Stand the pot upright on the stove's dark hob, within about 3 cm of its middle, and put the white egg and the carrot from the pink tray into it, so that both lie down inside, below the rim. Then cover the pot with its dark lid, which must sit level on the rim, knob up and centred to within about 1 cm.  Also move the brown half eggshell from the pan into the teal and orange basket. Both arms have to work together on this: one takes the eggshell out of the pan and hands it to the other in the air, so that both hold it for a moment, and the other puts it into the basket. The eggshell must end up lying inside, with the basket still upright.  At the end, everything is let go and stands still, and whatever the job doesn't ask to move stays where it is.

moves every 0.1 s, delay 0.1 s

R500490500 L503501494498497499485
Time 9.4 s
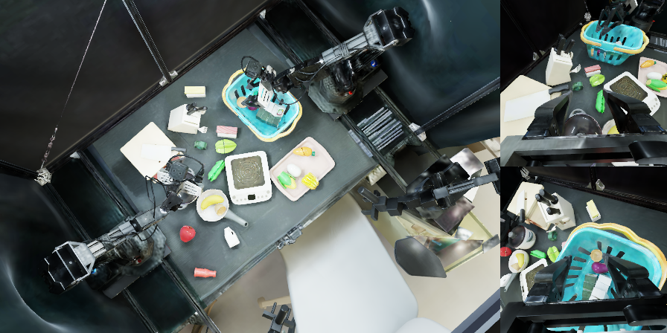C581 R487841369427568499526529592061 L446835311536551578592496461061

R499479500 L507501489497495498485
R497468490497499499493 L513500482495493496492
R493461480494498497493 L516499480494491495500
R493461475492497497500 L517496480495490495500
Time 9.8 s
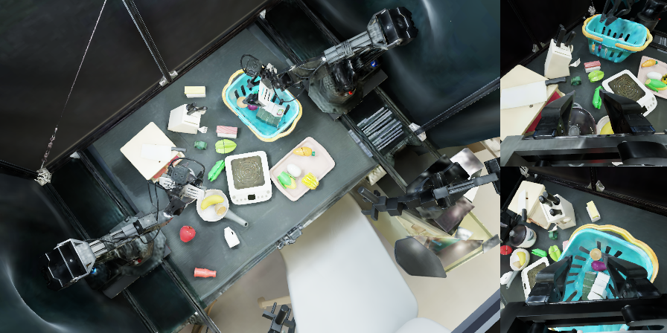C581 R488834367430571498525528593055 L448838305530556577595491469047

R492465467490496496500 L516496482494490495500
R491470462489496494500 L516497482494489494500
R491473458489495493500 L516497482493489494500
R493479468492495495500 L513496487495492495500
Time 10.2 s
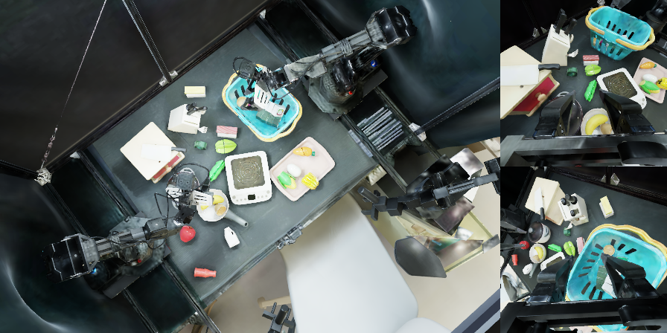C581 R486826356437576487524536590055 L452839298523561576597486483047

R492478468490493495500 L515496485494490495500
R490476464487491493500 L517498480492487494500
R491479473488494495500 L516497483494490494500
R491480477486494495500 L515497483492489494500
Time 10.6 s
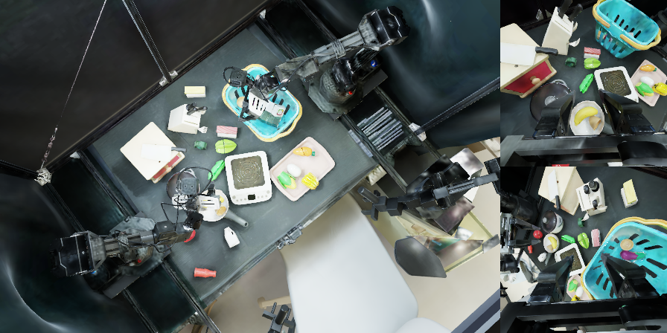C581 R485822346445579474519542589055 L455839292516566573598481495047

R490479478484492494500 L516498481490486493500
R490479478481490493500 L516499479488484493500
R490479479480490493500 L517500479487484493500
R491480481480490493500 L515500482487484493500
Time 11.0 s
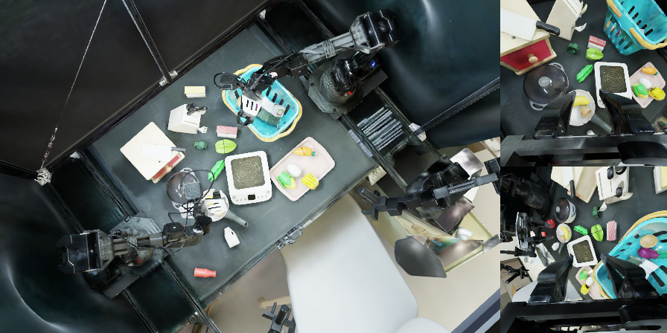C581 R483819338458578454513556582055 L458841286508575566596476515047

R491480483480489494500 L514500483487484493500
R492481484479489494500 L513499485486484493500
R491481486479489495500 L511499487486484493500
R492481488479489495500 L508499492486483493500
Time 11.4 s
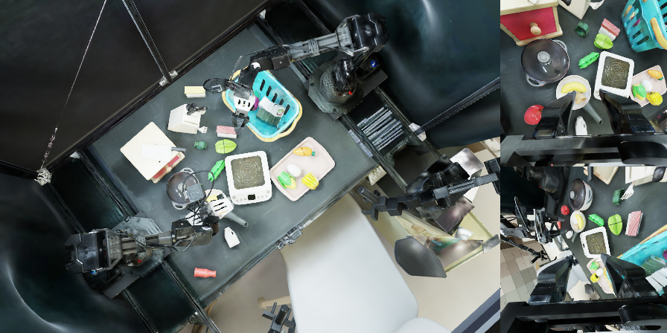C581 R482817331476567430509573567055 L462843278500586551588476540047

R493482489480489495500 L507499494486483493500
R493483493484491497500 L507499496485483493500
R494484494487493499500 L506499496485483493500
R494485497492496501500 L506499497485483493500
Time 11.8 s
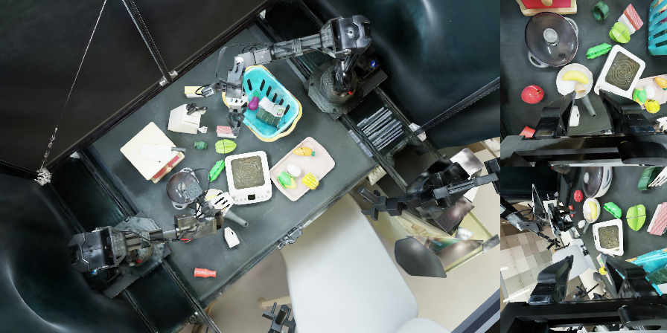C581 R481815328489555418509583555055 L463845276497593536579480559047

R495487500495499502500 L507498496485484494500
R495487501497500503500 L507498496485484494500
R495487501497500504500 L507498497486484494500
R495487501498500504500 L507500497486484493500
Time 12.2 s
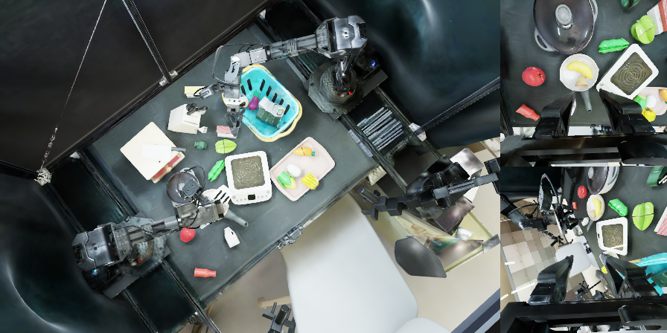C581 R481815328492552415509585551055 L463847273496599515563491577047

R496488501498500504500 L507502497486484493500
R497490501499501503500 L506502499491489495500
R498493500 L506502501496494496500
R499494500 L505503502499497497500
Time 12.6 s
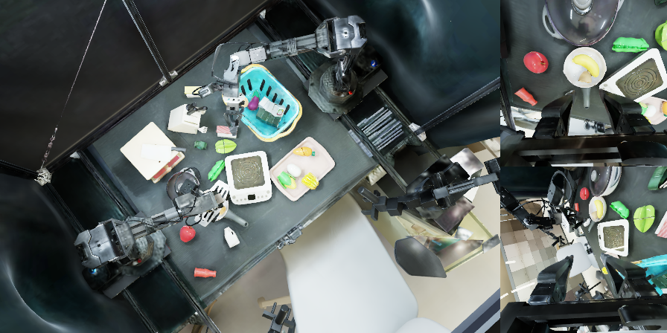C581 R480813328490551414507586550055 L464849272498600502552499586047

R500496500 L504504502499497498500
R500498500 L501506502499497499500
L500505501
L500502502
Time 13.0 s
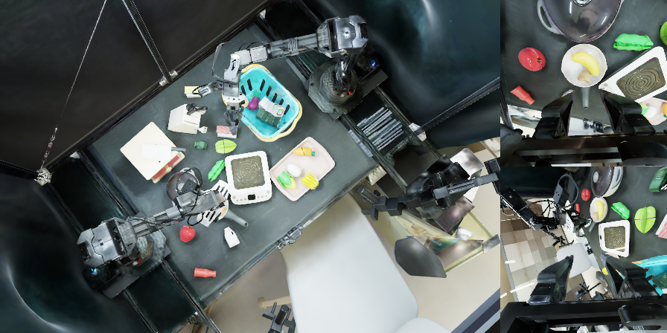C581 R480812328490551414506586550055 L465851272499600501551500586047

hold
L499499501
L499498502
L500498502
L500498502
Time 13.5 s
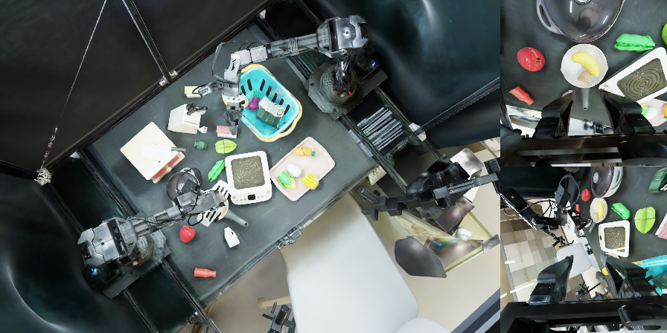C581 R479812328489551414506586550055 L465852272499600500550500587047

hold
hold
L500498500
L500498500
L501498500
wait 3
L501505497500503499500
L500512496500505499500
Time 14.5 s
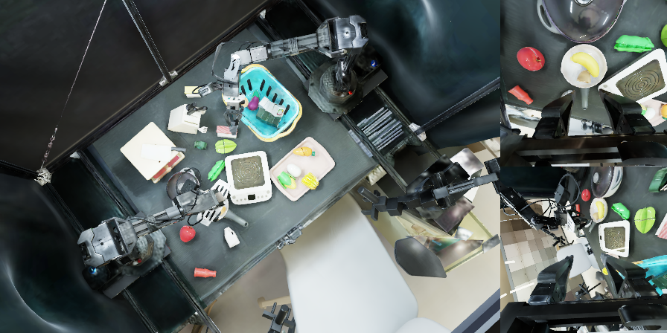C581 R479812328489551414506586550055 L465852272500600500549500587047

L499521494500507500500
L499526493500507501500
L499526493499507501500
L498520493499505502500
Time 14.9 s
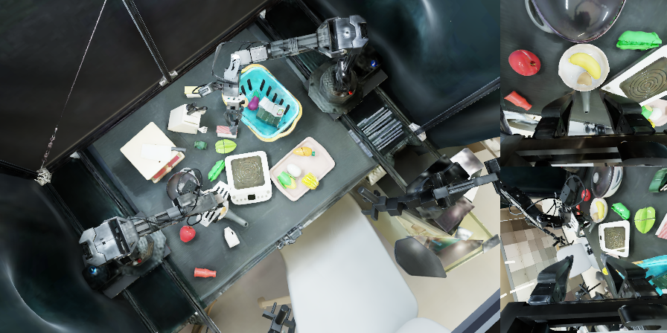C581 R479812328489551414506586550055 L465858271502600501554498584047

L499517495499504502500
L498517496499503502500
L499516496
L499513497
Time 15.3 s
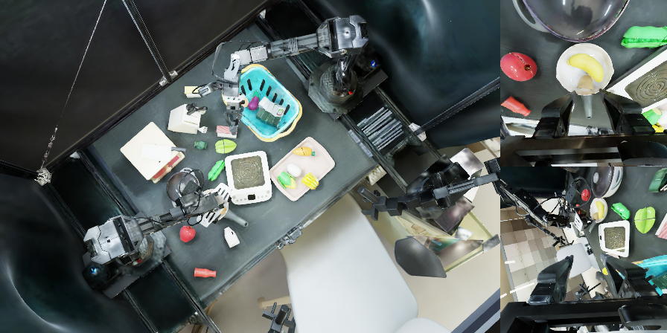C581 R479812328489551414506586550055 L465862271502600501555498583047

L499513496
L498513496
L498513496
L499513496
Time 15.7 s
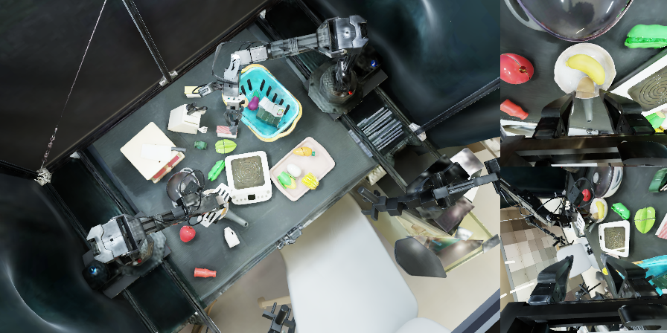C581 R479812328489551414506586550055 L465865271502600501555498583047

L499510496
L498508496
L498506496
L499505496
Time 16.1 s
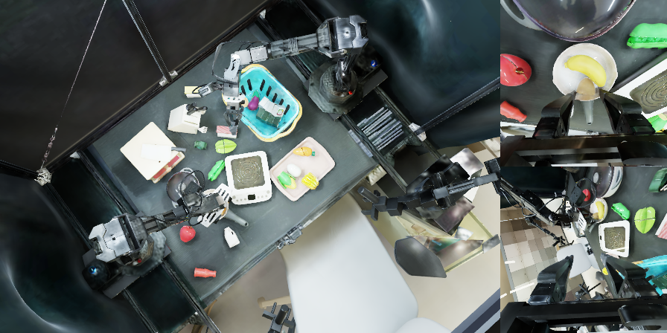C581 R479812328489551414506586550055 L465866271502600501555498583047

L498505496
L498505496
L498504497
L499503498
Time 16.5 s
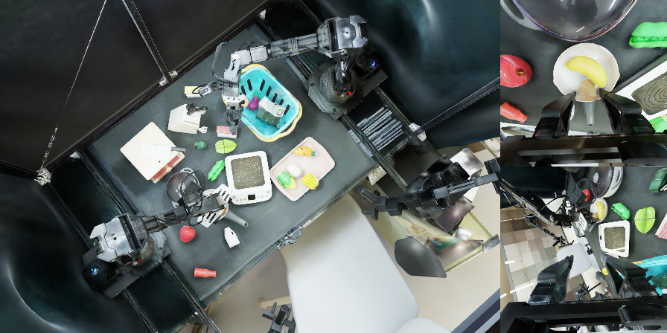C581 R479812328489551414506586550055 L465867271501600500556499583047

hold
hold
hold
hold
L500500500500500500484
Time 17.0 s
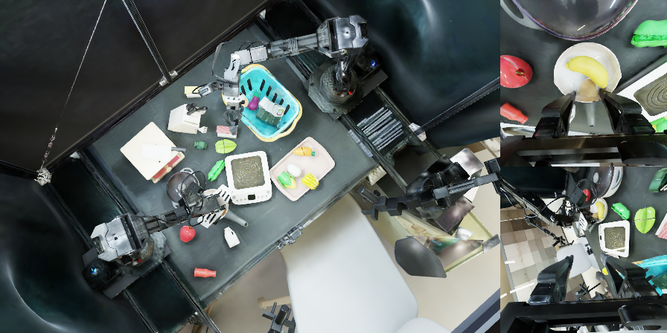C581 R479812328489551414506586550055 L465868270500600500557500582047

L499500500500500500484
L500500500500500500490
L500500500500500500492
L500500500500500500492
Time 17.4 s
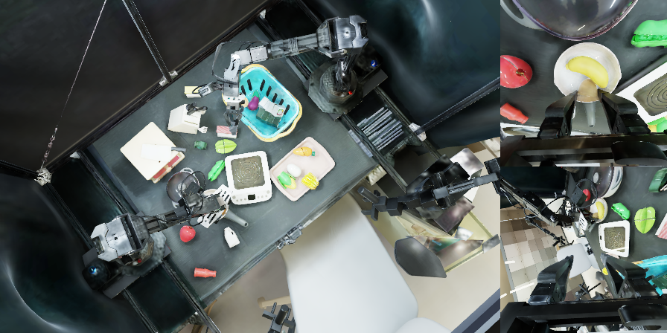C581 R479812328489551414506586550055 L465868270500600500557500582039

L500500500500500500492
L500490500501500500490
L500480500502501500490
L501459502505504501490
L505441505507506501490
L508437512511510502490
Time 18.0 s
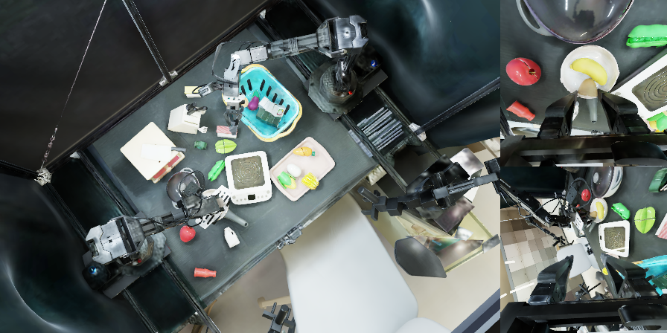C581 R479812328489551414506586550055 L463858270497600503561499579039

L510441518514513504490
L510453523516515505490
L511461525517516504490
L511469526517516504490
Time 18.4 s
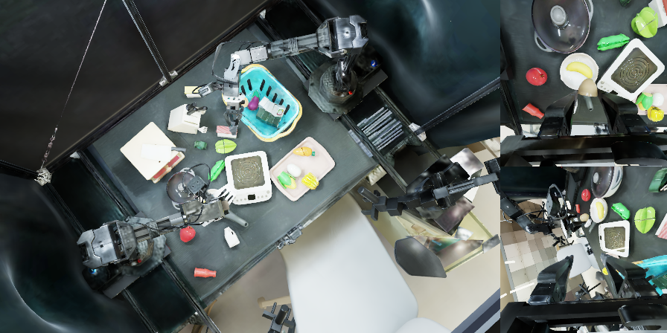C581 R479812328489551414506586550055 L465845275491598518572494569039

L511473527517516505490
L512477527517516505490
L512480527518516505490
L512483527517516505490
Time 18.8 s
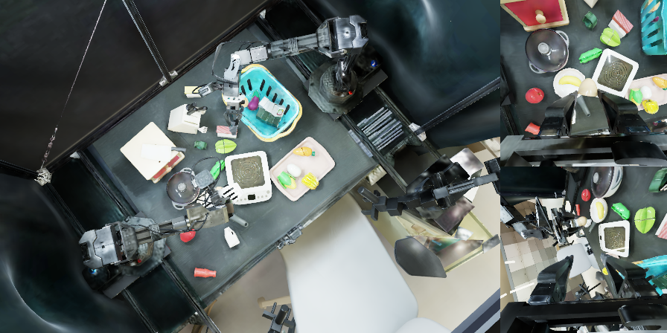C581 R479812328489551414506586550055 L468837284490591541587488549039

L512484527517516505490
L514484528517516505490
L513483529517516505490
L513482530517517506490
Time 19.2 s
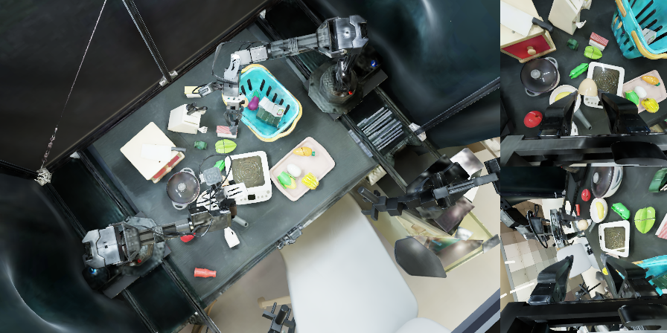C581 R479812328489551414506586550055 L471833292493581559595488528039

L513483531517517506490
L512483533517516507490
L511483535517516507490
L506487525512510504490
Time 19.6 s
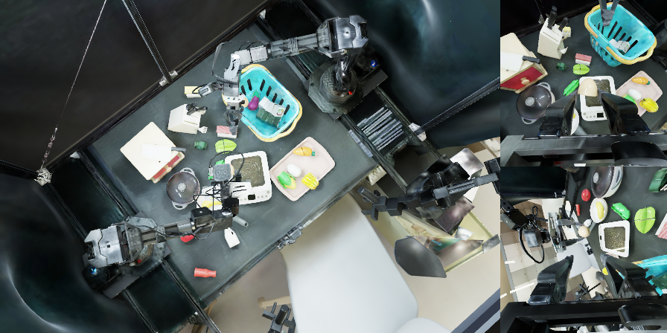C581 R479812328489551414506586550055 L475829301500569572599491508039

L504488525510508503490
L505487525509508504490
L504487526508507504490
L503489523507506503490
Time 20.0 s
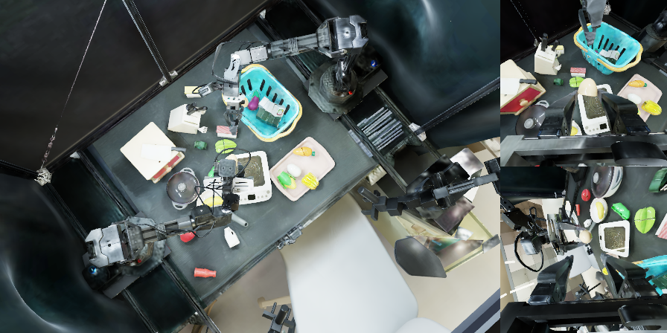C581 R479812328489551414506586550055 L477825309506561579600497495039

L503490517505503501490
L503490514505503500490
L504490513504502500490
L503490514504502500490
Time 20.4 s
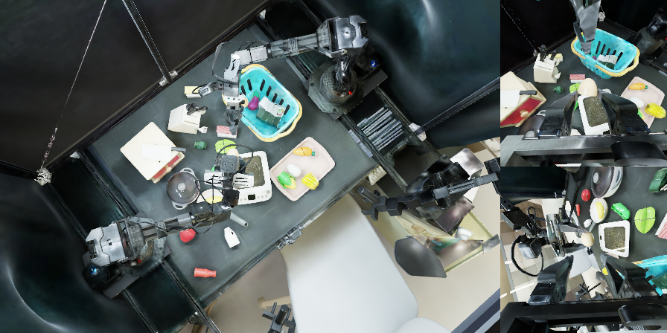C581 R479812328489551414506586550055 L478824312509558581599499490039

L502489514504502500490
L503488514504502500490
L503488514504502500490
L504488512504501499490
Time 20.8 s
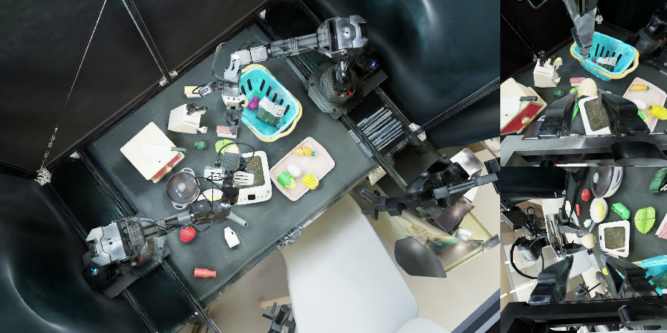C581 R479812328489551414506586550055 L479823315510556582599502487039

L504489509503501498490
L503489507502500498490
L502490507
L502490506
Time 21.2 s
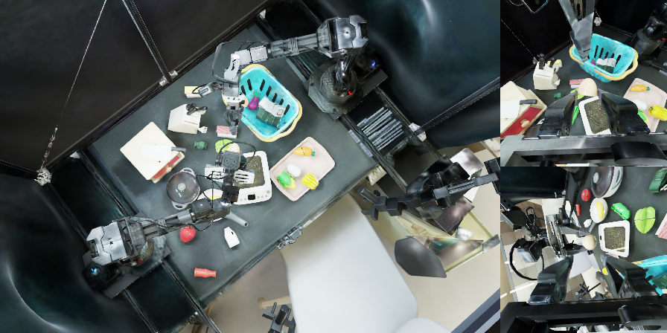C581 R479812328489551414506586550055 L479823316510555583599502486039

L502491506
L502492505
L501495503
L500497502
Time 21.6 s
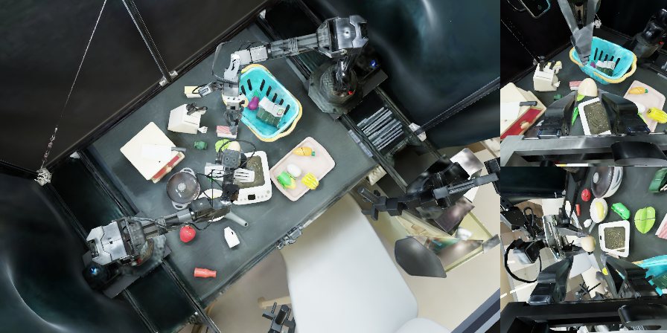C581 R479812328489551414506586550055 L479821317511554583599501487039

L500498501
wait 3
R500506493
R500512486
R500518478
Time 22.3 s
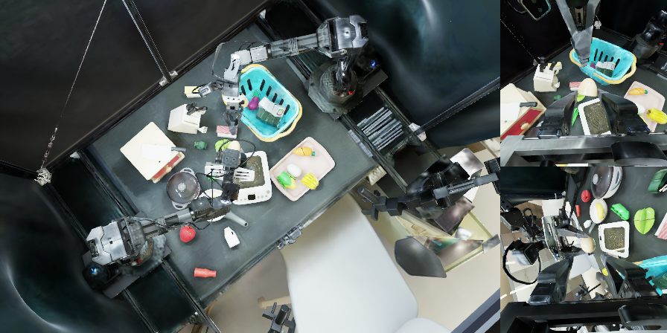C581 R479812328488551415507586550055 L479821317511554584599501487039

R502519475
R503518476
R502515480
R502512485
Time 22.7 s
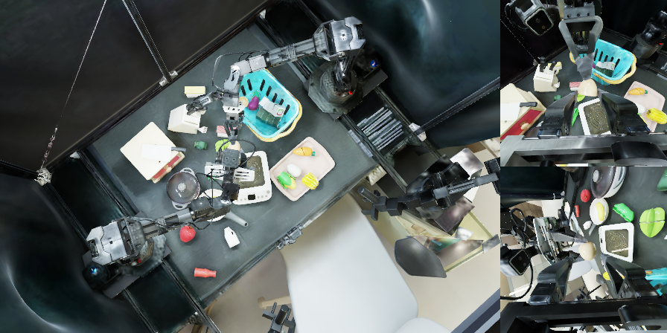C581 R478818320488551415507586550055 L479821317511554584599501487039

R501510487
R501508488
R501508488
R502507488
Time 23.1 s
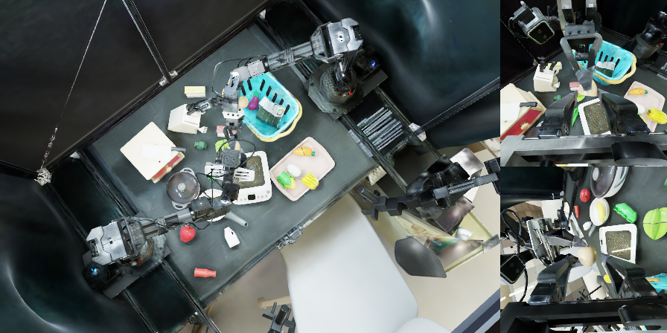C581 R478820317488551415507586550055 L479821317511554584599501487039

R502507488
R502507489
R502506491
R503504494
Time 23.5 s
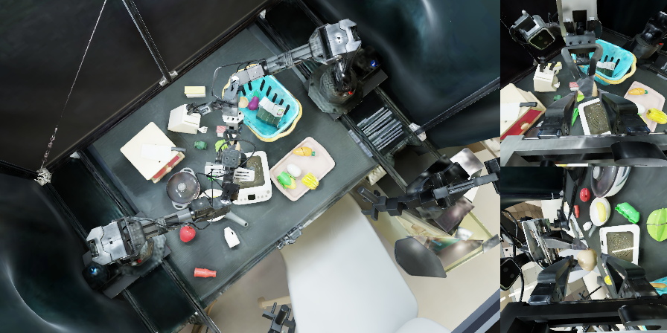C581 R478822315488551415507586550055 L479821317511554584599501487039

R503503495
R503503495
R502502496
R502503496
R502502497500498500477
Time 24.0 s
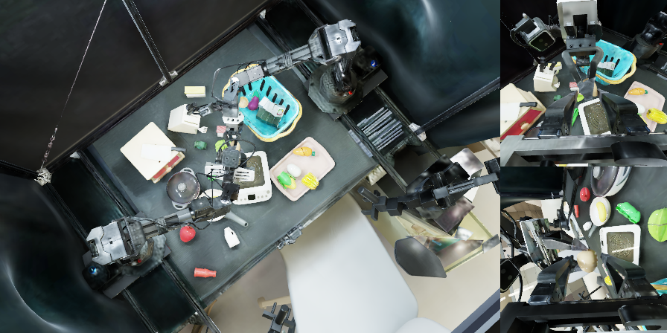C581 R478822314488551415507586550055 L479821317511554584599501487039

R502501497500498500477
R500500499500500500487
R500501500500499500494
R500500500500500500494
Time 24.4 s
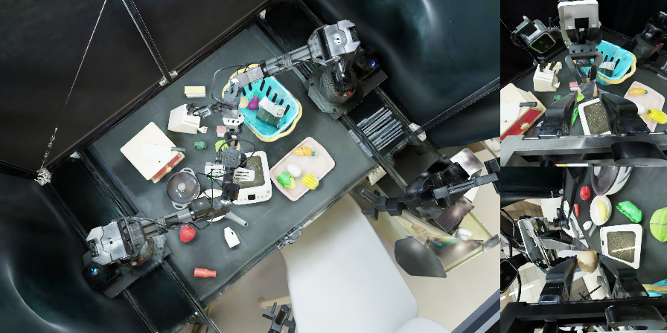C581 R478822314489550414507586550037 L479821317511554583599500487039

R500500500500500500494
R500500501500500500504
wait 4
L501499500500500500514
L500499500501500500512
L500500500500500500508
hold
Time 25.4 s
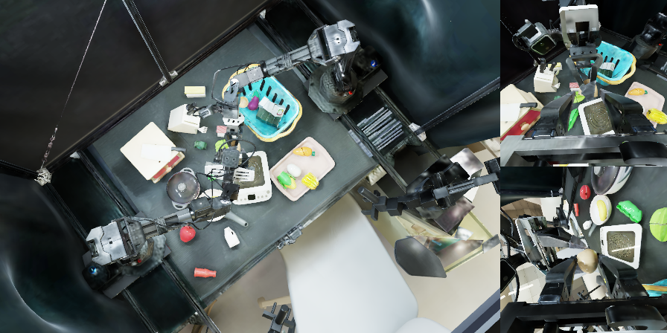C581 R479823314490551414506586550037 L479820318511553584599501486049

L500502499
hold
R500494508502499501500 L500497492
R501490517503499501500 L499492484498501501500
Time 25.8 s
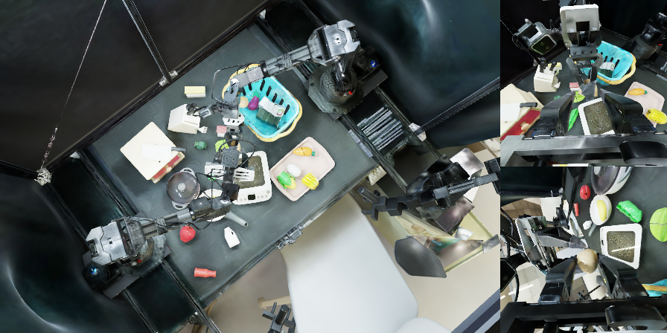C581 R479823314490551414506586550037 L479820317511554584599500487049

R503486529507497502500 L495488475494503503500
R504480539510496503500 L493488469490506504500
R504481535510496504500 L493488473491505503500
R507488533513494504500 L490494477488506503500
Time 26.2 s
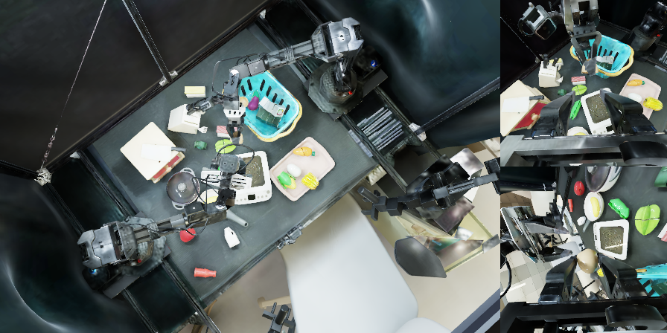C581 R481819324495559420502581559037 L476816309512561578598504482049

R510494532517492505500 L487499480484508505500
R511499531519491505500 L484504482482509505500
R512502529520491506500 L482506488481508505500
R512505526520492506500 L481509491481508505500
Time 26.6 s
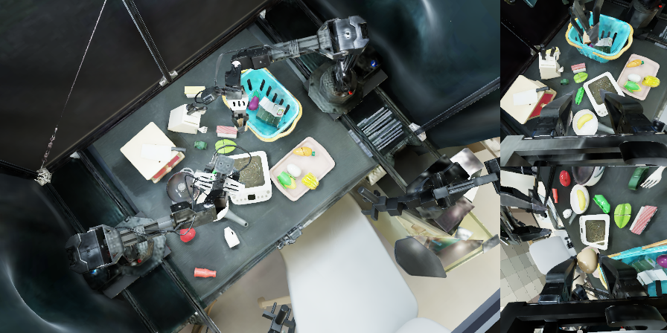C581 R485820333500573431491568573037 L472816302515574565595507470049

R512507523520491506500 L479511491481508505500
R513508520520490506500 L477513491481508505500
R515510518520490505500 L473517490481508506500
R515512519520490505500 L469521489481508507500
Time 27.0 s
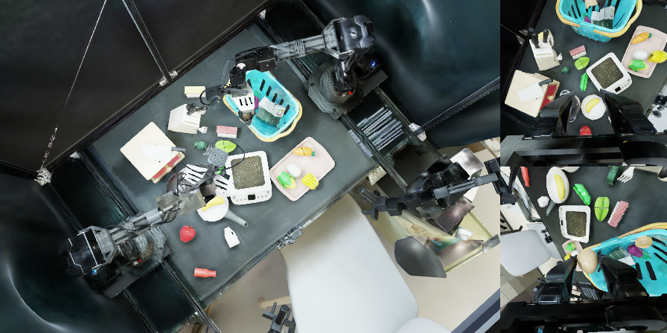C581 R490824342502589454477545586037 L462820299514589543590507456049

R516515520520491504500 L466525488481508507500
R512512514514494503500 L475520490486504505500
R512513514513494502500 L475520491487503504500
R513515516514494503500 L472523489486506505500
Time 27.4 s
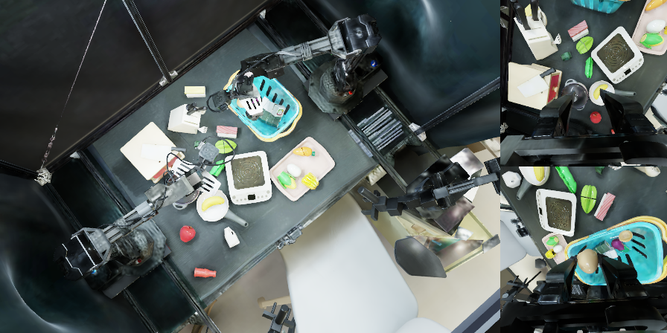C581 R495828348503596472467527590037 L452825296511596527585505447049

R512514515513494503500 L472523491487505505500
R512514514512494503500 L472522492488503505500
R511514514511495502500 L475521491489504505500
R509513513509496502500 L477519492490503504500
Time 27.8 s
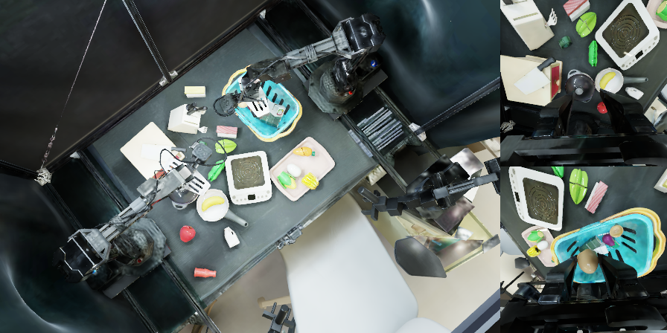C581 R498832352502599485460515590037 L444831295506599515581504441049

R508511510508496501500 L481517493491502503500
R506509508506497501500 L485514493493502502500
R506508507505498501500 L488512494494501502500
R505507506505498502500 L490511495495501502500
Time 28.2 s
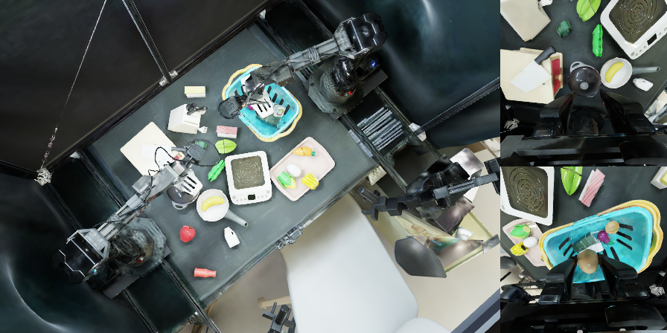C581 R501835356501600494455506589037 L437835293503600507578502438049

R504507505504498501500 L491511495495501502500
R504506504504499501500 L492510495495500502500
R504506505504499501500 L491511495495500502500
R504506504503499501500 L492511496495500502500
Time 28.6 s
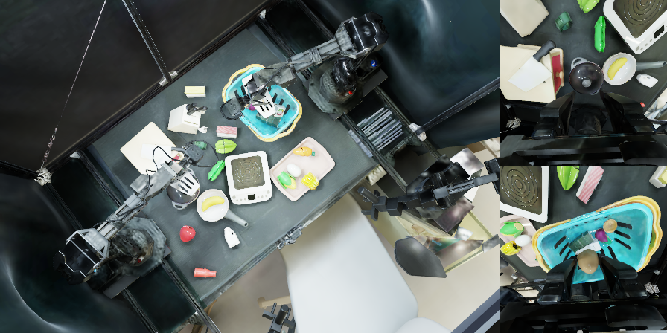C581 R502837357500600497453503588037 L434836293502600504577501437049

R504505504 L493510496495500501500
R503503502 L496509496496500501500
R502502501 L498508497497499501500
R501502501 L499507497
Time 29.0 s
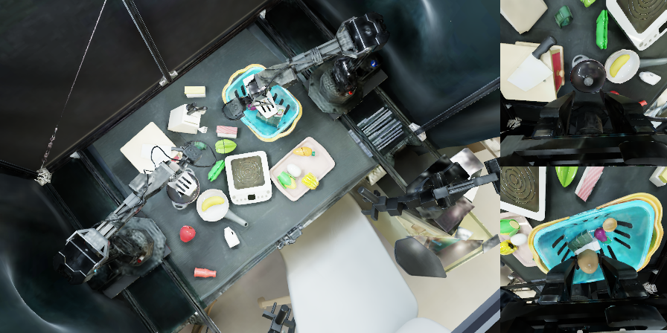C581 R502838358500600498452501588037 L432837293501600502577501436049

R501502501 L499507496
R501502501 L500507497
L500506498
L500504499
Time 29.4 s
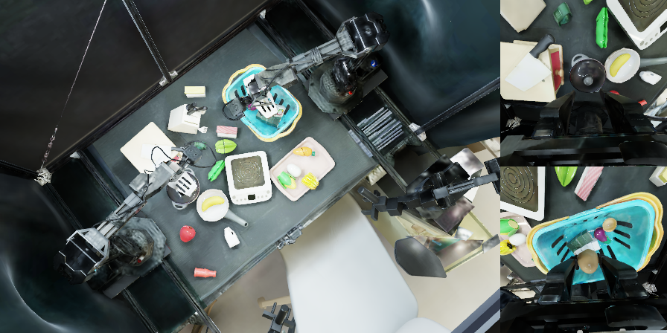C581 R502838358500600499452501588037 L432838292501600501577500436049

L499502499
hold
hold
hold
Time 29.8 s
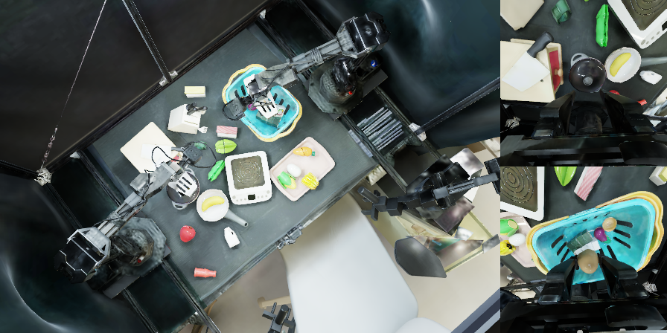C581 R503838358500600499452500588037 L432839292500600500577500436049

hold
R500508500 L501509499
R500517500 L501517498
R500530500 L500525497
R501537500 L501526497
R500536500 L501525497
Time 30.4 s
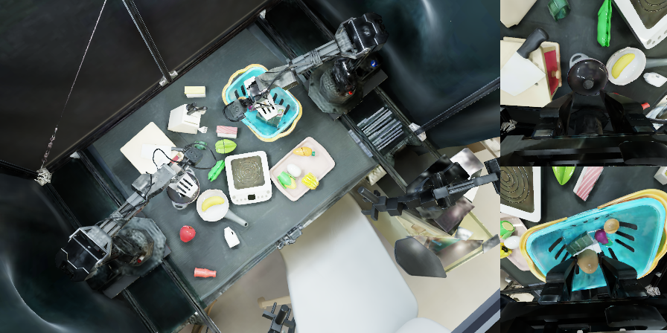C581 R503845358499600499452500588037 L432845291500600500578500437049

R501523500 L501515497
R501519501 L501511498
R501519500 L502510499
R500519500 L502510499
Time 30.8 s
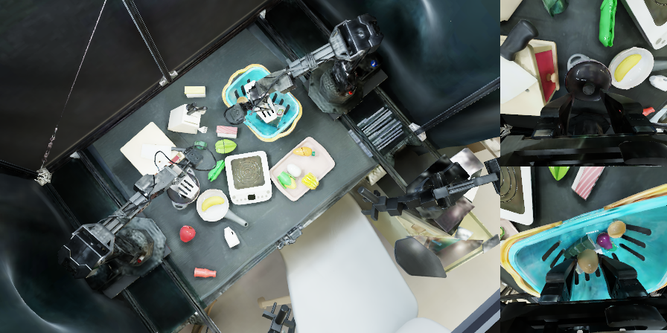C581 R503852358499600499452500588037 L432851291500600500578500437049

R500517500 L502509499
R501513501 L501506498
R502511501 L501503499
R502511501
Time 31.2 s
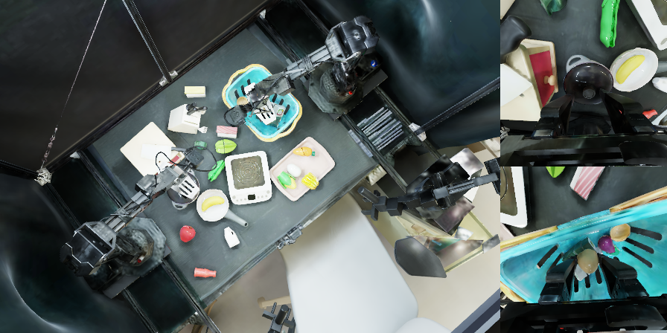C581 R502857358499600499453500588037 L432854291500600500578500437049

R501512500 L501501499
R502512501 L501500499
R502511501 L501500498
R501508501
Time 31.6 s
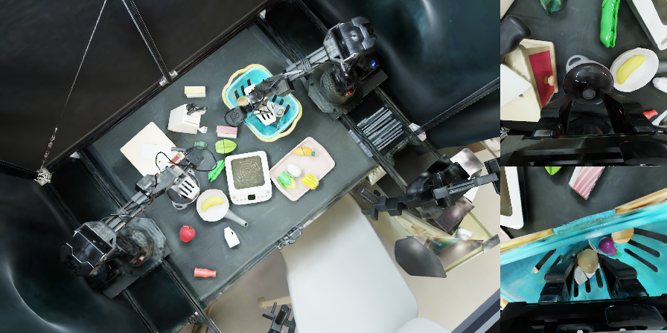C581 R502860358499600499453500588037 L432854291500600500578500437049

R501506501
R501504500
R502504501
R502503501
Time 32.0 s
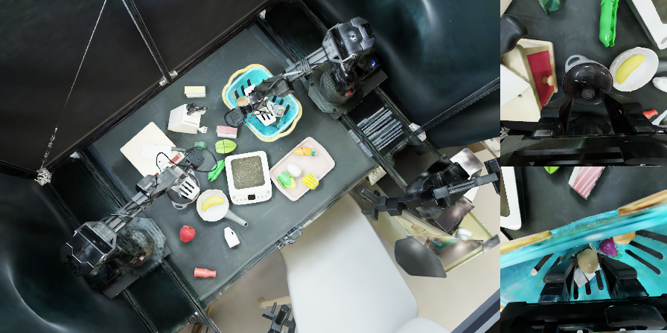C581 R502861358499600499453500588037 L432854290500600500577500437049

R501503500
R501503501
hold
hold
hold
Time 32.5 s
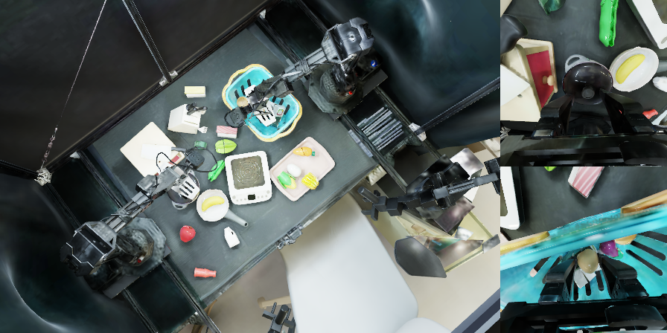C581 R503862358500600499453500588037 L432854290500600500577500437049

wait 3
R500500500501500500514 L500500500500500500462
R500500500501500500512 L501499501500500500462
R500500500501500500507 L501499501500500500475
L501500501500500500487
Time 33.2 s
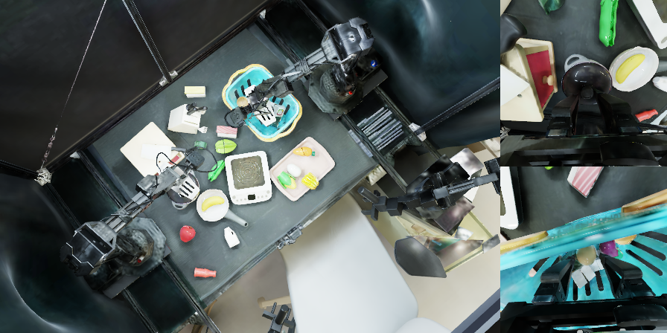C581 R503862358500600500452500588048 L432854290500600500577500437025

L501500500500501500487
L501499501500500499487
R499490499499499501500 L500491501
R500481500 L500482501
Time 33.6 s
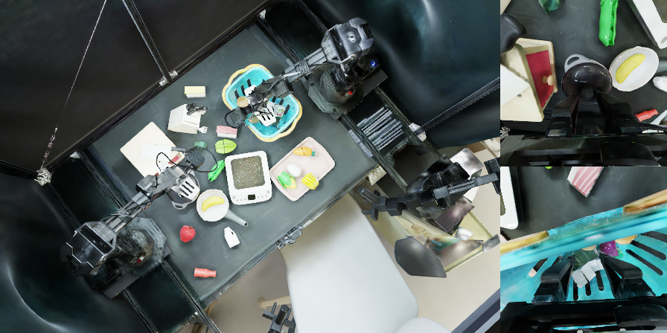C581 R503862358500600500452500588048 L432854290500600499577500437025

R497461498497498504500 L510469495501503499490
R494446497496497506500 L519461488501506499490
R489444493496497507500 L527469480501509499490
R487450489496497506500 L531479477501509499490
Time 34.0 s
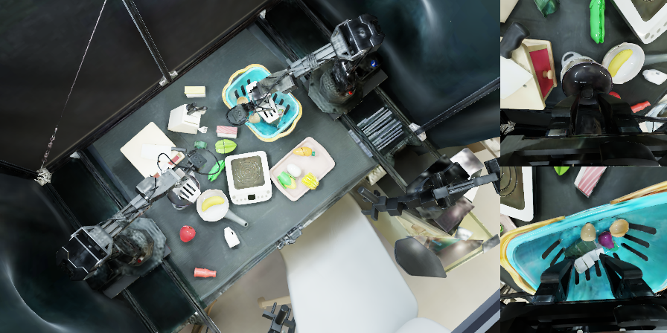C581 R504850357498600498450501587048 L435845286499600498574500433025

R486454487496498505500 L533486476501509498490
R489468490497498504500 L522491485501506498490
R485475482498498504484 L522492484501506499490
R479479475498498504484 L526490482501506499490
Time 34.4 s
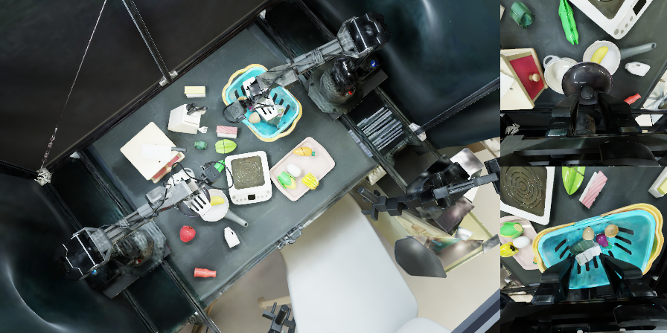C581 R500838354495600495449501586045 L444841278500600499567499426025

R474478468498497504491 L533489476501509499490
R481484478498498503500 L523494483500507500490
R480491477498499503500 L523494484500506499490
R476497473498499503500 L526493483500506499490
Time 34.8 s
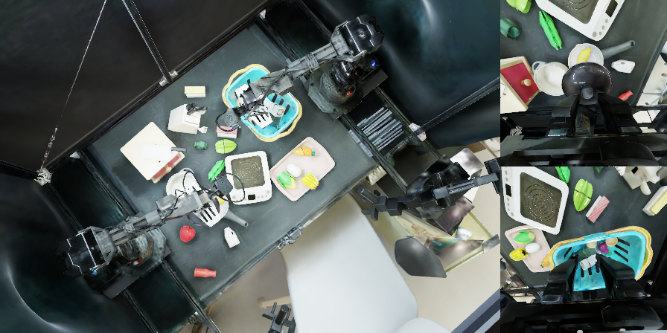C581 R494833346492600494447501585033 L452838270500600499560499420025

R472498465498499503500 L532493476500509499490
R480497474 L524495482500507500490
R479498475498499503500 L523497483500507500490
R475499472498499504500 L527497481500507499490
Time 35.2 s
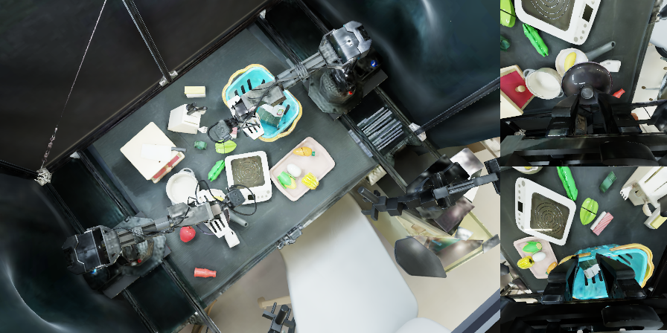C581 R487835336492599493446502584033 L461837262500600499552499415025

R472501467498498504500 L532498475500509499490
R480498475498498504500 L524498482500507499490
R479498475497498504500 L523501484500506499490
R474499471496499505500 L525504483500507499490
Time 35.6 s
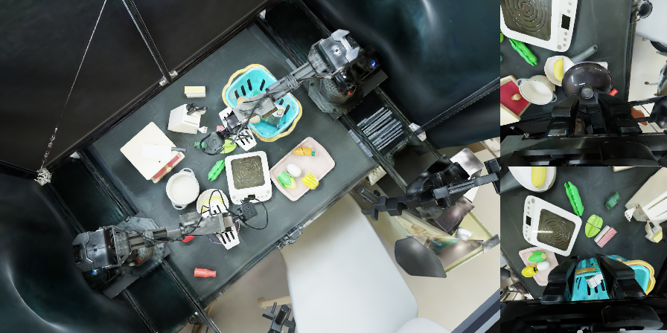C581 R481837328490599492444501583033 L468837255500600499544499410025

R471501465496498506500 L529507477500510499490
R480497474496498505500 L523504483500507499490
R479496474496498506500 L517504489501505499490
R475497471495498507500 L515506493501504499490
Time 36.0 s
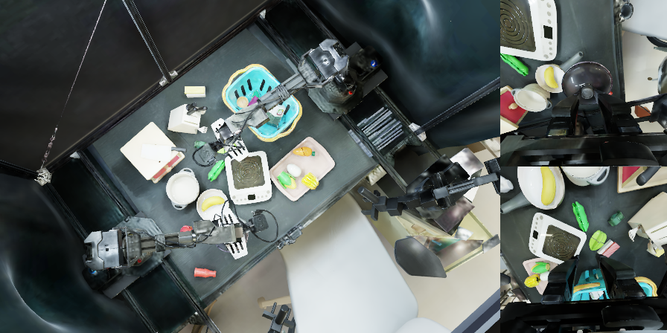C581 R473840319487598489442502581033 L476839248499600499536499407025

R472499466495498507500 L515508493500505499490
R480496474496498506500 L512505495500504499490
R480496474495498506500 L508501498
R475496470494497508500 L505498501
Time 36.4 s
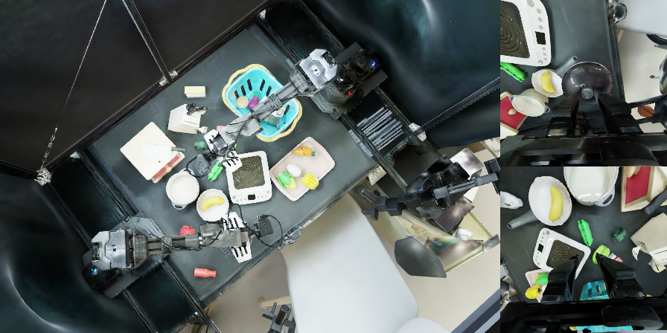C581 R466843310483597485440502580033 L478842246498600499532500405025

R471498465494497509500 L504498502
R480494474495497507500 L505497501
R480494473495497507500 L504498501
R475494471494496508500 L502499501
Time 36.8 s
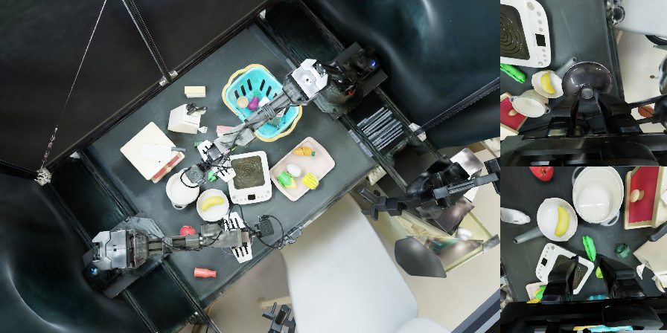C581 R460846302478596481438502579033 L479842246499600499532500405025

R471495465493495509500
R480492474494496508500
R481491475494497508500
R480490474494497508500
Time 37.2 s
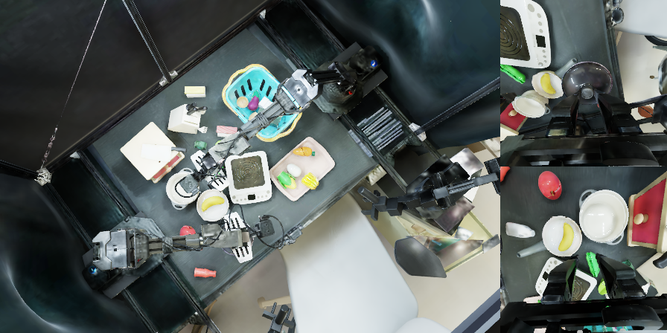C581 R452850292473593475435501576033 L480842246500600499531499405025

R480490474494497508500
R483489477495497507500
R485487481495497507500
R489485487496497506500
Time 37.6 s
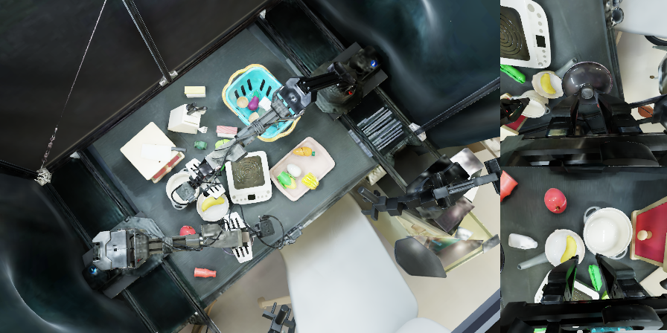C581 R448852286470591472433501575033 L480842246500600499531499405025

R490484489496498506500
R490483489496499505500
R490484488496498505500
R491483488496498505500
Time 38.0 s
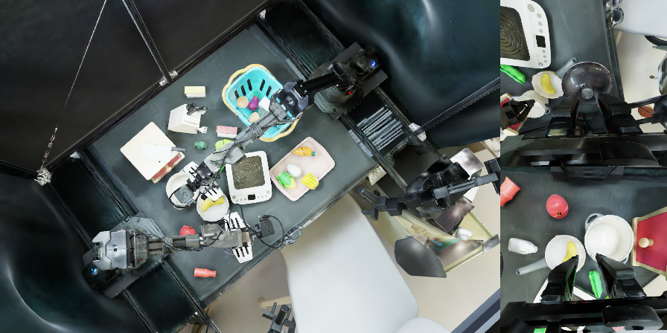C581 R445853283468590470432501574033 L480842246500600499531499405025

R491484489496498505500
R491484488496498505500
R491482490496499505500
R493482492497499505500
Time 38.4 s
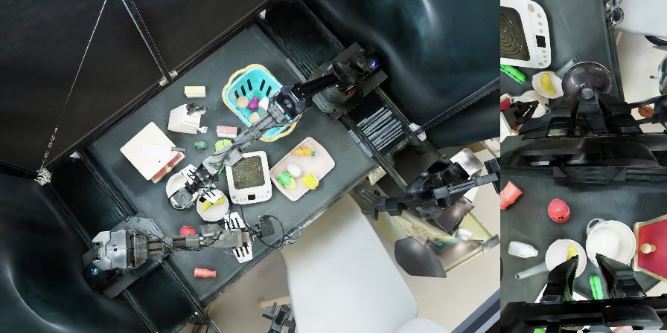C581 R444854281467589468431501573033 L480842246500600499531499405025

R495480493497499504500
R495481495497499504500
R496481495497499504500
R496481496497499504500
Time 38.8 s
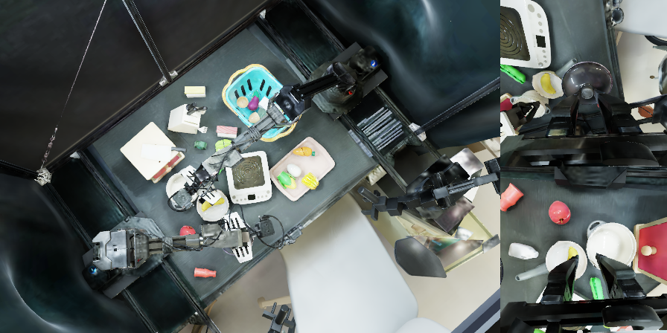C581 R443854281466588467431501573033 L480842246500600499531499405025

R497481496498499503500
R497483498498500503500
R498485498498500503500
R499487498
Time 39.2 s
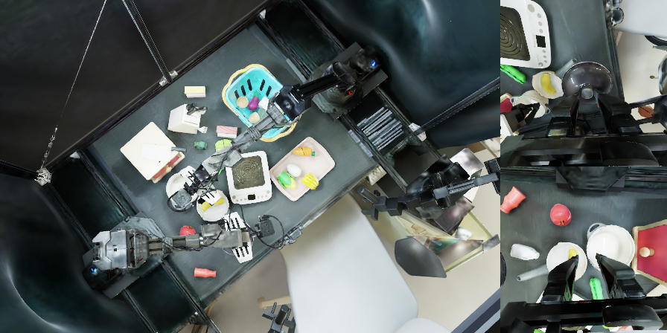C581 R443852280465588466431500572033 L480842246500600499531499405025

R500492500
hold
hold
hold
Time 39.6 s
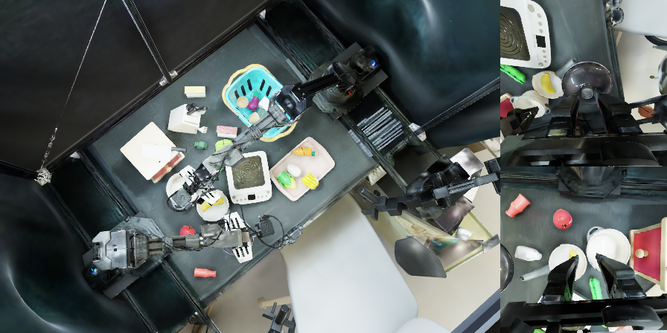C581 R442849280463586465431500572033 L480842246500600499531499405025

hold
hold
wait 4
R495506497
R489513496
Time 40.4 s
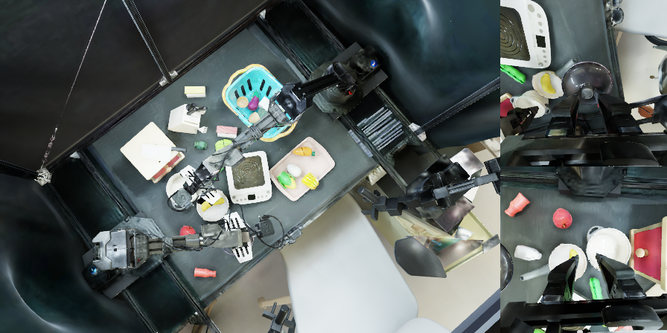C581 R442849280463586466431500572033 L480842246500600499531499405025

R489523495
R492531498
R494528499
R494524501
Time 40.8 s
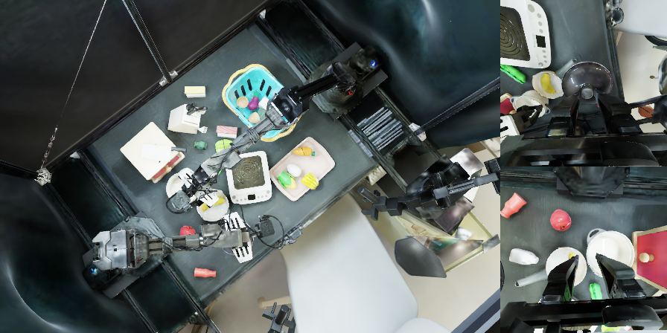C581 R440854278463586465431499572033 L480842246500600499531499405025

R496520501
R497521502
R499523502
R499524503
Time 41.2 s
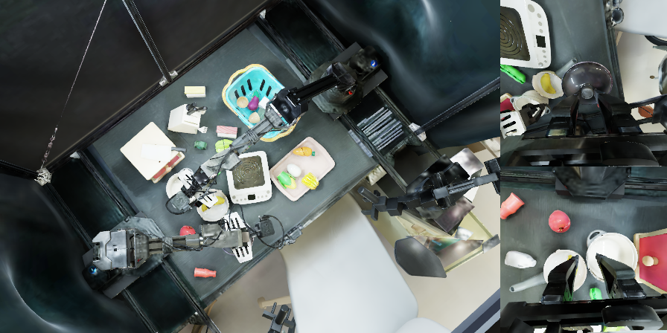C581 R439856277462585464431499572033 L480842246500600499531499405025

R500524504502500497500
R500525504502500497500
R500522504
R499518504
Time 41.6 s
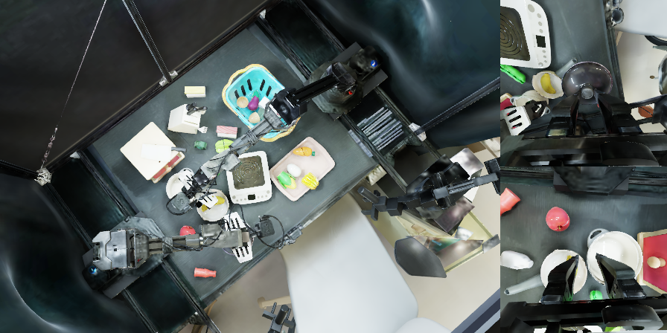C581 R439859277463586465430499572033 L480842246500600499531499405025

R499517504
R499516504
R499516504
R499514504
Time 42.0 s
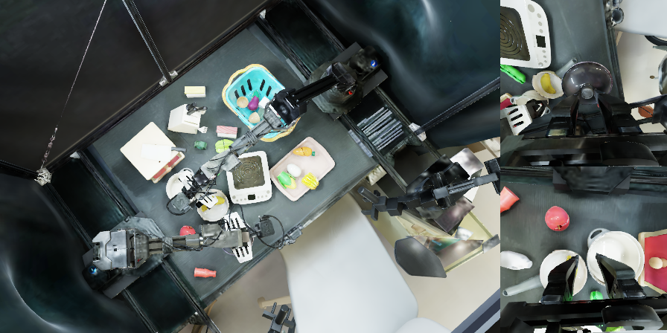C581 R439861277463586465430499572033 L480842246500600499531499405025

R499510504
R499504502
R499502502
R499502502
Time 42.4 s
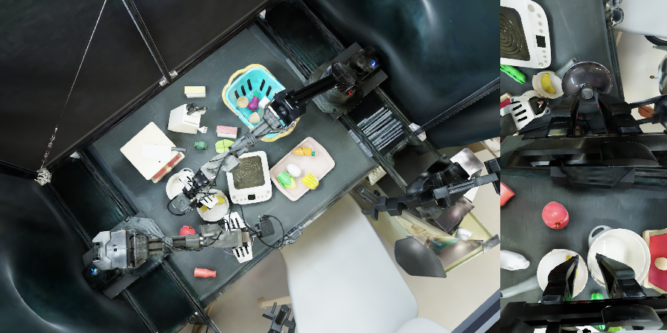C581 R440863277464587465430500572033 L480842246500600499531499405025

R499502502
R499500501
R498500502
R498500502
hold
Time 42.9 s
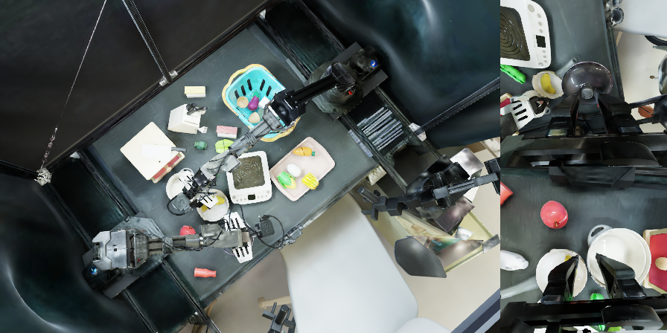C581 R439864278464587466430500572033 L480842246500600499531499405025

hold
hold
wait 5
R500499499500500500467
R501500499500500500467
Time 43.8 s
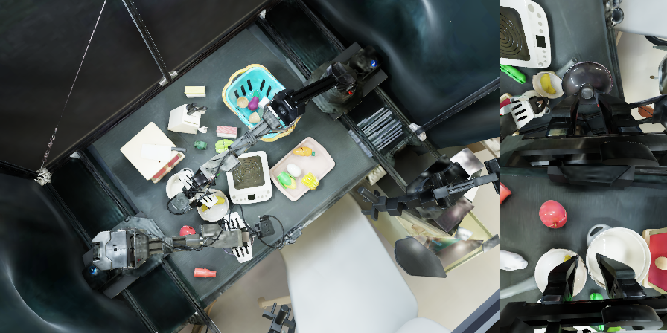C581 R439864278464587466431500572026 L480842246500600499531499405025

R500499499499500501482
R500497499
hold
hold
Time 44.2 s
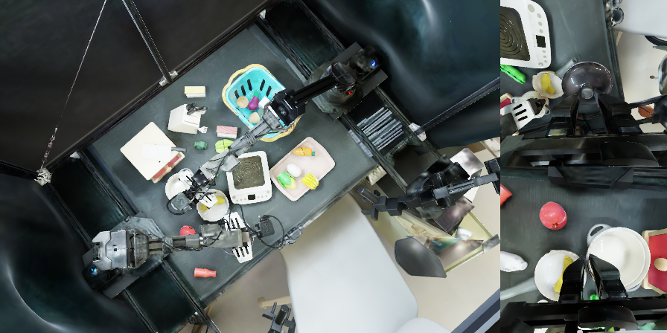C581 R439864278463586465431500572002 L480842246500600499531499405025

R502490500
R502482500
R505463500
R509447500
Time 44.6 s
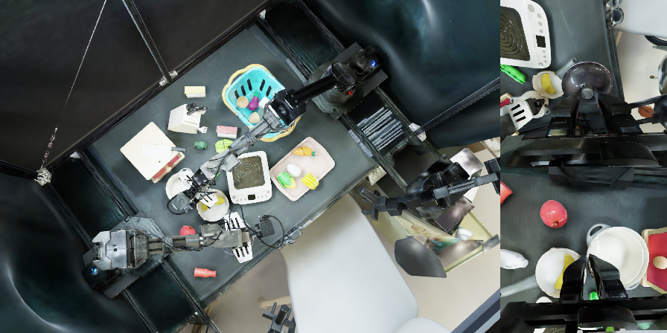C581 R440862279465587466430500572002 L480842246500600499531499405025

R520448501500500502500
R528458503500500503500
R539473503
R530484498
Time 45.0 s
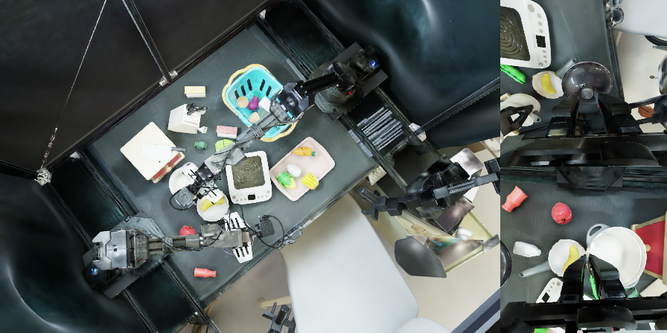C581 R448849282465588468431499572001 L480842246500600499531499405025

R530487499501499502500
R533488504
R539486505
R528486501500499502500
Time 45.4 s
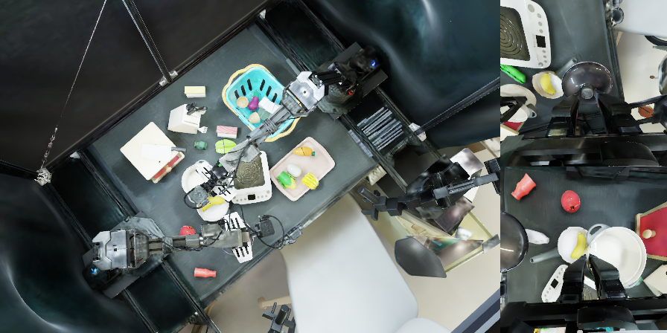C581 R459846284465588469431498573001 L480842246500600499531499405025

R529491501501499502500
R534493505
R540492506501499502500
R529492501
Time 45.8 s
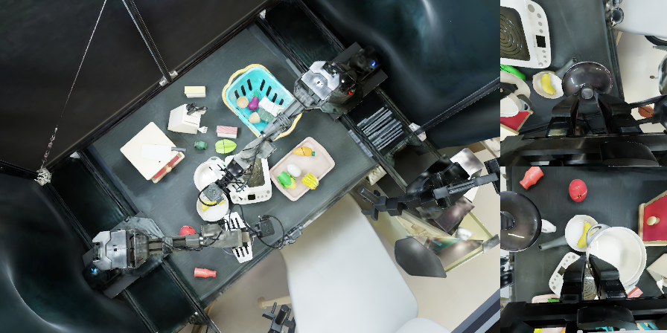C581 R471844286464588470431497573001 L480842246500600499531499405025

R529497503501499502500
R534501507
R539501508501499503500
R529500502501498503500
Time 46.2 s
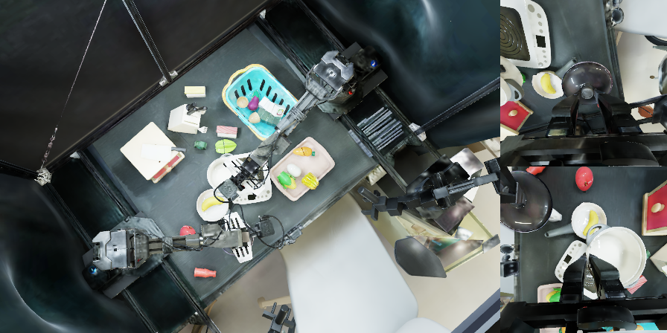C581 R482843288463588471432495573001 L480842246500600499531499405025

R527505504501498503500
R528511508
R529513508501499503500
R526511505501499503500
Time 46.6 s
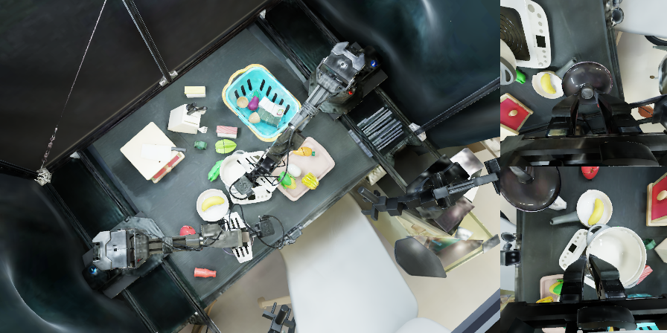C581 R490845291461588471432493573001 L480842246500600499531499405025

R518513503
R512516501
R508517501
R507515500
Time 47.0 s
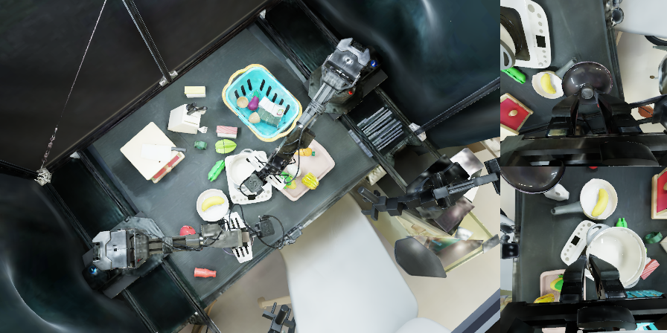C581 R496849292459587471432492573001 L480842246500600499531499405025

R506513499
R505513498
R503514498
R503515498
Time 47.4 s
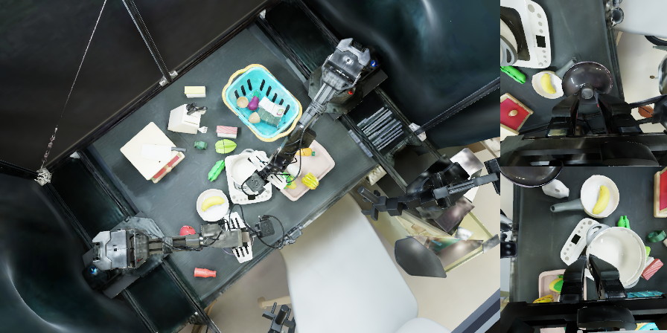C581 R496850293459586471432492573001 L480842246500600499531499405025

R503518499
R504514498
R504512499
R503511499
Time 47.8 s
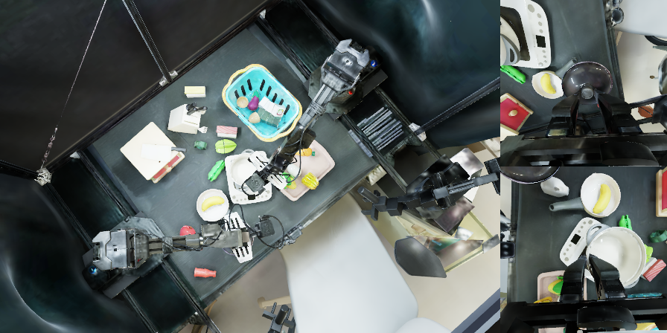C581 R496852293458586470432492573001 L480842246500600499531499405025

R504510499
R504510498
R504510498
R503508499
R502504499
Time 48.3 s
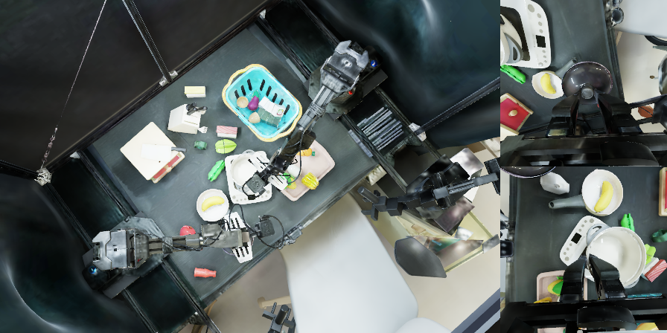C581 R497854292459587471431491572001 L480842246500600499531499405025

hold
hold
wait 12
R499500500500500500528
R499500500500500500528
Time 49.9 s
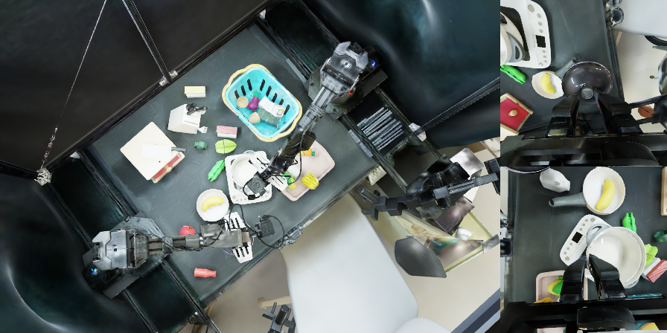C581 R497855292459587472431491572005 L480842246500600499531499405025

R500499499499500500519
hold
hold
hold
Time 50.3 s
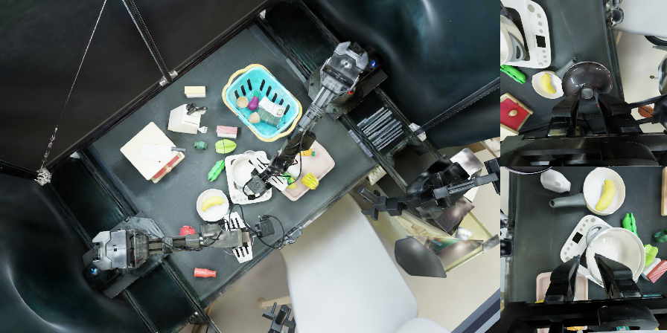C581 R497855292459587471431491572028 L480842246500600499531499405025

hold
R500491501
R499482501501501500500
R504464504501505498519
R506447504500508497519
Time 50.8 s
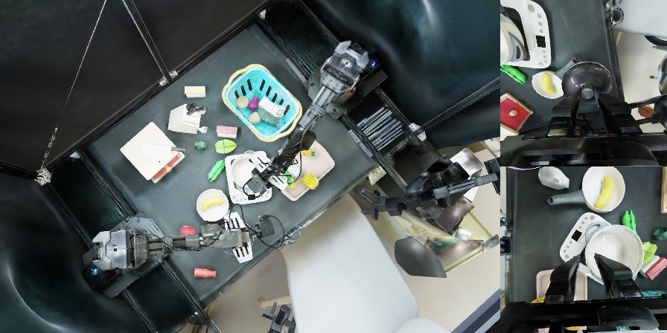C581 R498853294461588474432491573032 L480842246500600499531499405025

R518453508499510496511
R527469514499512494500
R531481516500512494500
R533491521501512493500
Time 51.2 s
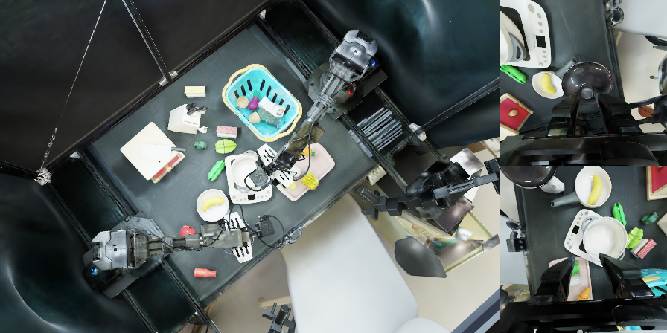C581 R504841297463591479442495581047 L480842246500600499531499405025

R535497523502511493500
R535499524502511493500
R536502523502512493500
R536504523502512493500
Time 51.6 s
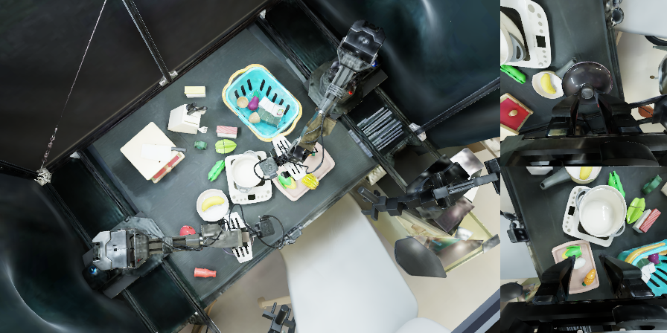C581 R518839306469594486456499590047 L480842246500600499531499405025

R534505522502512493500
R534509521502512493500
R534512521502512493500
R532514520502511493500
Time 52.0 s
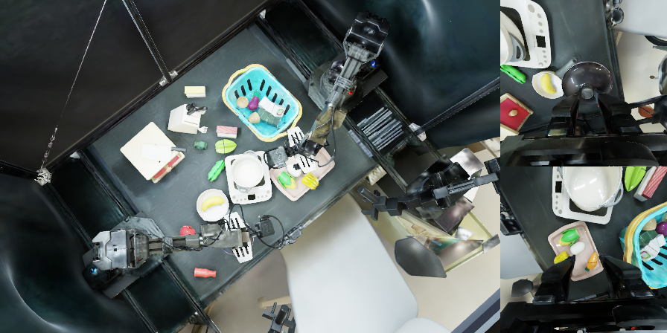C581 R529842313475597491469501595047 L480842246500600499531499405025

R529515517502510493500
R524516515502510494500
R520515513502508495500
R517513511502506496500
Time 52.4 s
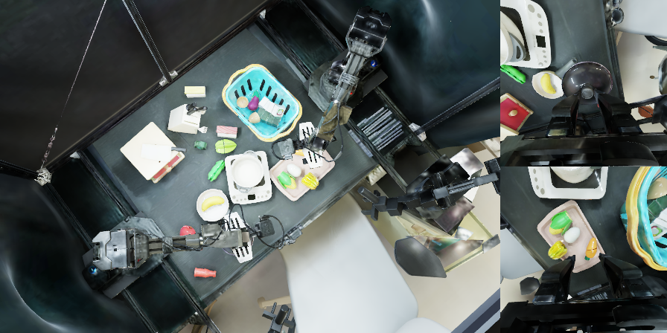C581 R539847319483598496483501599047 L480842246500600499531499405025

R514511508502505497500
R511509507502504498500
R508508505502503498500
R507508504501503498500
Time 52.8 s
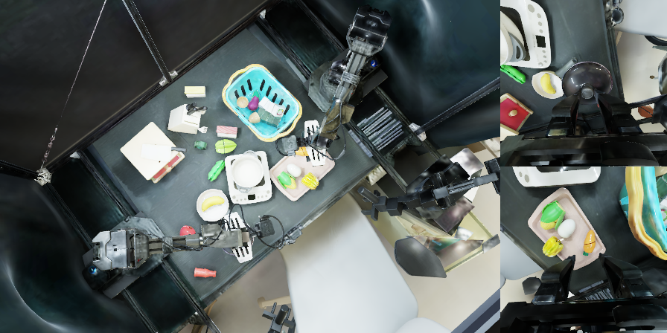C581 R543849320485599497488501599047 L480842246500600499531499405025

R507509505501503498500
R507508504501503498500
R507507504502502498500
R505505503
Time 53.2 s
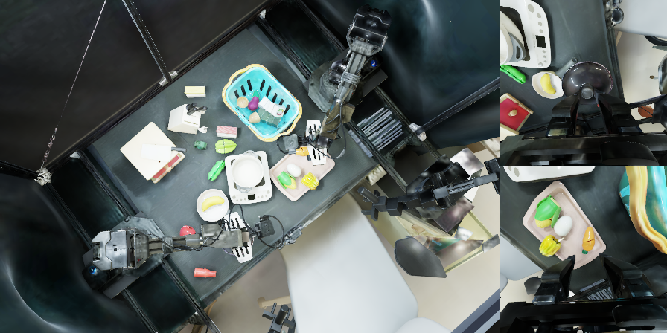C581 R545851322487599498492501600047 L480842246500600499531499405025

R503504503
R502504502
R501504502
R501503502
R501503502
R501503502
R501502502
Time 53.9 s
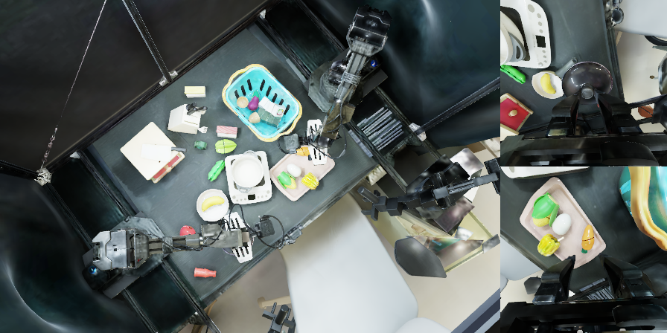C581 R545852322488599498492501600047 L480842246500600499531499405025

hold
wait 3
R500507500
R499515501500499500500
R498523502
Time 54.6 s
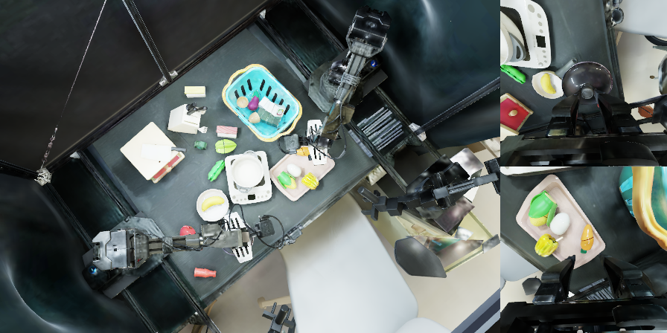C581 R546855322488599499492500600047 L480842246500600499531499405025

R497524501499498500500
R496520501
R496517501
R495515501
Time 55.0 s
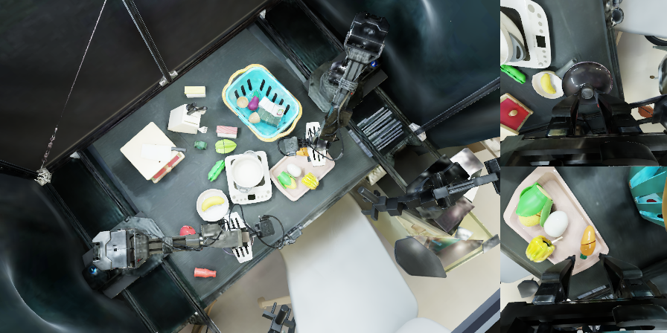C581 R546862323488599499490500600047 L480842246500600499531499405025

R495513501
R496511501
R496510502
R495508501
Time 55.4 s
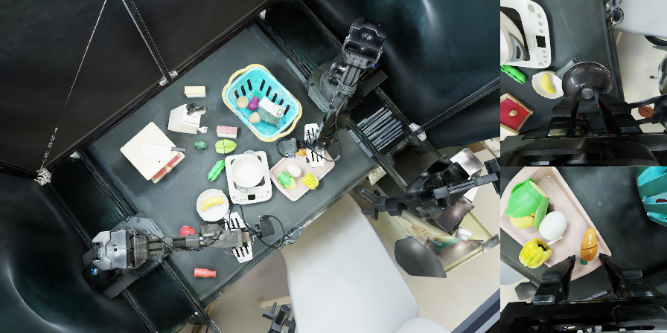C581 R545867322488599499489500599047 L480842246500600499531499405025

R495508501
R495509502
R496507502
R496503502
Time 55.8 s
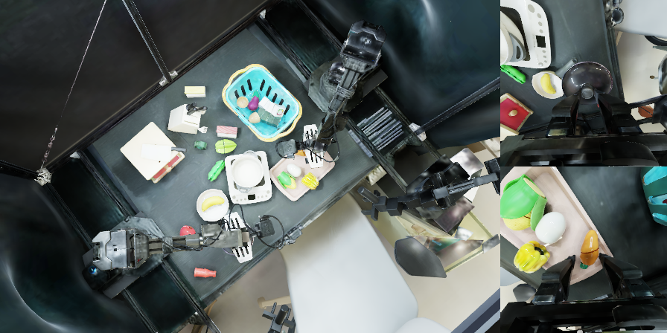C581 R545869322488599499489500599047 L480842246500600499531499405025

R497501502
R497500501
R497500502
R497500501
R497500500
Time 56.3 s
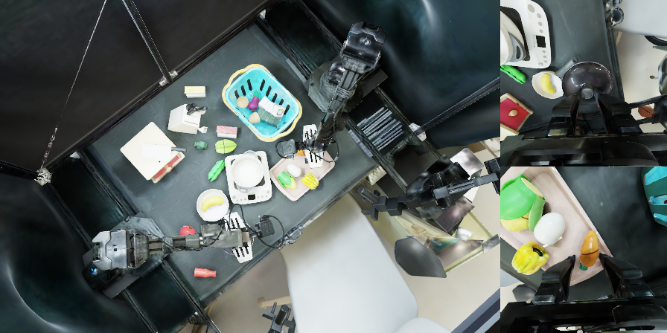C581 R545870323488599499489500599047 L480842246500600499531499405025

hold
hold
hold
hold
R500500500500500500479
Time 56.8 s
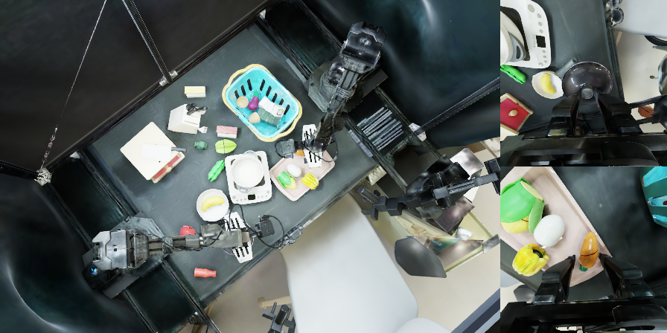C581 R544870323488599498490500599047 L480842246500600499531499405025

R500500501500500500479
R500500500500500500488
R500500500500500500490
R500500500500500500490
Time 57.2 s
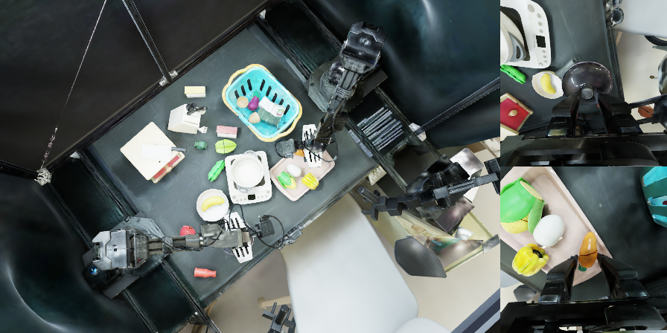C581 R544870323488599499490500599037 L480842246500600499531499405025

R500500500500500500490
R501489500
R502479500
R494461495
R486448487497499501490
R474454482496499502490
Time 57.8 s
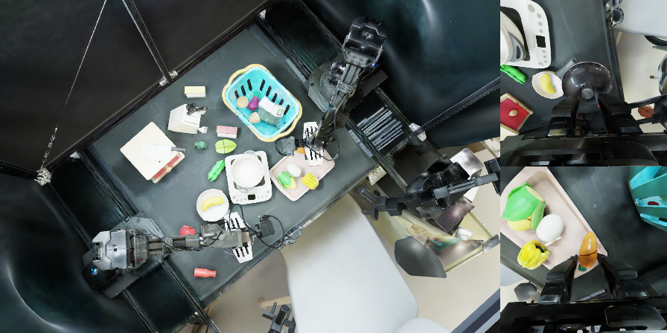C581 R544862324489599500490498600037 L480842246500600499531499405025

R468465480495499502490
R464473480496499502490
R472480483496499501490
R471482483496499501490
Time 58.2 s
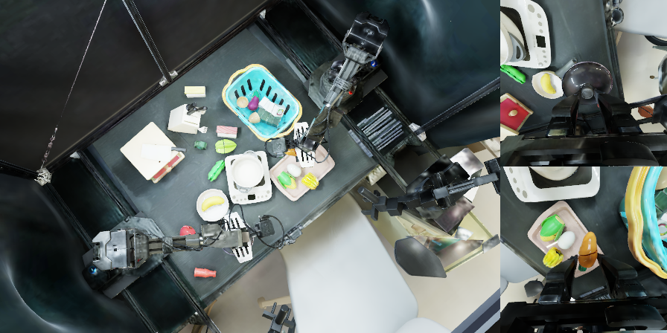C581 R534852319487599497490501599037 L480842246500600499531499405025

R468480480496499501490
R463479479496499501490
R471482483496500501490
R470485482495499502490
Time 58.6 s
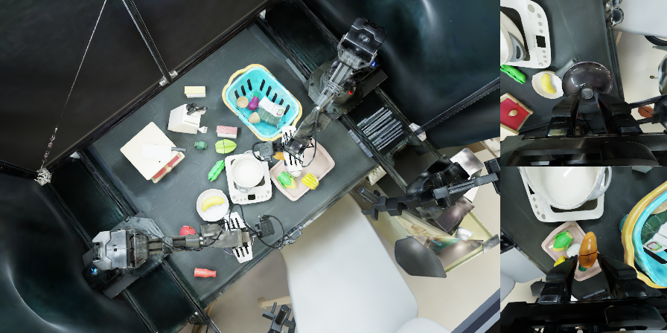C581 R522847315487599495489504599037 L480842246500600499531499405025

R466485480495498502490
R460484477494498502490
R469486482495499501490
R468489482495499502490
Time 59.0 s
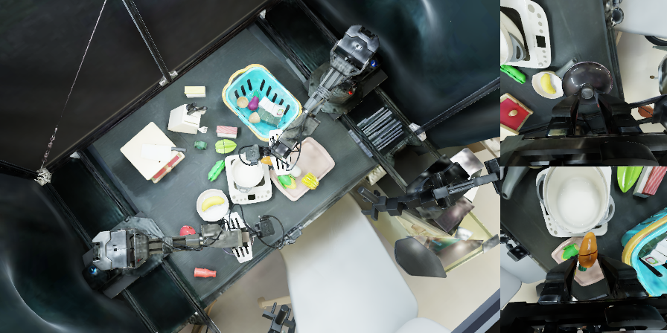C581 R512845310487599491488507599037 L480842246500600499531499405025

R465491479494499502490
R460493477493499502490
R467491481494499502490
R471501482494499502490
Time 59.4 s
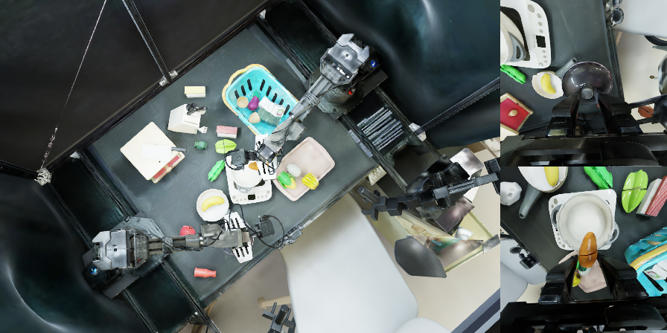C581 R500845305487598487488511599037 L480842246500600499531499405025

R472509482494498502490
R472512483494498502490
R480503487495499503490
R489504490496499503490
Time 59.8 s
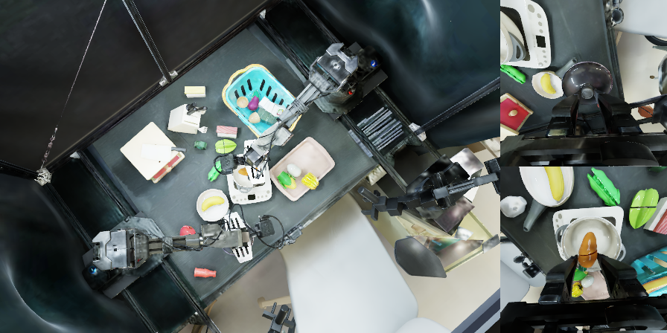C581 R493852302488598484487515598037 L480842246500600499531499405025

R494506492497499503490
R497508493497499502490
R499507495
R499506496
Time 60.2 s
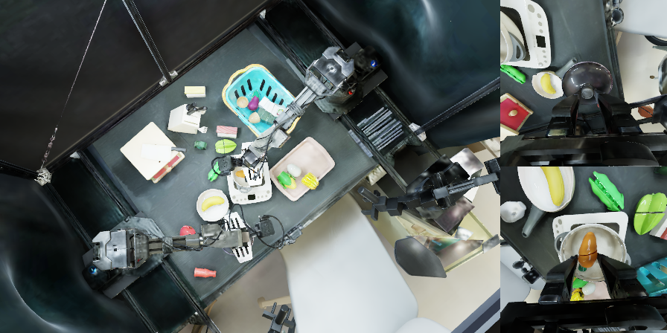C581 R491856301486597482487516598037 L480842246500600499531499405025

R499504497
R499504496
R498502497
R500503497
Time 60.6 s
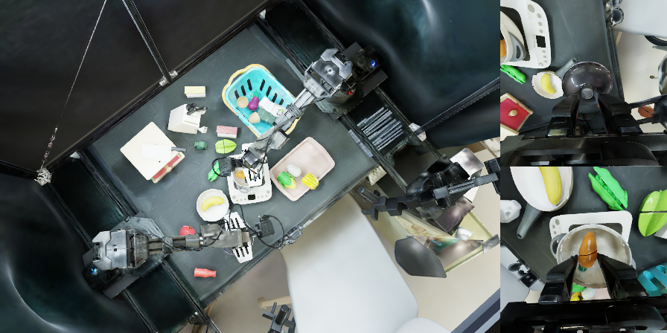C581 R491860301486597482487516598037 L480842246500600499531499405025

R500502497
R499499496
R499497496
R499495496
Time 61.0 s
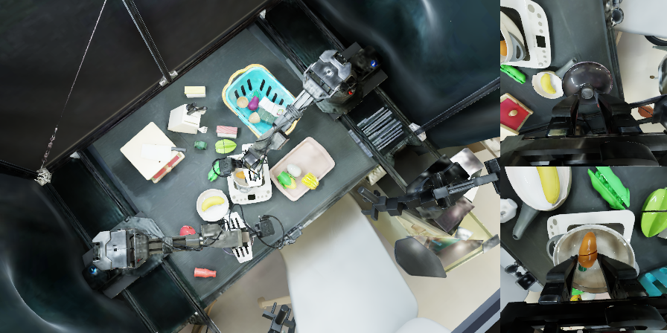C581 R491861301486597482487517598037 L480842246500600499531499405025

R499495497
R499495496
R500496497
R500495497
R499496498
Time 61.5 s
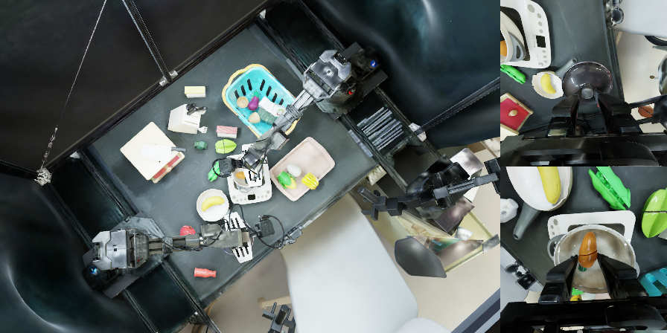C581 R491861300486597481486517598037 L480842246500600499531499405025

R499496498
R500496498
R500496498
R499496499
R499496499
R499497499
R499497499
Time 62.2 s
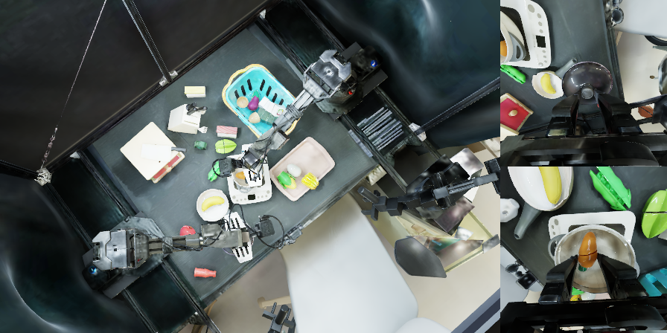C581 R491861300486597481486517597037 L480842246500600499531499405025

hold
R499498499
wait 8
R500500499500500500514
R500500499500500500507
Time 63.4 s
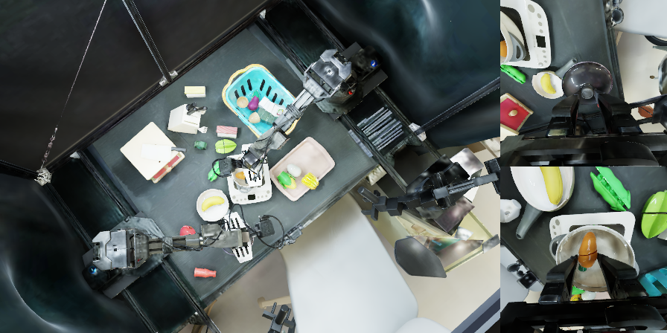C581 R491860300485597480486517597038 L480842246500600499531499405025

hold
hold
hold
R501502501
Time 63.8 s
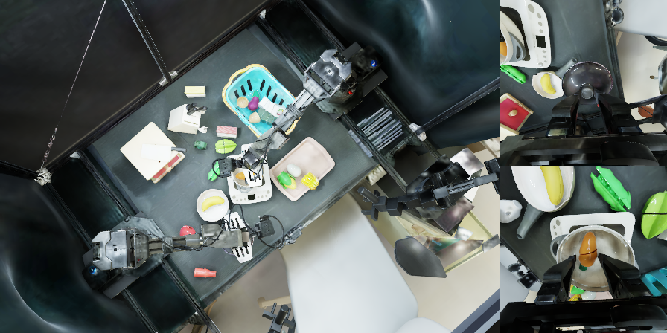C581 R491860300485597480486518597043 L480842246500600499531499405025

hold
R501491500
R501481500501501500500
R503461500501504500500
R506447500502507500500
R519454501503511501507
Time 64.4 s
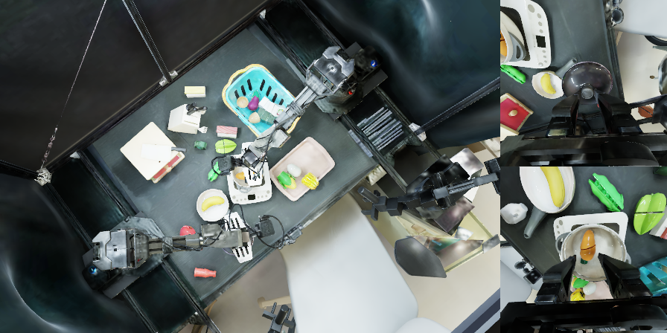C581 R491849301485597483491516598043 L480842246500600499531499405025

R531468500504515501507
R529483501504512501500
R534496504505512500500
R538505507506516499500
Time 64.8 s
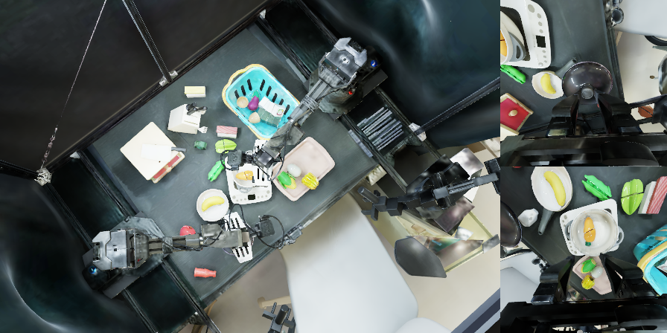C581 R499839300481597487506514599050 L480842246500600499531499405025

R532508506506512499500
R534509506506512500500
R537511509507516500500
R532511507506512499500
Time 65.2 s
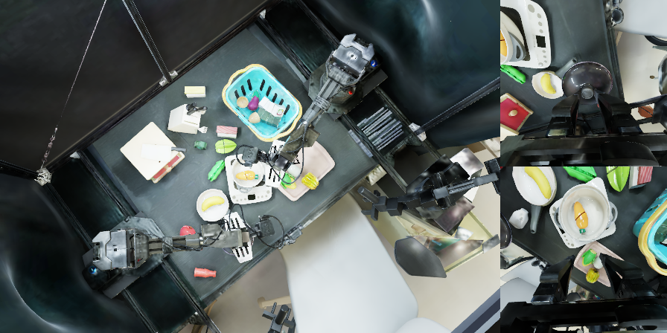C581 R512840301479598496529510595050 L480841246500600499531499405025

R533513507506511499500
R535517510507515500500
R532516509506512500500
R530518508506510500500
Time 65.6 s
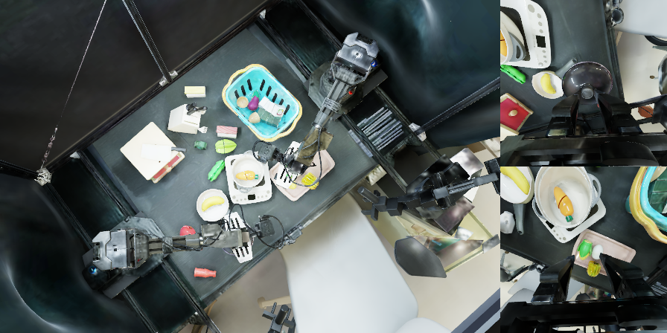C581 R523843302480598504544506590050 L480841246500600499531499405025

R525520510506510500500
R523520509506509500500
R520518509505507500500
R516517509505505499500
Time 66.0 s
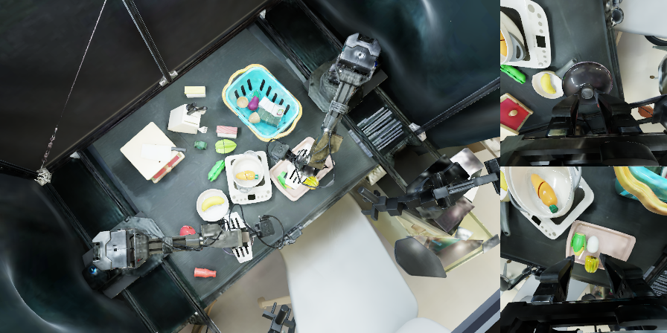C581 R530846303480598508554504584050 L480841246500600499531499405025

R513516508505504499500
R510516508505504500500
R511517508505503500500
R510517508505502499500
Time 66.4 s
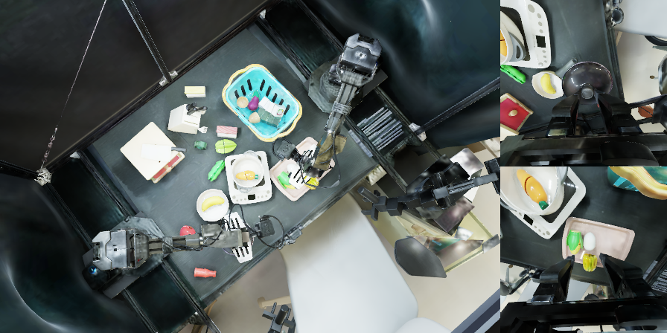C581 R534848303480598509559504581050 L480841246500600499531499405025

R509517509506503499500
R509517509506503499500
R509516508505502499500
R506514508505501499500
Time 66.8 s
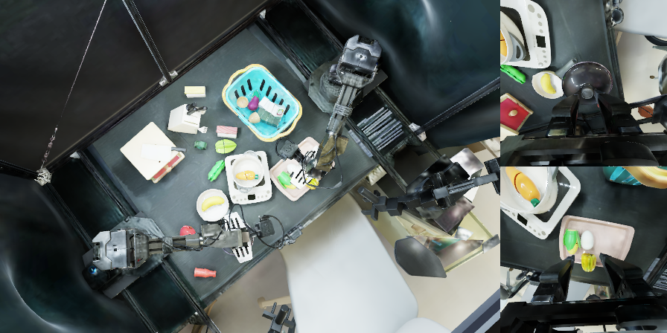C581 R536850303481598511561503579050 L480841246500600499531499405025

R505512508505500499500
R503511507504500499500
R503511507504500500500
R504511508505500500500
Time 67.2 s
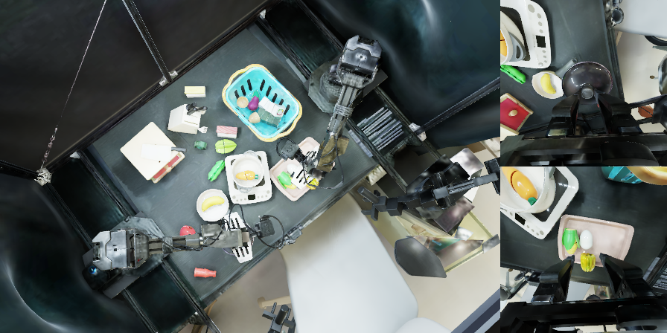C581 R536851304481597512562503579050 L480841246500600499531499405025

R503508505504500500500
R501504503
R500503503
R499501502
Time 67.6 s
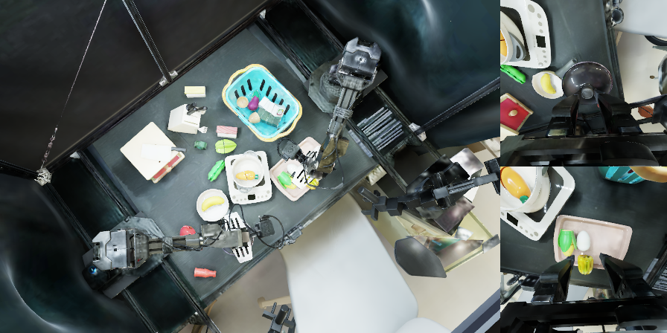C581 R537853305481597515561500579050 L480841246500600499531499405025

hold
hold
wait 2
R498507501
R498514502
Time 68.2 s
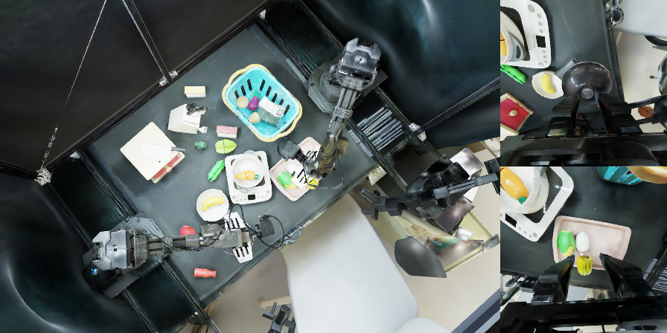C581 R537853305481597515562499579050 L480841246500600499531499405025

R495522505
R494525506
R495520505
R494517505
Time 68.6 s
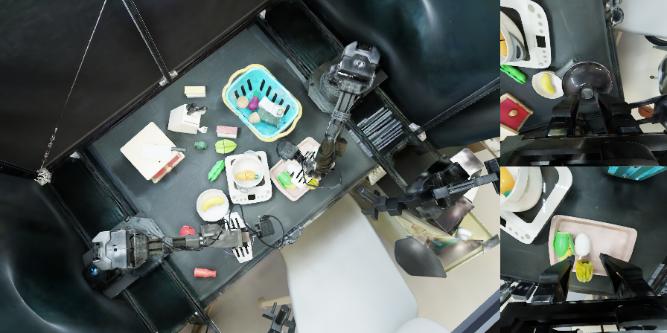C581 R536860306481597515561500579050 L480841246500600499531499405025

R495515505
R495513505
R495511505
R496510505
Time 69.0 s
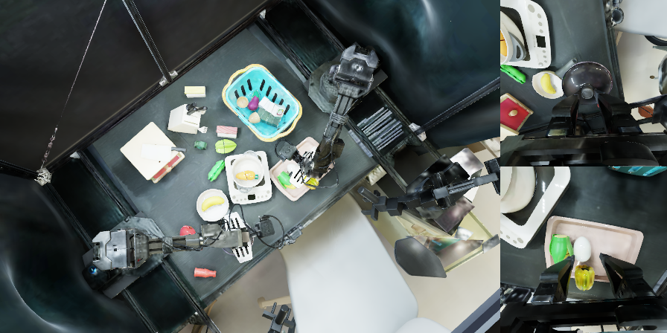C581 R535865307481597515561500579050 L480841246500600499531499405025

R497508505
R498508506
R497508506
R497508505
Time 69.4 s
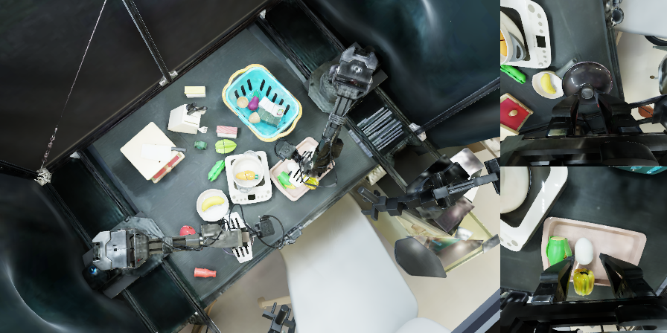C581 R535868308481597515561500579050 L480841246500600499531499405025

R498506505
R498503503
R498502503
R498501503
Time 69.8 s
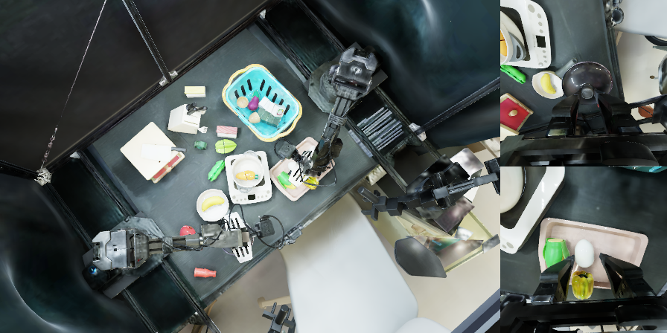C581 R535869309481597515561500579050 L480841246500600499531499405025

R498501503
R498500502
R498501502
R498500501
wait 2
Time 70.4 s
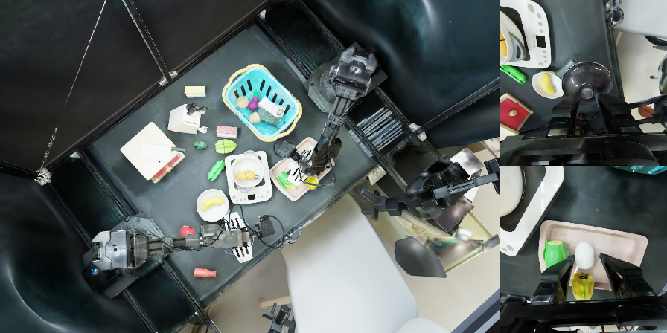C581 R535869309481597515562500579050 L480841246500600499531499405025

hold
hold
R500500500500500500477
R500500500500500500477
R500500500500500500487
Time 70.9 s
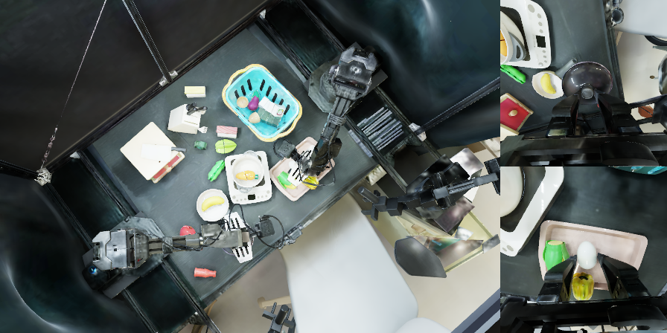C581 R535869309481597515562500579039 L480841246500600499531499405025

R501500500500500500491
R501500500500500500491
R501500500500500500491
R502490498499499499490
R504481497500498499490
R503461493499493498490
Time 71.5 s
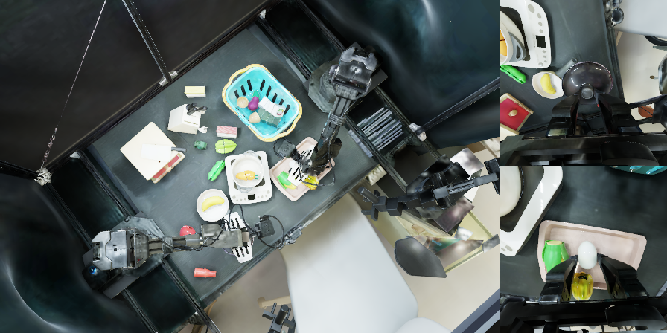C581 R535868310482597517562498579037 L480841246500600499531499405025

R500444488498490498490
R485442486497485496490
R472448487497481495490
R460461490497483494490
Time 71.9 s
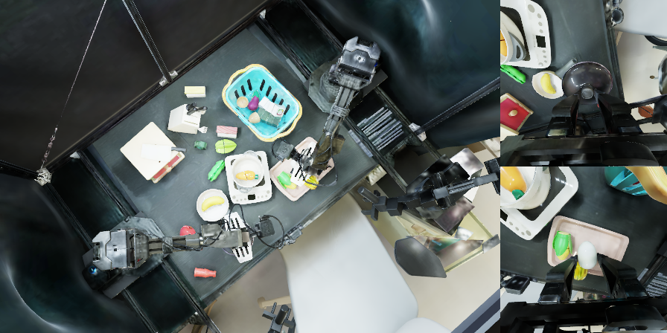C581 R532852308485598514545494589037 L480841246500600499531499405025

R458469492497484495490
R466478493497488496490
R466482493497487496490
R464484493497484496490
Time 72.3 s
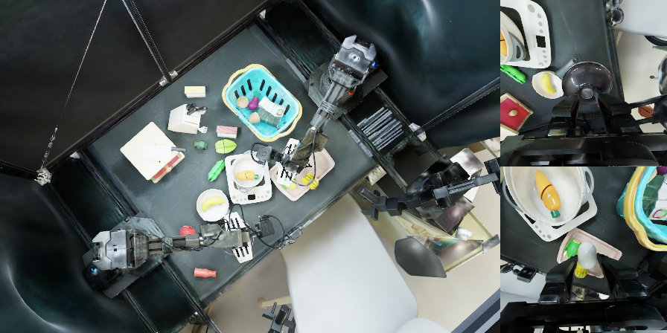C581 R520845307490599510527493596037 L480841246500600499531499405025

R466485494497487497490
R463487494497488497490
R460489494496485497490
R464491495496487497490
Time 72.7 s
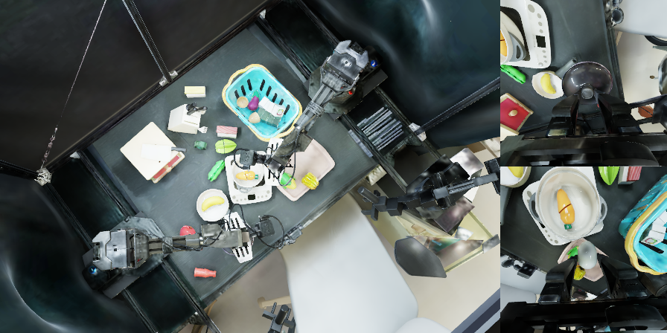C581 R508843307495600508508492599037 L480841246500600499531499405025

R462494497495488497490
R461498497495487497490
R460499497494487498490
R469505496495491499490
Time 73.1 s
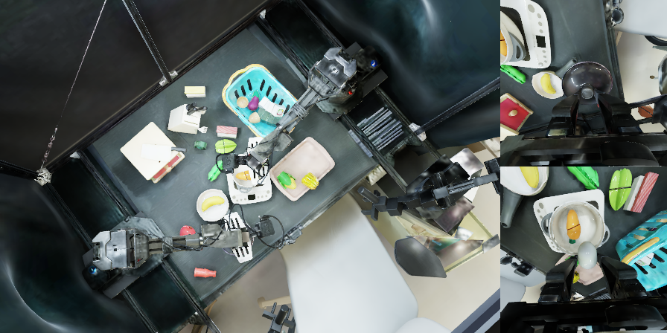C581 R496844308500600504491496600037 L480841246500600499531499405025

R479508495496495500490
R486509494496496501490
R489506493496496501490
R490502495497498502490
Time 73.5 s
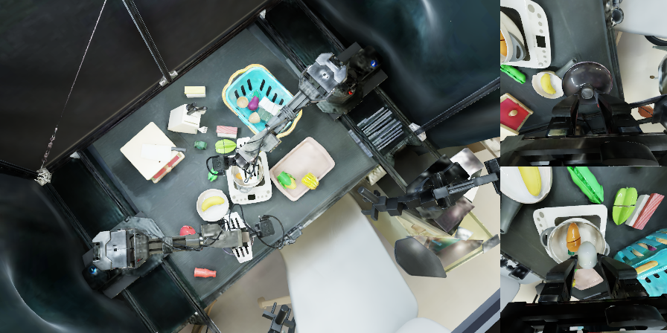C581 R492849308501600503486497599037 L480841246500600499531499405025

R492502496497499501490
R494501495497499502490
R495502496
R497502496
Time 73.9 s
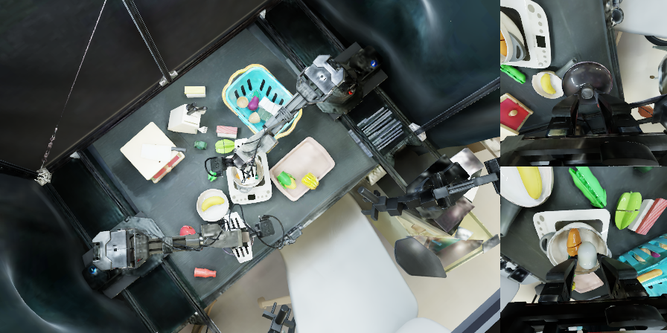C581 R490852307501600501486499599037 L480841246500600499531499405025

R497504498
R498503498
R498500498
R498497498
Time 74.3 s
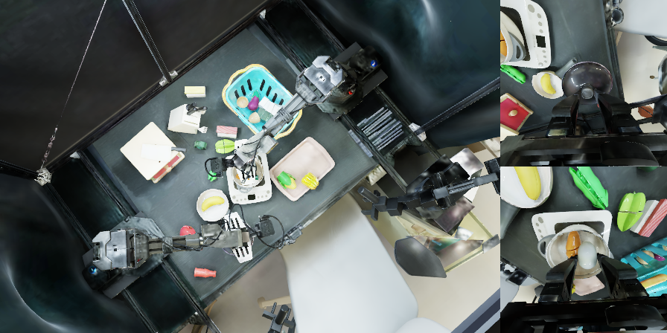C581 R490854307501600501486499599037 L480841246500600499531499405025

R498496498
R498496497
R498495497
R498496498
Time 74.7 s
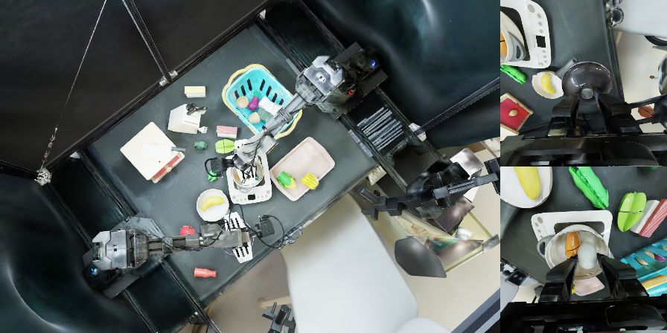C581 R490855307501600501485499599037 L480841246500600499531499405025

R498496498
R498496498
R498496498
R499496499
R499496499
R499497499
R498496499
R498497499
R499498500
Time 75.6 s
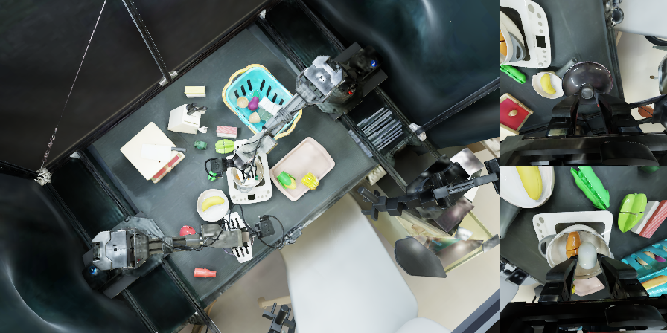C581 R490854307500600500485500599037 L480841246500600499531499405025

hold
hold
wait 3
R500500500500500500514
R500500500500500500508
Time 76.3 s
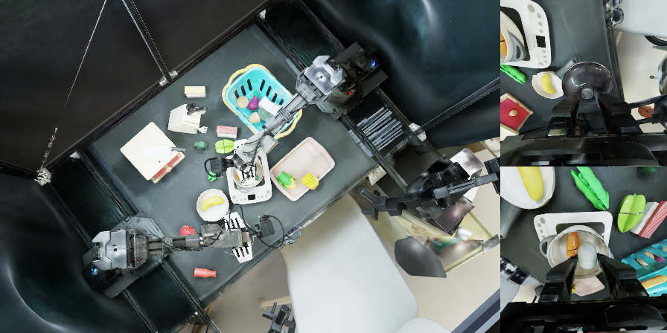C581 R489854307500600500485500599039 L480841246500600499531499405025

hold
hold
hold
hold
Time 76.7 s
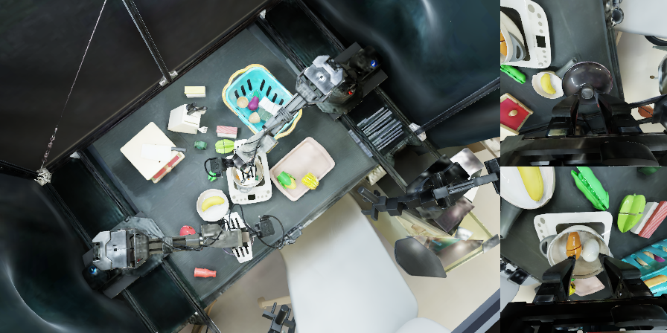C581 R489854307500600500485500599045 L480841246500600499531499405025

hold
R500490500
R500480500
R500470507
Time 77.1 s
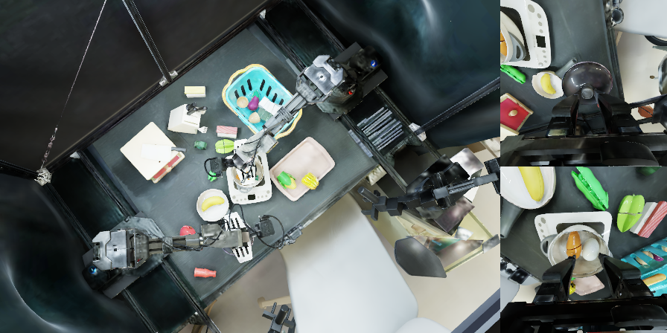C581 R489852307500600500485500599045 L480841246500600499531499405025

R500465513501499500500
R499466517501498500500
R499475525500497500500 L500497505500498500490
R500483534500496500500 L500492510
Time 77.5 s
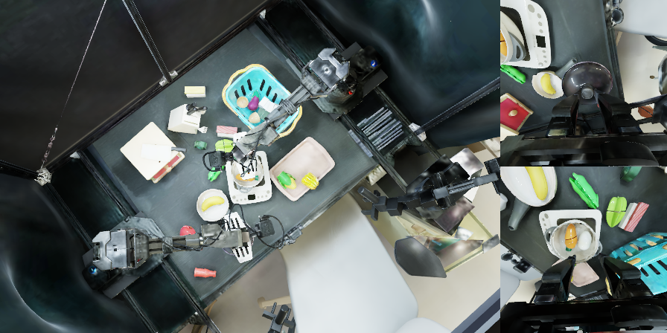C581 R489839312499600500482500598045 L479841246499600499531499405025

R501488540501497499500 L501489513500496499490
R503496531502498498500 L502489512500497499490
R504500532502498498500 L503487520500496498490
R505500536502496498500 L503484527501495498490
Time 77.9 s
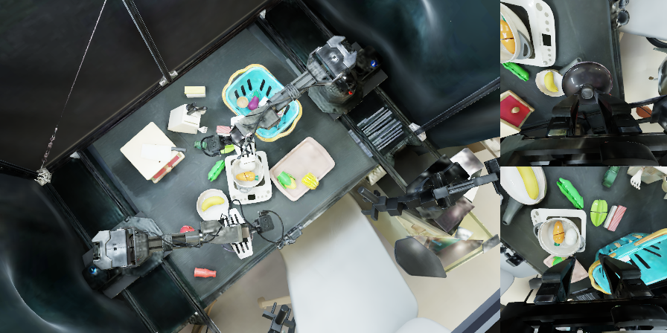C581 R488834322498600499479501598045 L479840249499600499534500406025

R505499542501495498500 L503481535501493498490
R503501533501497498500 L502485527500495499490
R503503532501497498500 L502489530500495499490
R505503534501495497500 L502493535500495500490
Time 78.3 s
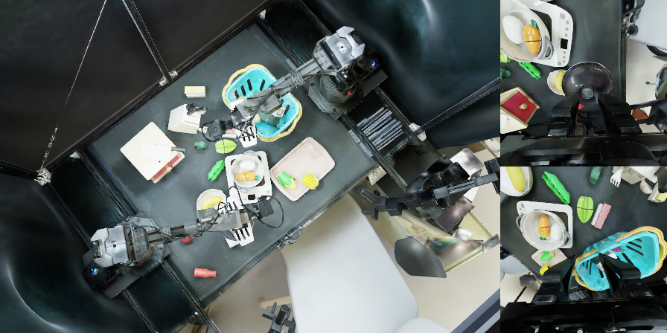C581 R489831335498600499472500596045 L480834260500600499541499409025

R505502541501495498500 L502495543500494500490
R505505530501498497500 L501497531500495500490
R505507522501499497500 L501500531500496500490
R505508518501497497500 L502502534500497500490
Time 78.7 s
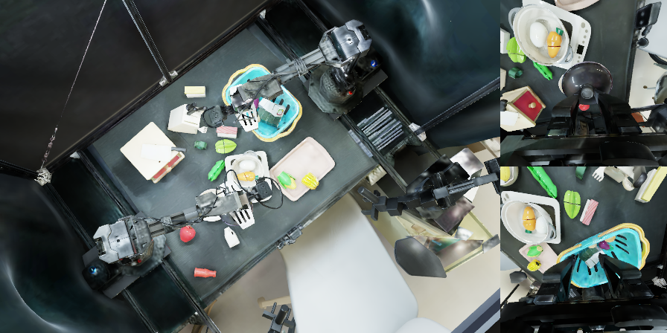C581 R489829346497600499468500595045 L480833271500600499546499411025

R505507519501497497500 L502502542500496500490
R503508515501499497500 L502501531500496500490
R504508508501500497500 L501503529500497500490
R505510502501500497500 L502504527500498500490
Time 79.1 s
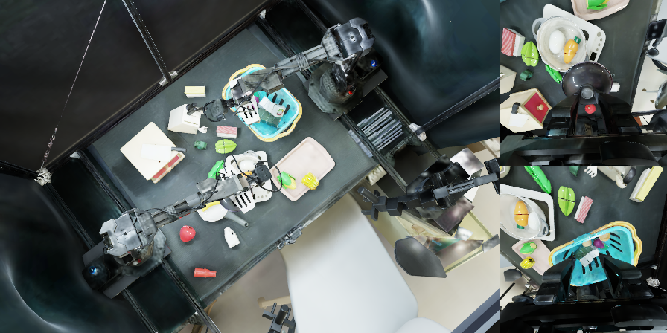C581 R489829351497600499465500594045 L480834283500600499550499413025

R504509501501500497500 L502504529
R504509501501500497500 L501503526500497500490
R504509501501500497500 L501502522
R503508500 L502502517
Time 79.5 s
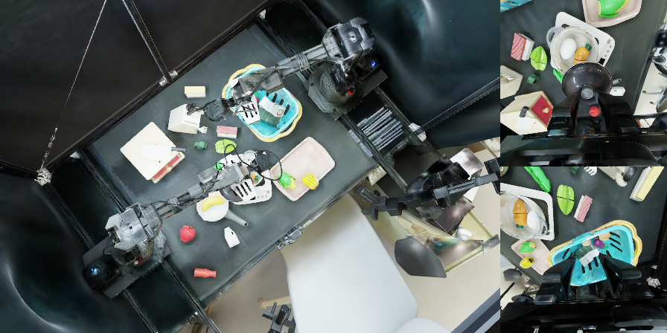C581 R490829351498600500465500594045 L480836291500600499552499415025

R502507500 L501502515501499499490
R501505499 L502501513
R500503500 L502500511
L502501512
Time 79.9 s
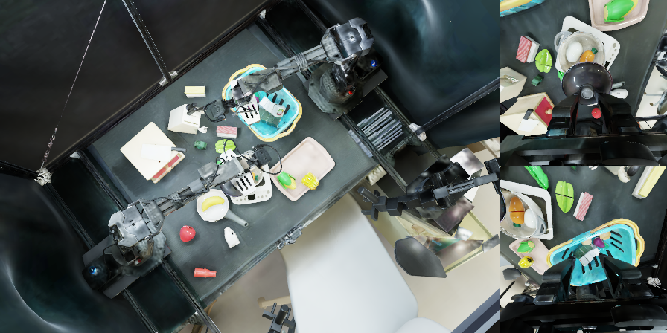C581 R490831352499600500465500594045 L480836294500600499553500415025

L502501512500499499490
L501500510
L501500507
L501499504
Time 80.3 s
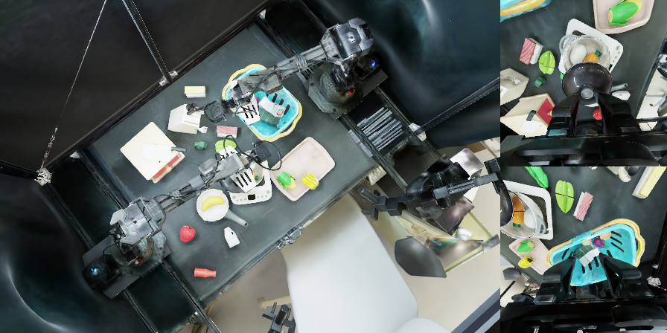C581 R490831352500600500465500594045 L480837297500600499554500416025

L502499503
L501500502
L501500502
L501499502
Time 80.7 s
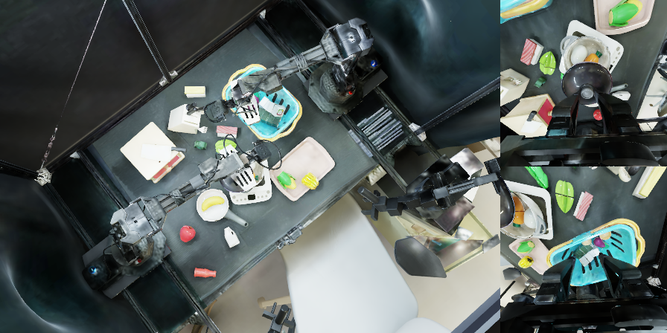C581 R490831352500600500465500594045 L480837298500600499554499416025

hold
hold
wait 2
L508503504
L515505508
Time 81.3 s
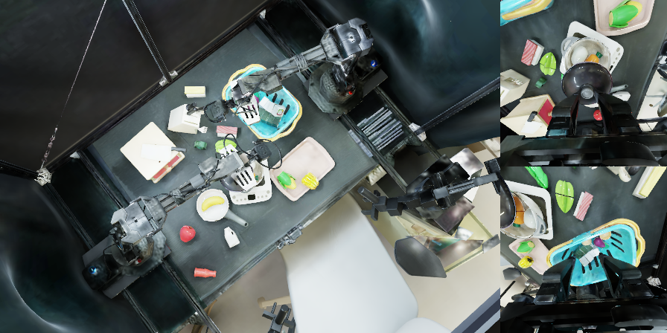C581 R490831352500600500465500594045 L481837299500600500554499416025

L519507509
L518507508
L515506507
L512504505
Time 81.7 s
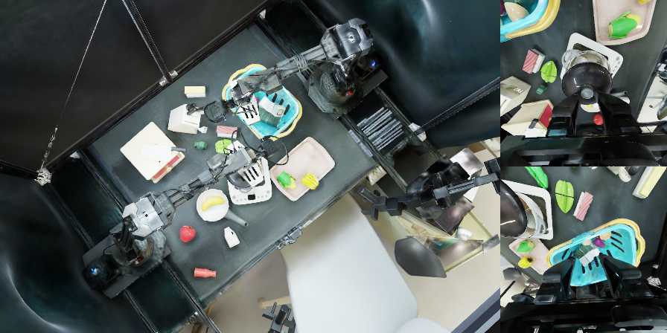C581 R490831352500600500465500594045 L486840302500600499554499416025

L508505501
L505506499
L504506499
L503506499
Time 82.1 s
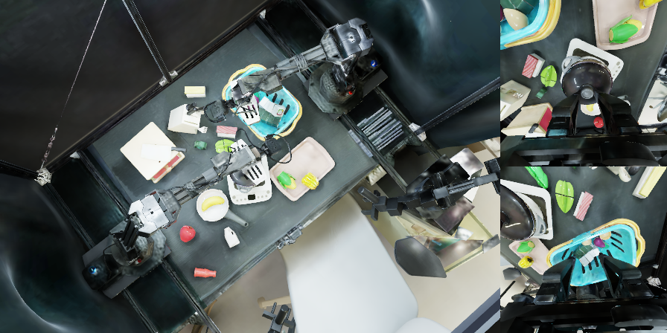C581 R490831352500600500465500594045 L489842303500600499554499416025

L503506498
L501508498
L500506497
L499505497
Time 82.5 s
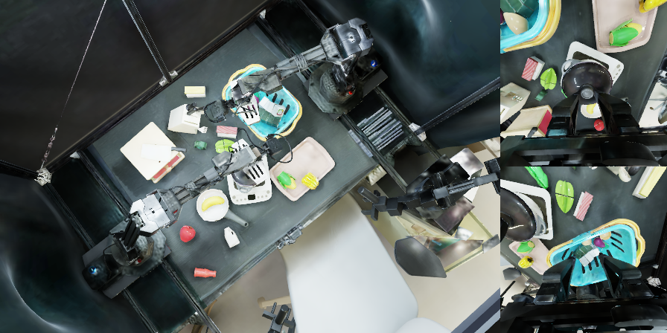C581 R490831352500600500465500594045 L490843304501600500554499416025

L498503496
L498503496
L498503496
L498503495
L499502496
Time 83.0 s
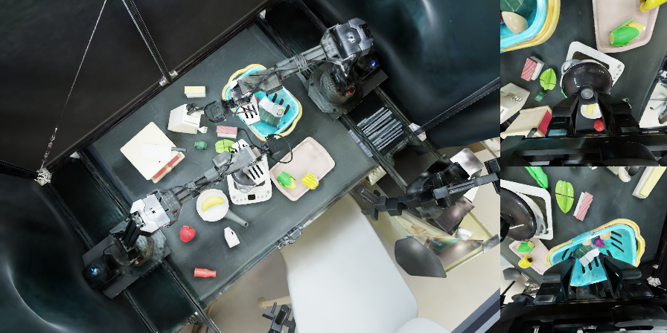C581 R490831352500600500465500594045 L490844304501600500554499416025

L500500497
L500500498
L500501497
L500500498
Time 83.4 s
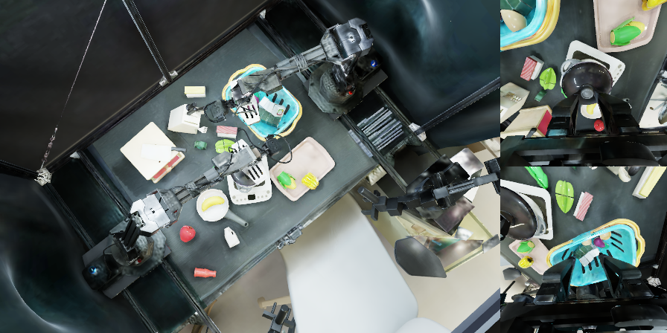C581 R490831352500600500465500594045 L489845304501600500554500416025

L500500497
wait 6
L501499499
L501500498
L501501498
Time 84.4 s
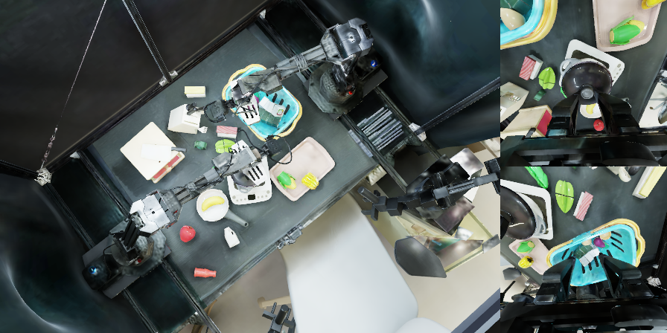C581 R490831352500600500465500594045 L489845303500600500554499416025

L502500499
L501500499500501500517
L501500500501501500517
L501499500501501500513
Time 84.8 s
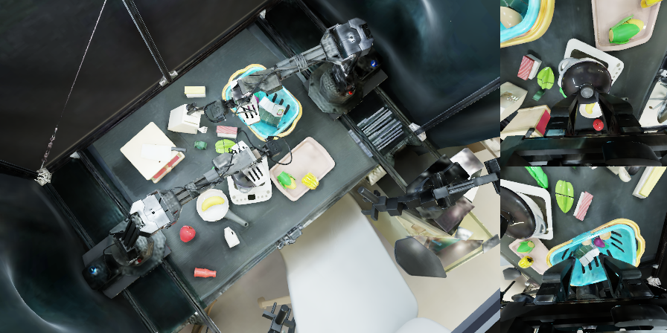C581 R490831352500600500465500594045 L490845302500600499553499415039

L500498504
L500498504
L500498505
L500498504
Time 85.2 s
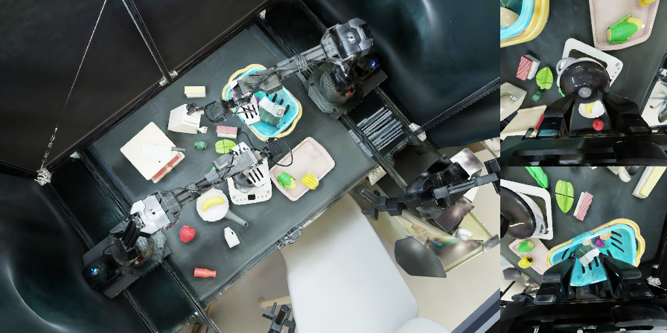C581 R490831352500600500465500594045 L490845302500600499553499415041

L500491503
L501484502
L498469500
L495459498
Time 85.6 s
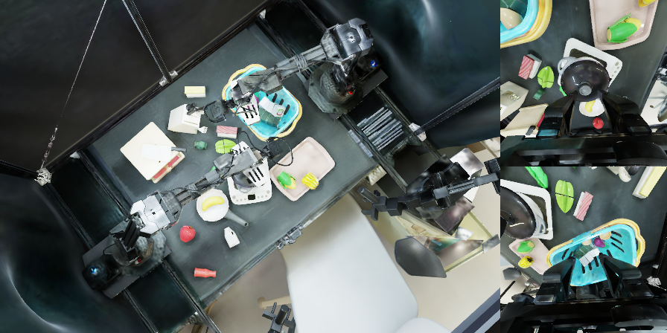C581 R490831352500600500465500594045 L489842302499600499553500415041

L485458491
L475461485
L477475486
L484488490
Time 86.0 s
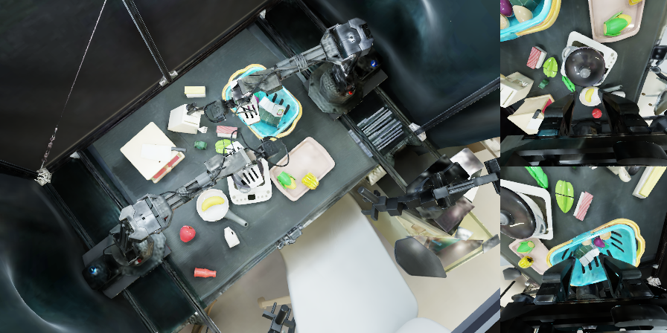C581 R490831352500600500465500594045 L484830299500600500553500415041

L489495493
L490496494
L491496494
L494497496
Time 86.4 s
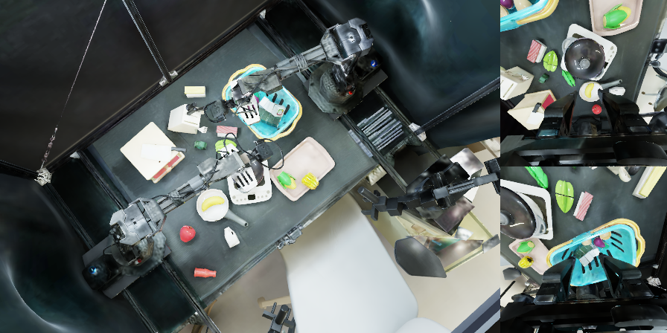C581 R490831352500600500465500594045 L480828296500600500553500415041

L496498498
L497499499
L498500499
L498500498
L498500498
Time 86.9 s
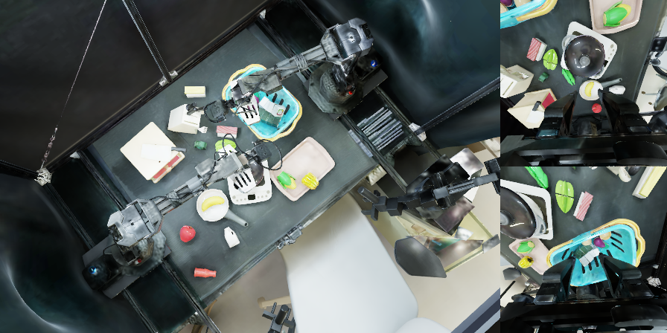C581 R490831352500600500465500594045 L480827296500600500553500415041

hold
hold
hold
hold
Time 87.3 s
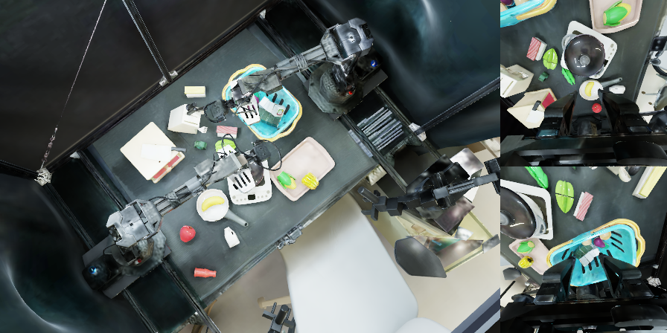C581 R490831352500600500465500594045 L479827296500600500553500415041

hold
hold
hold
hold
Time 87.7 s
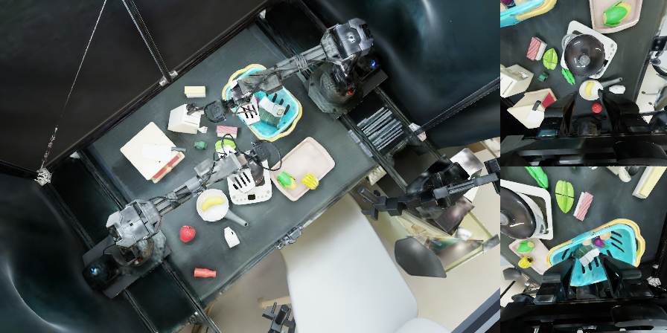C581 R490831352500600500465500594045 L479827296500600500553500415041

hold
hold
hold
hold
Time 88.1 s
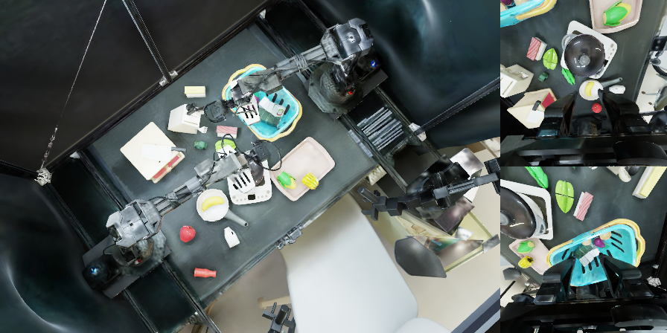C581 R490831352500600500465500594045 L479827296500600500553500415041

hold
hold
hold
hold
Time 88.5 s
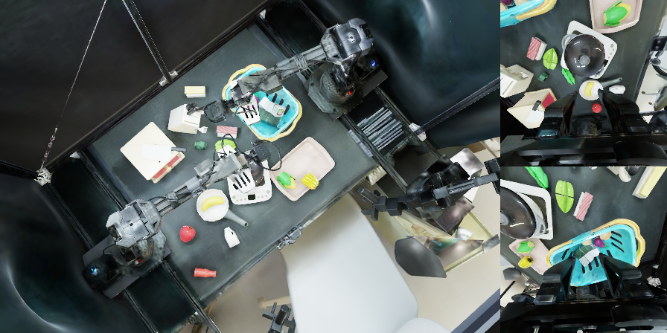C581 R490831352500600500465500594045 L479827296500600500553500415041

done
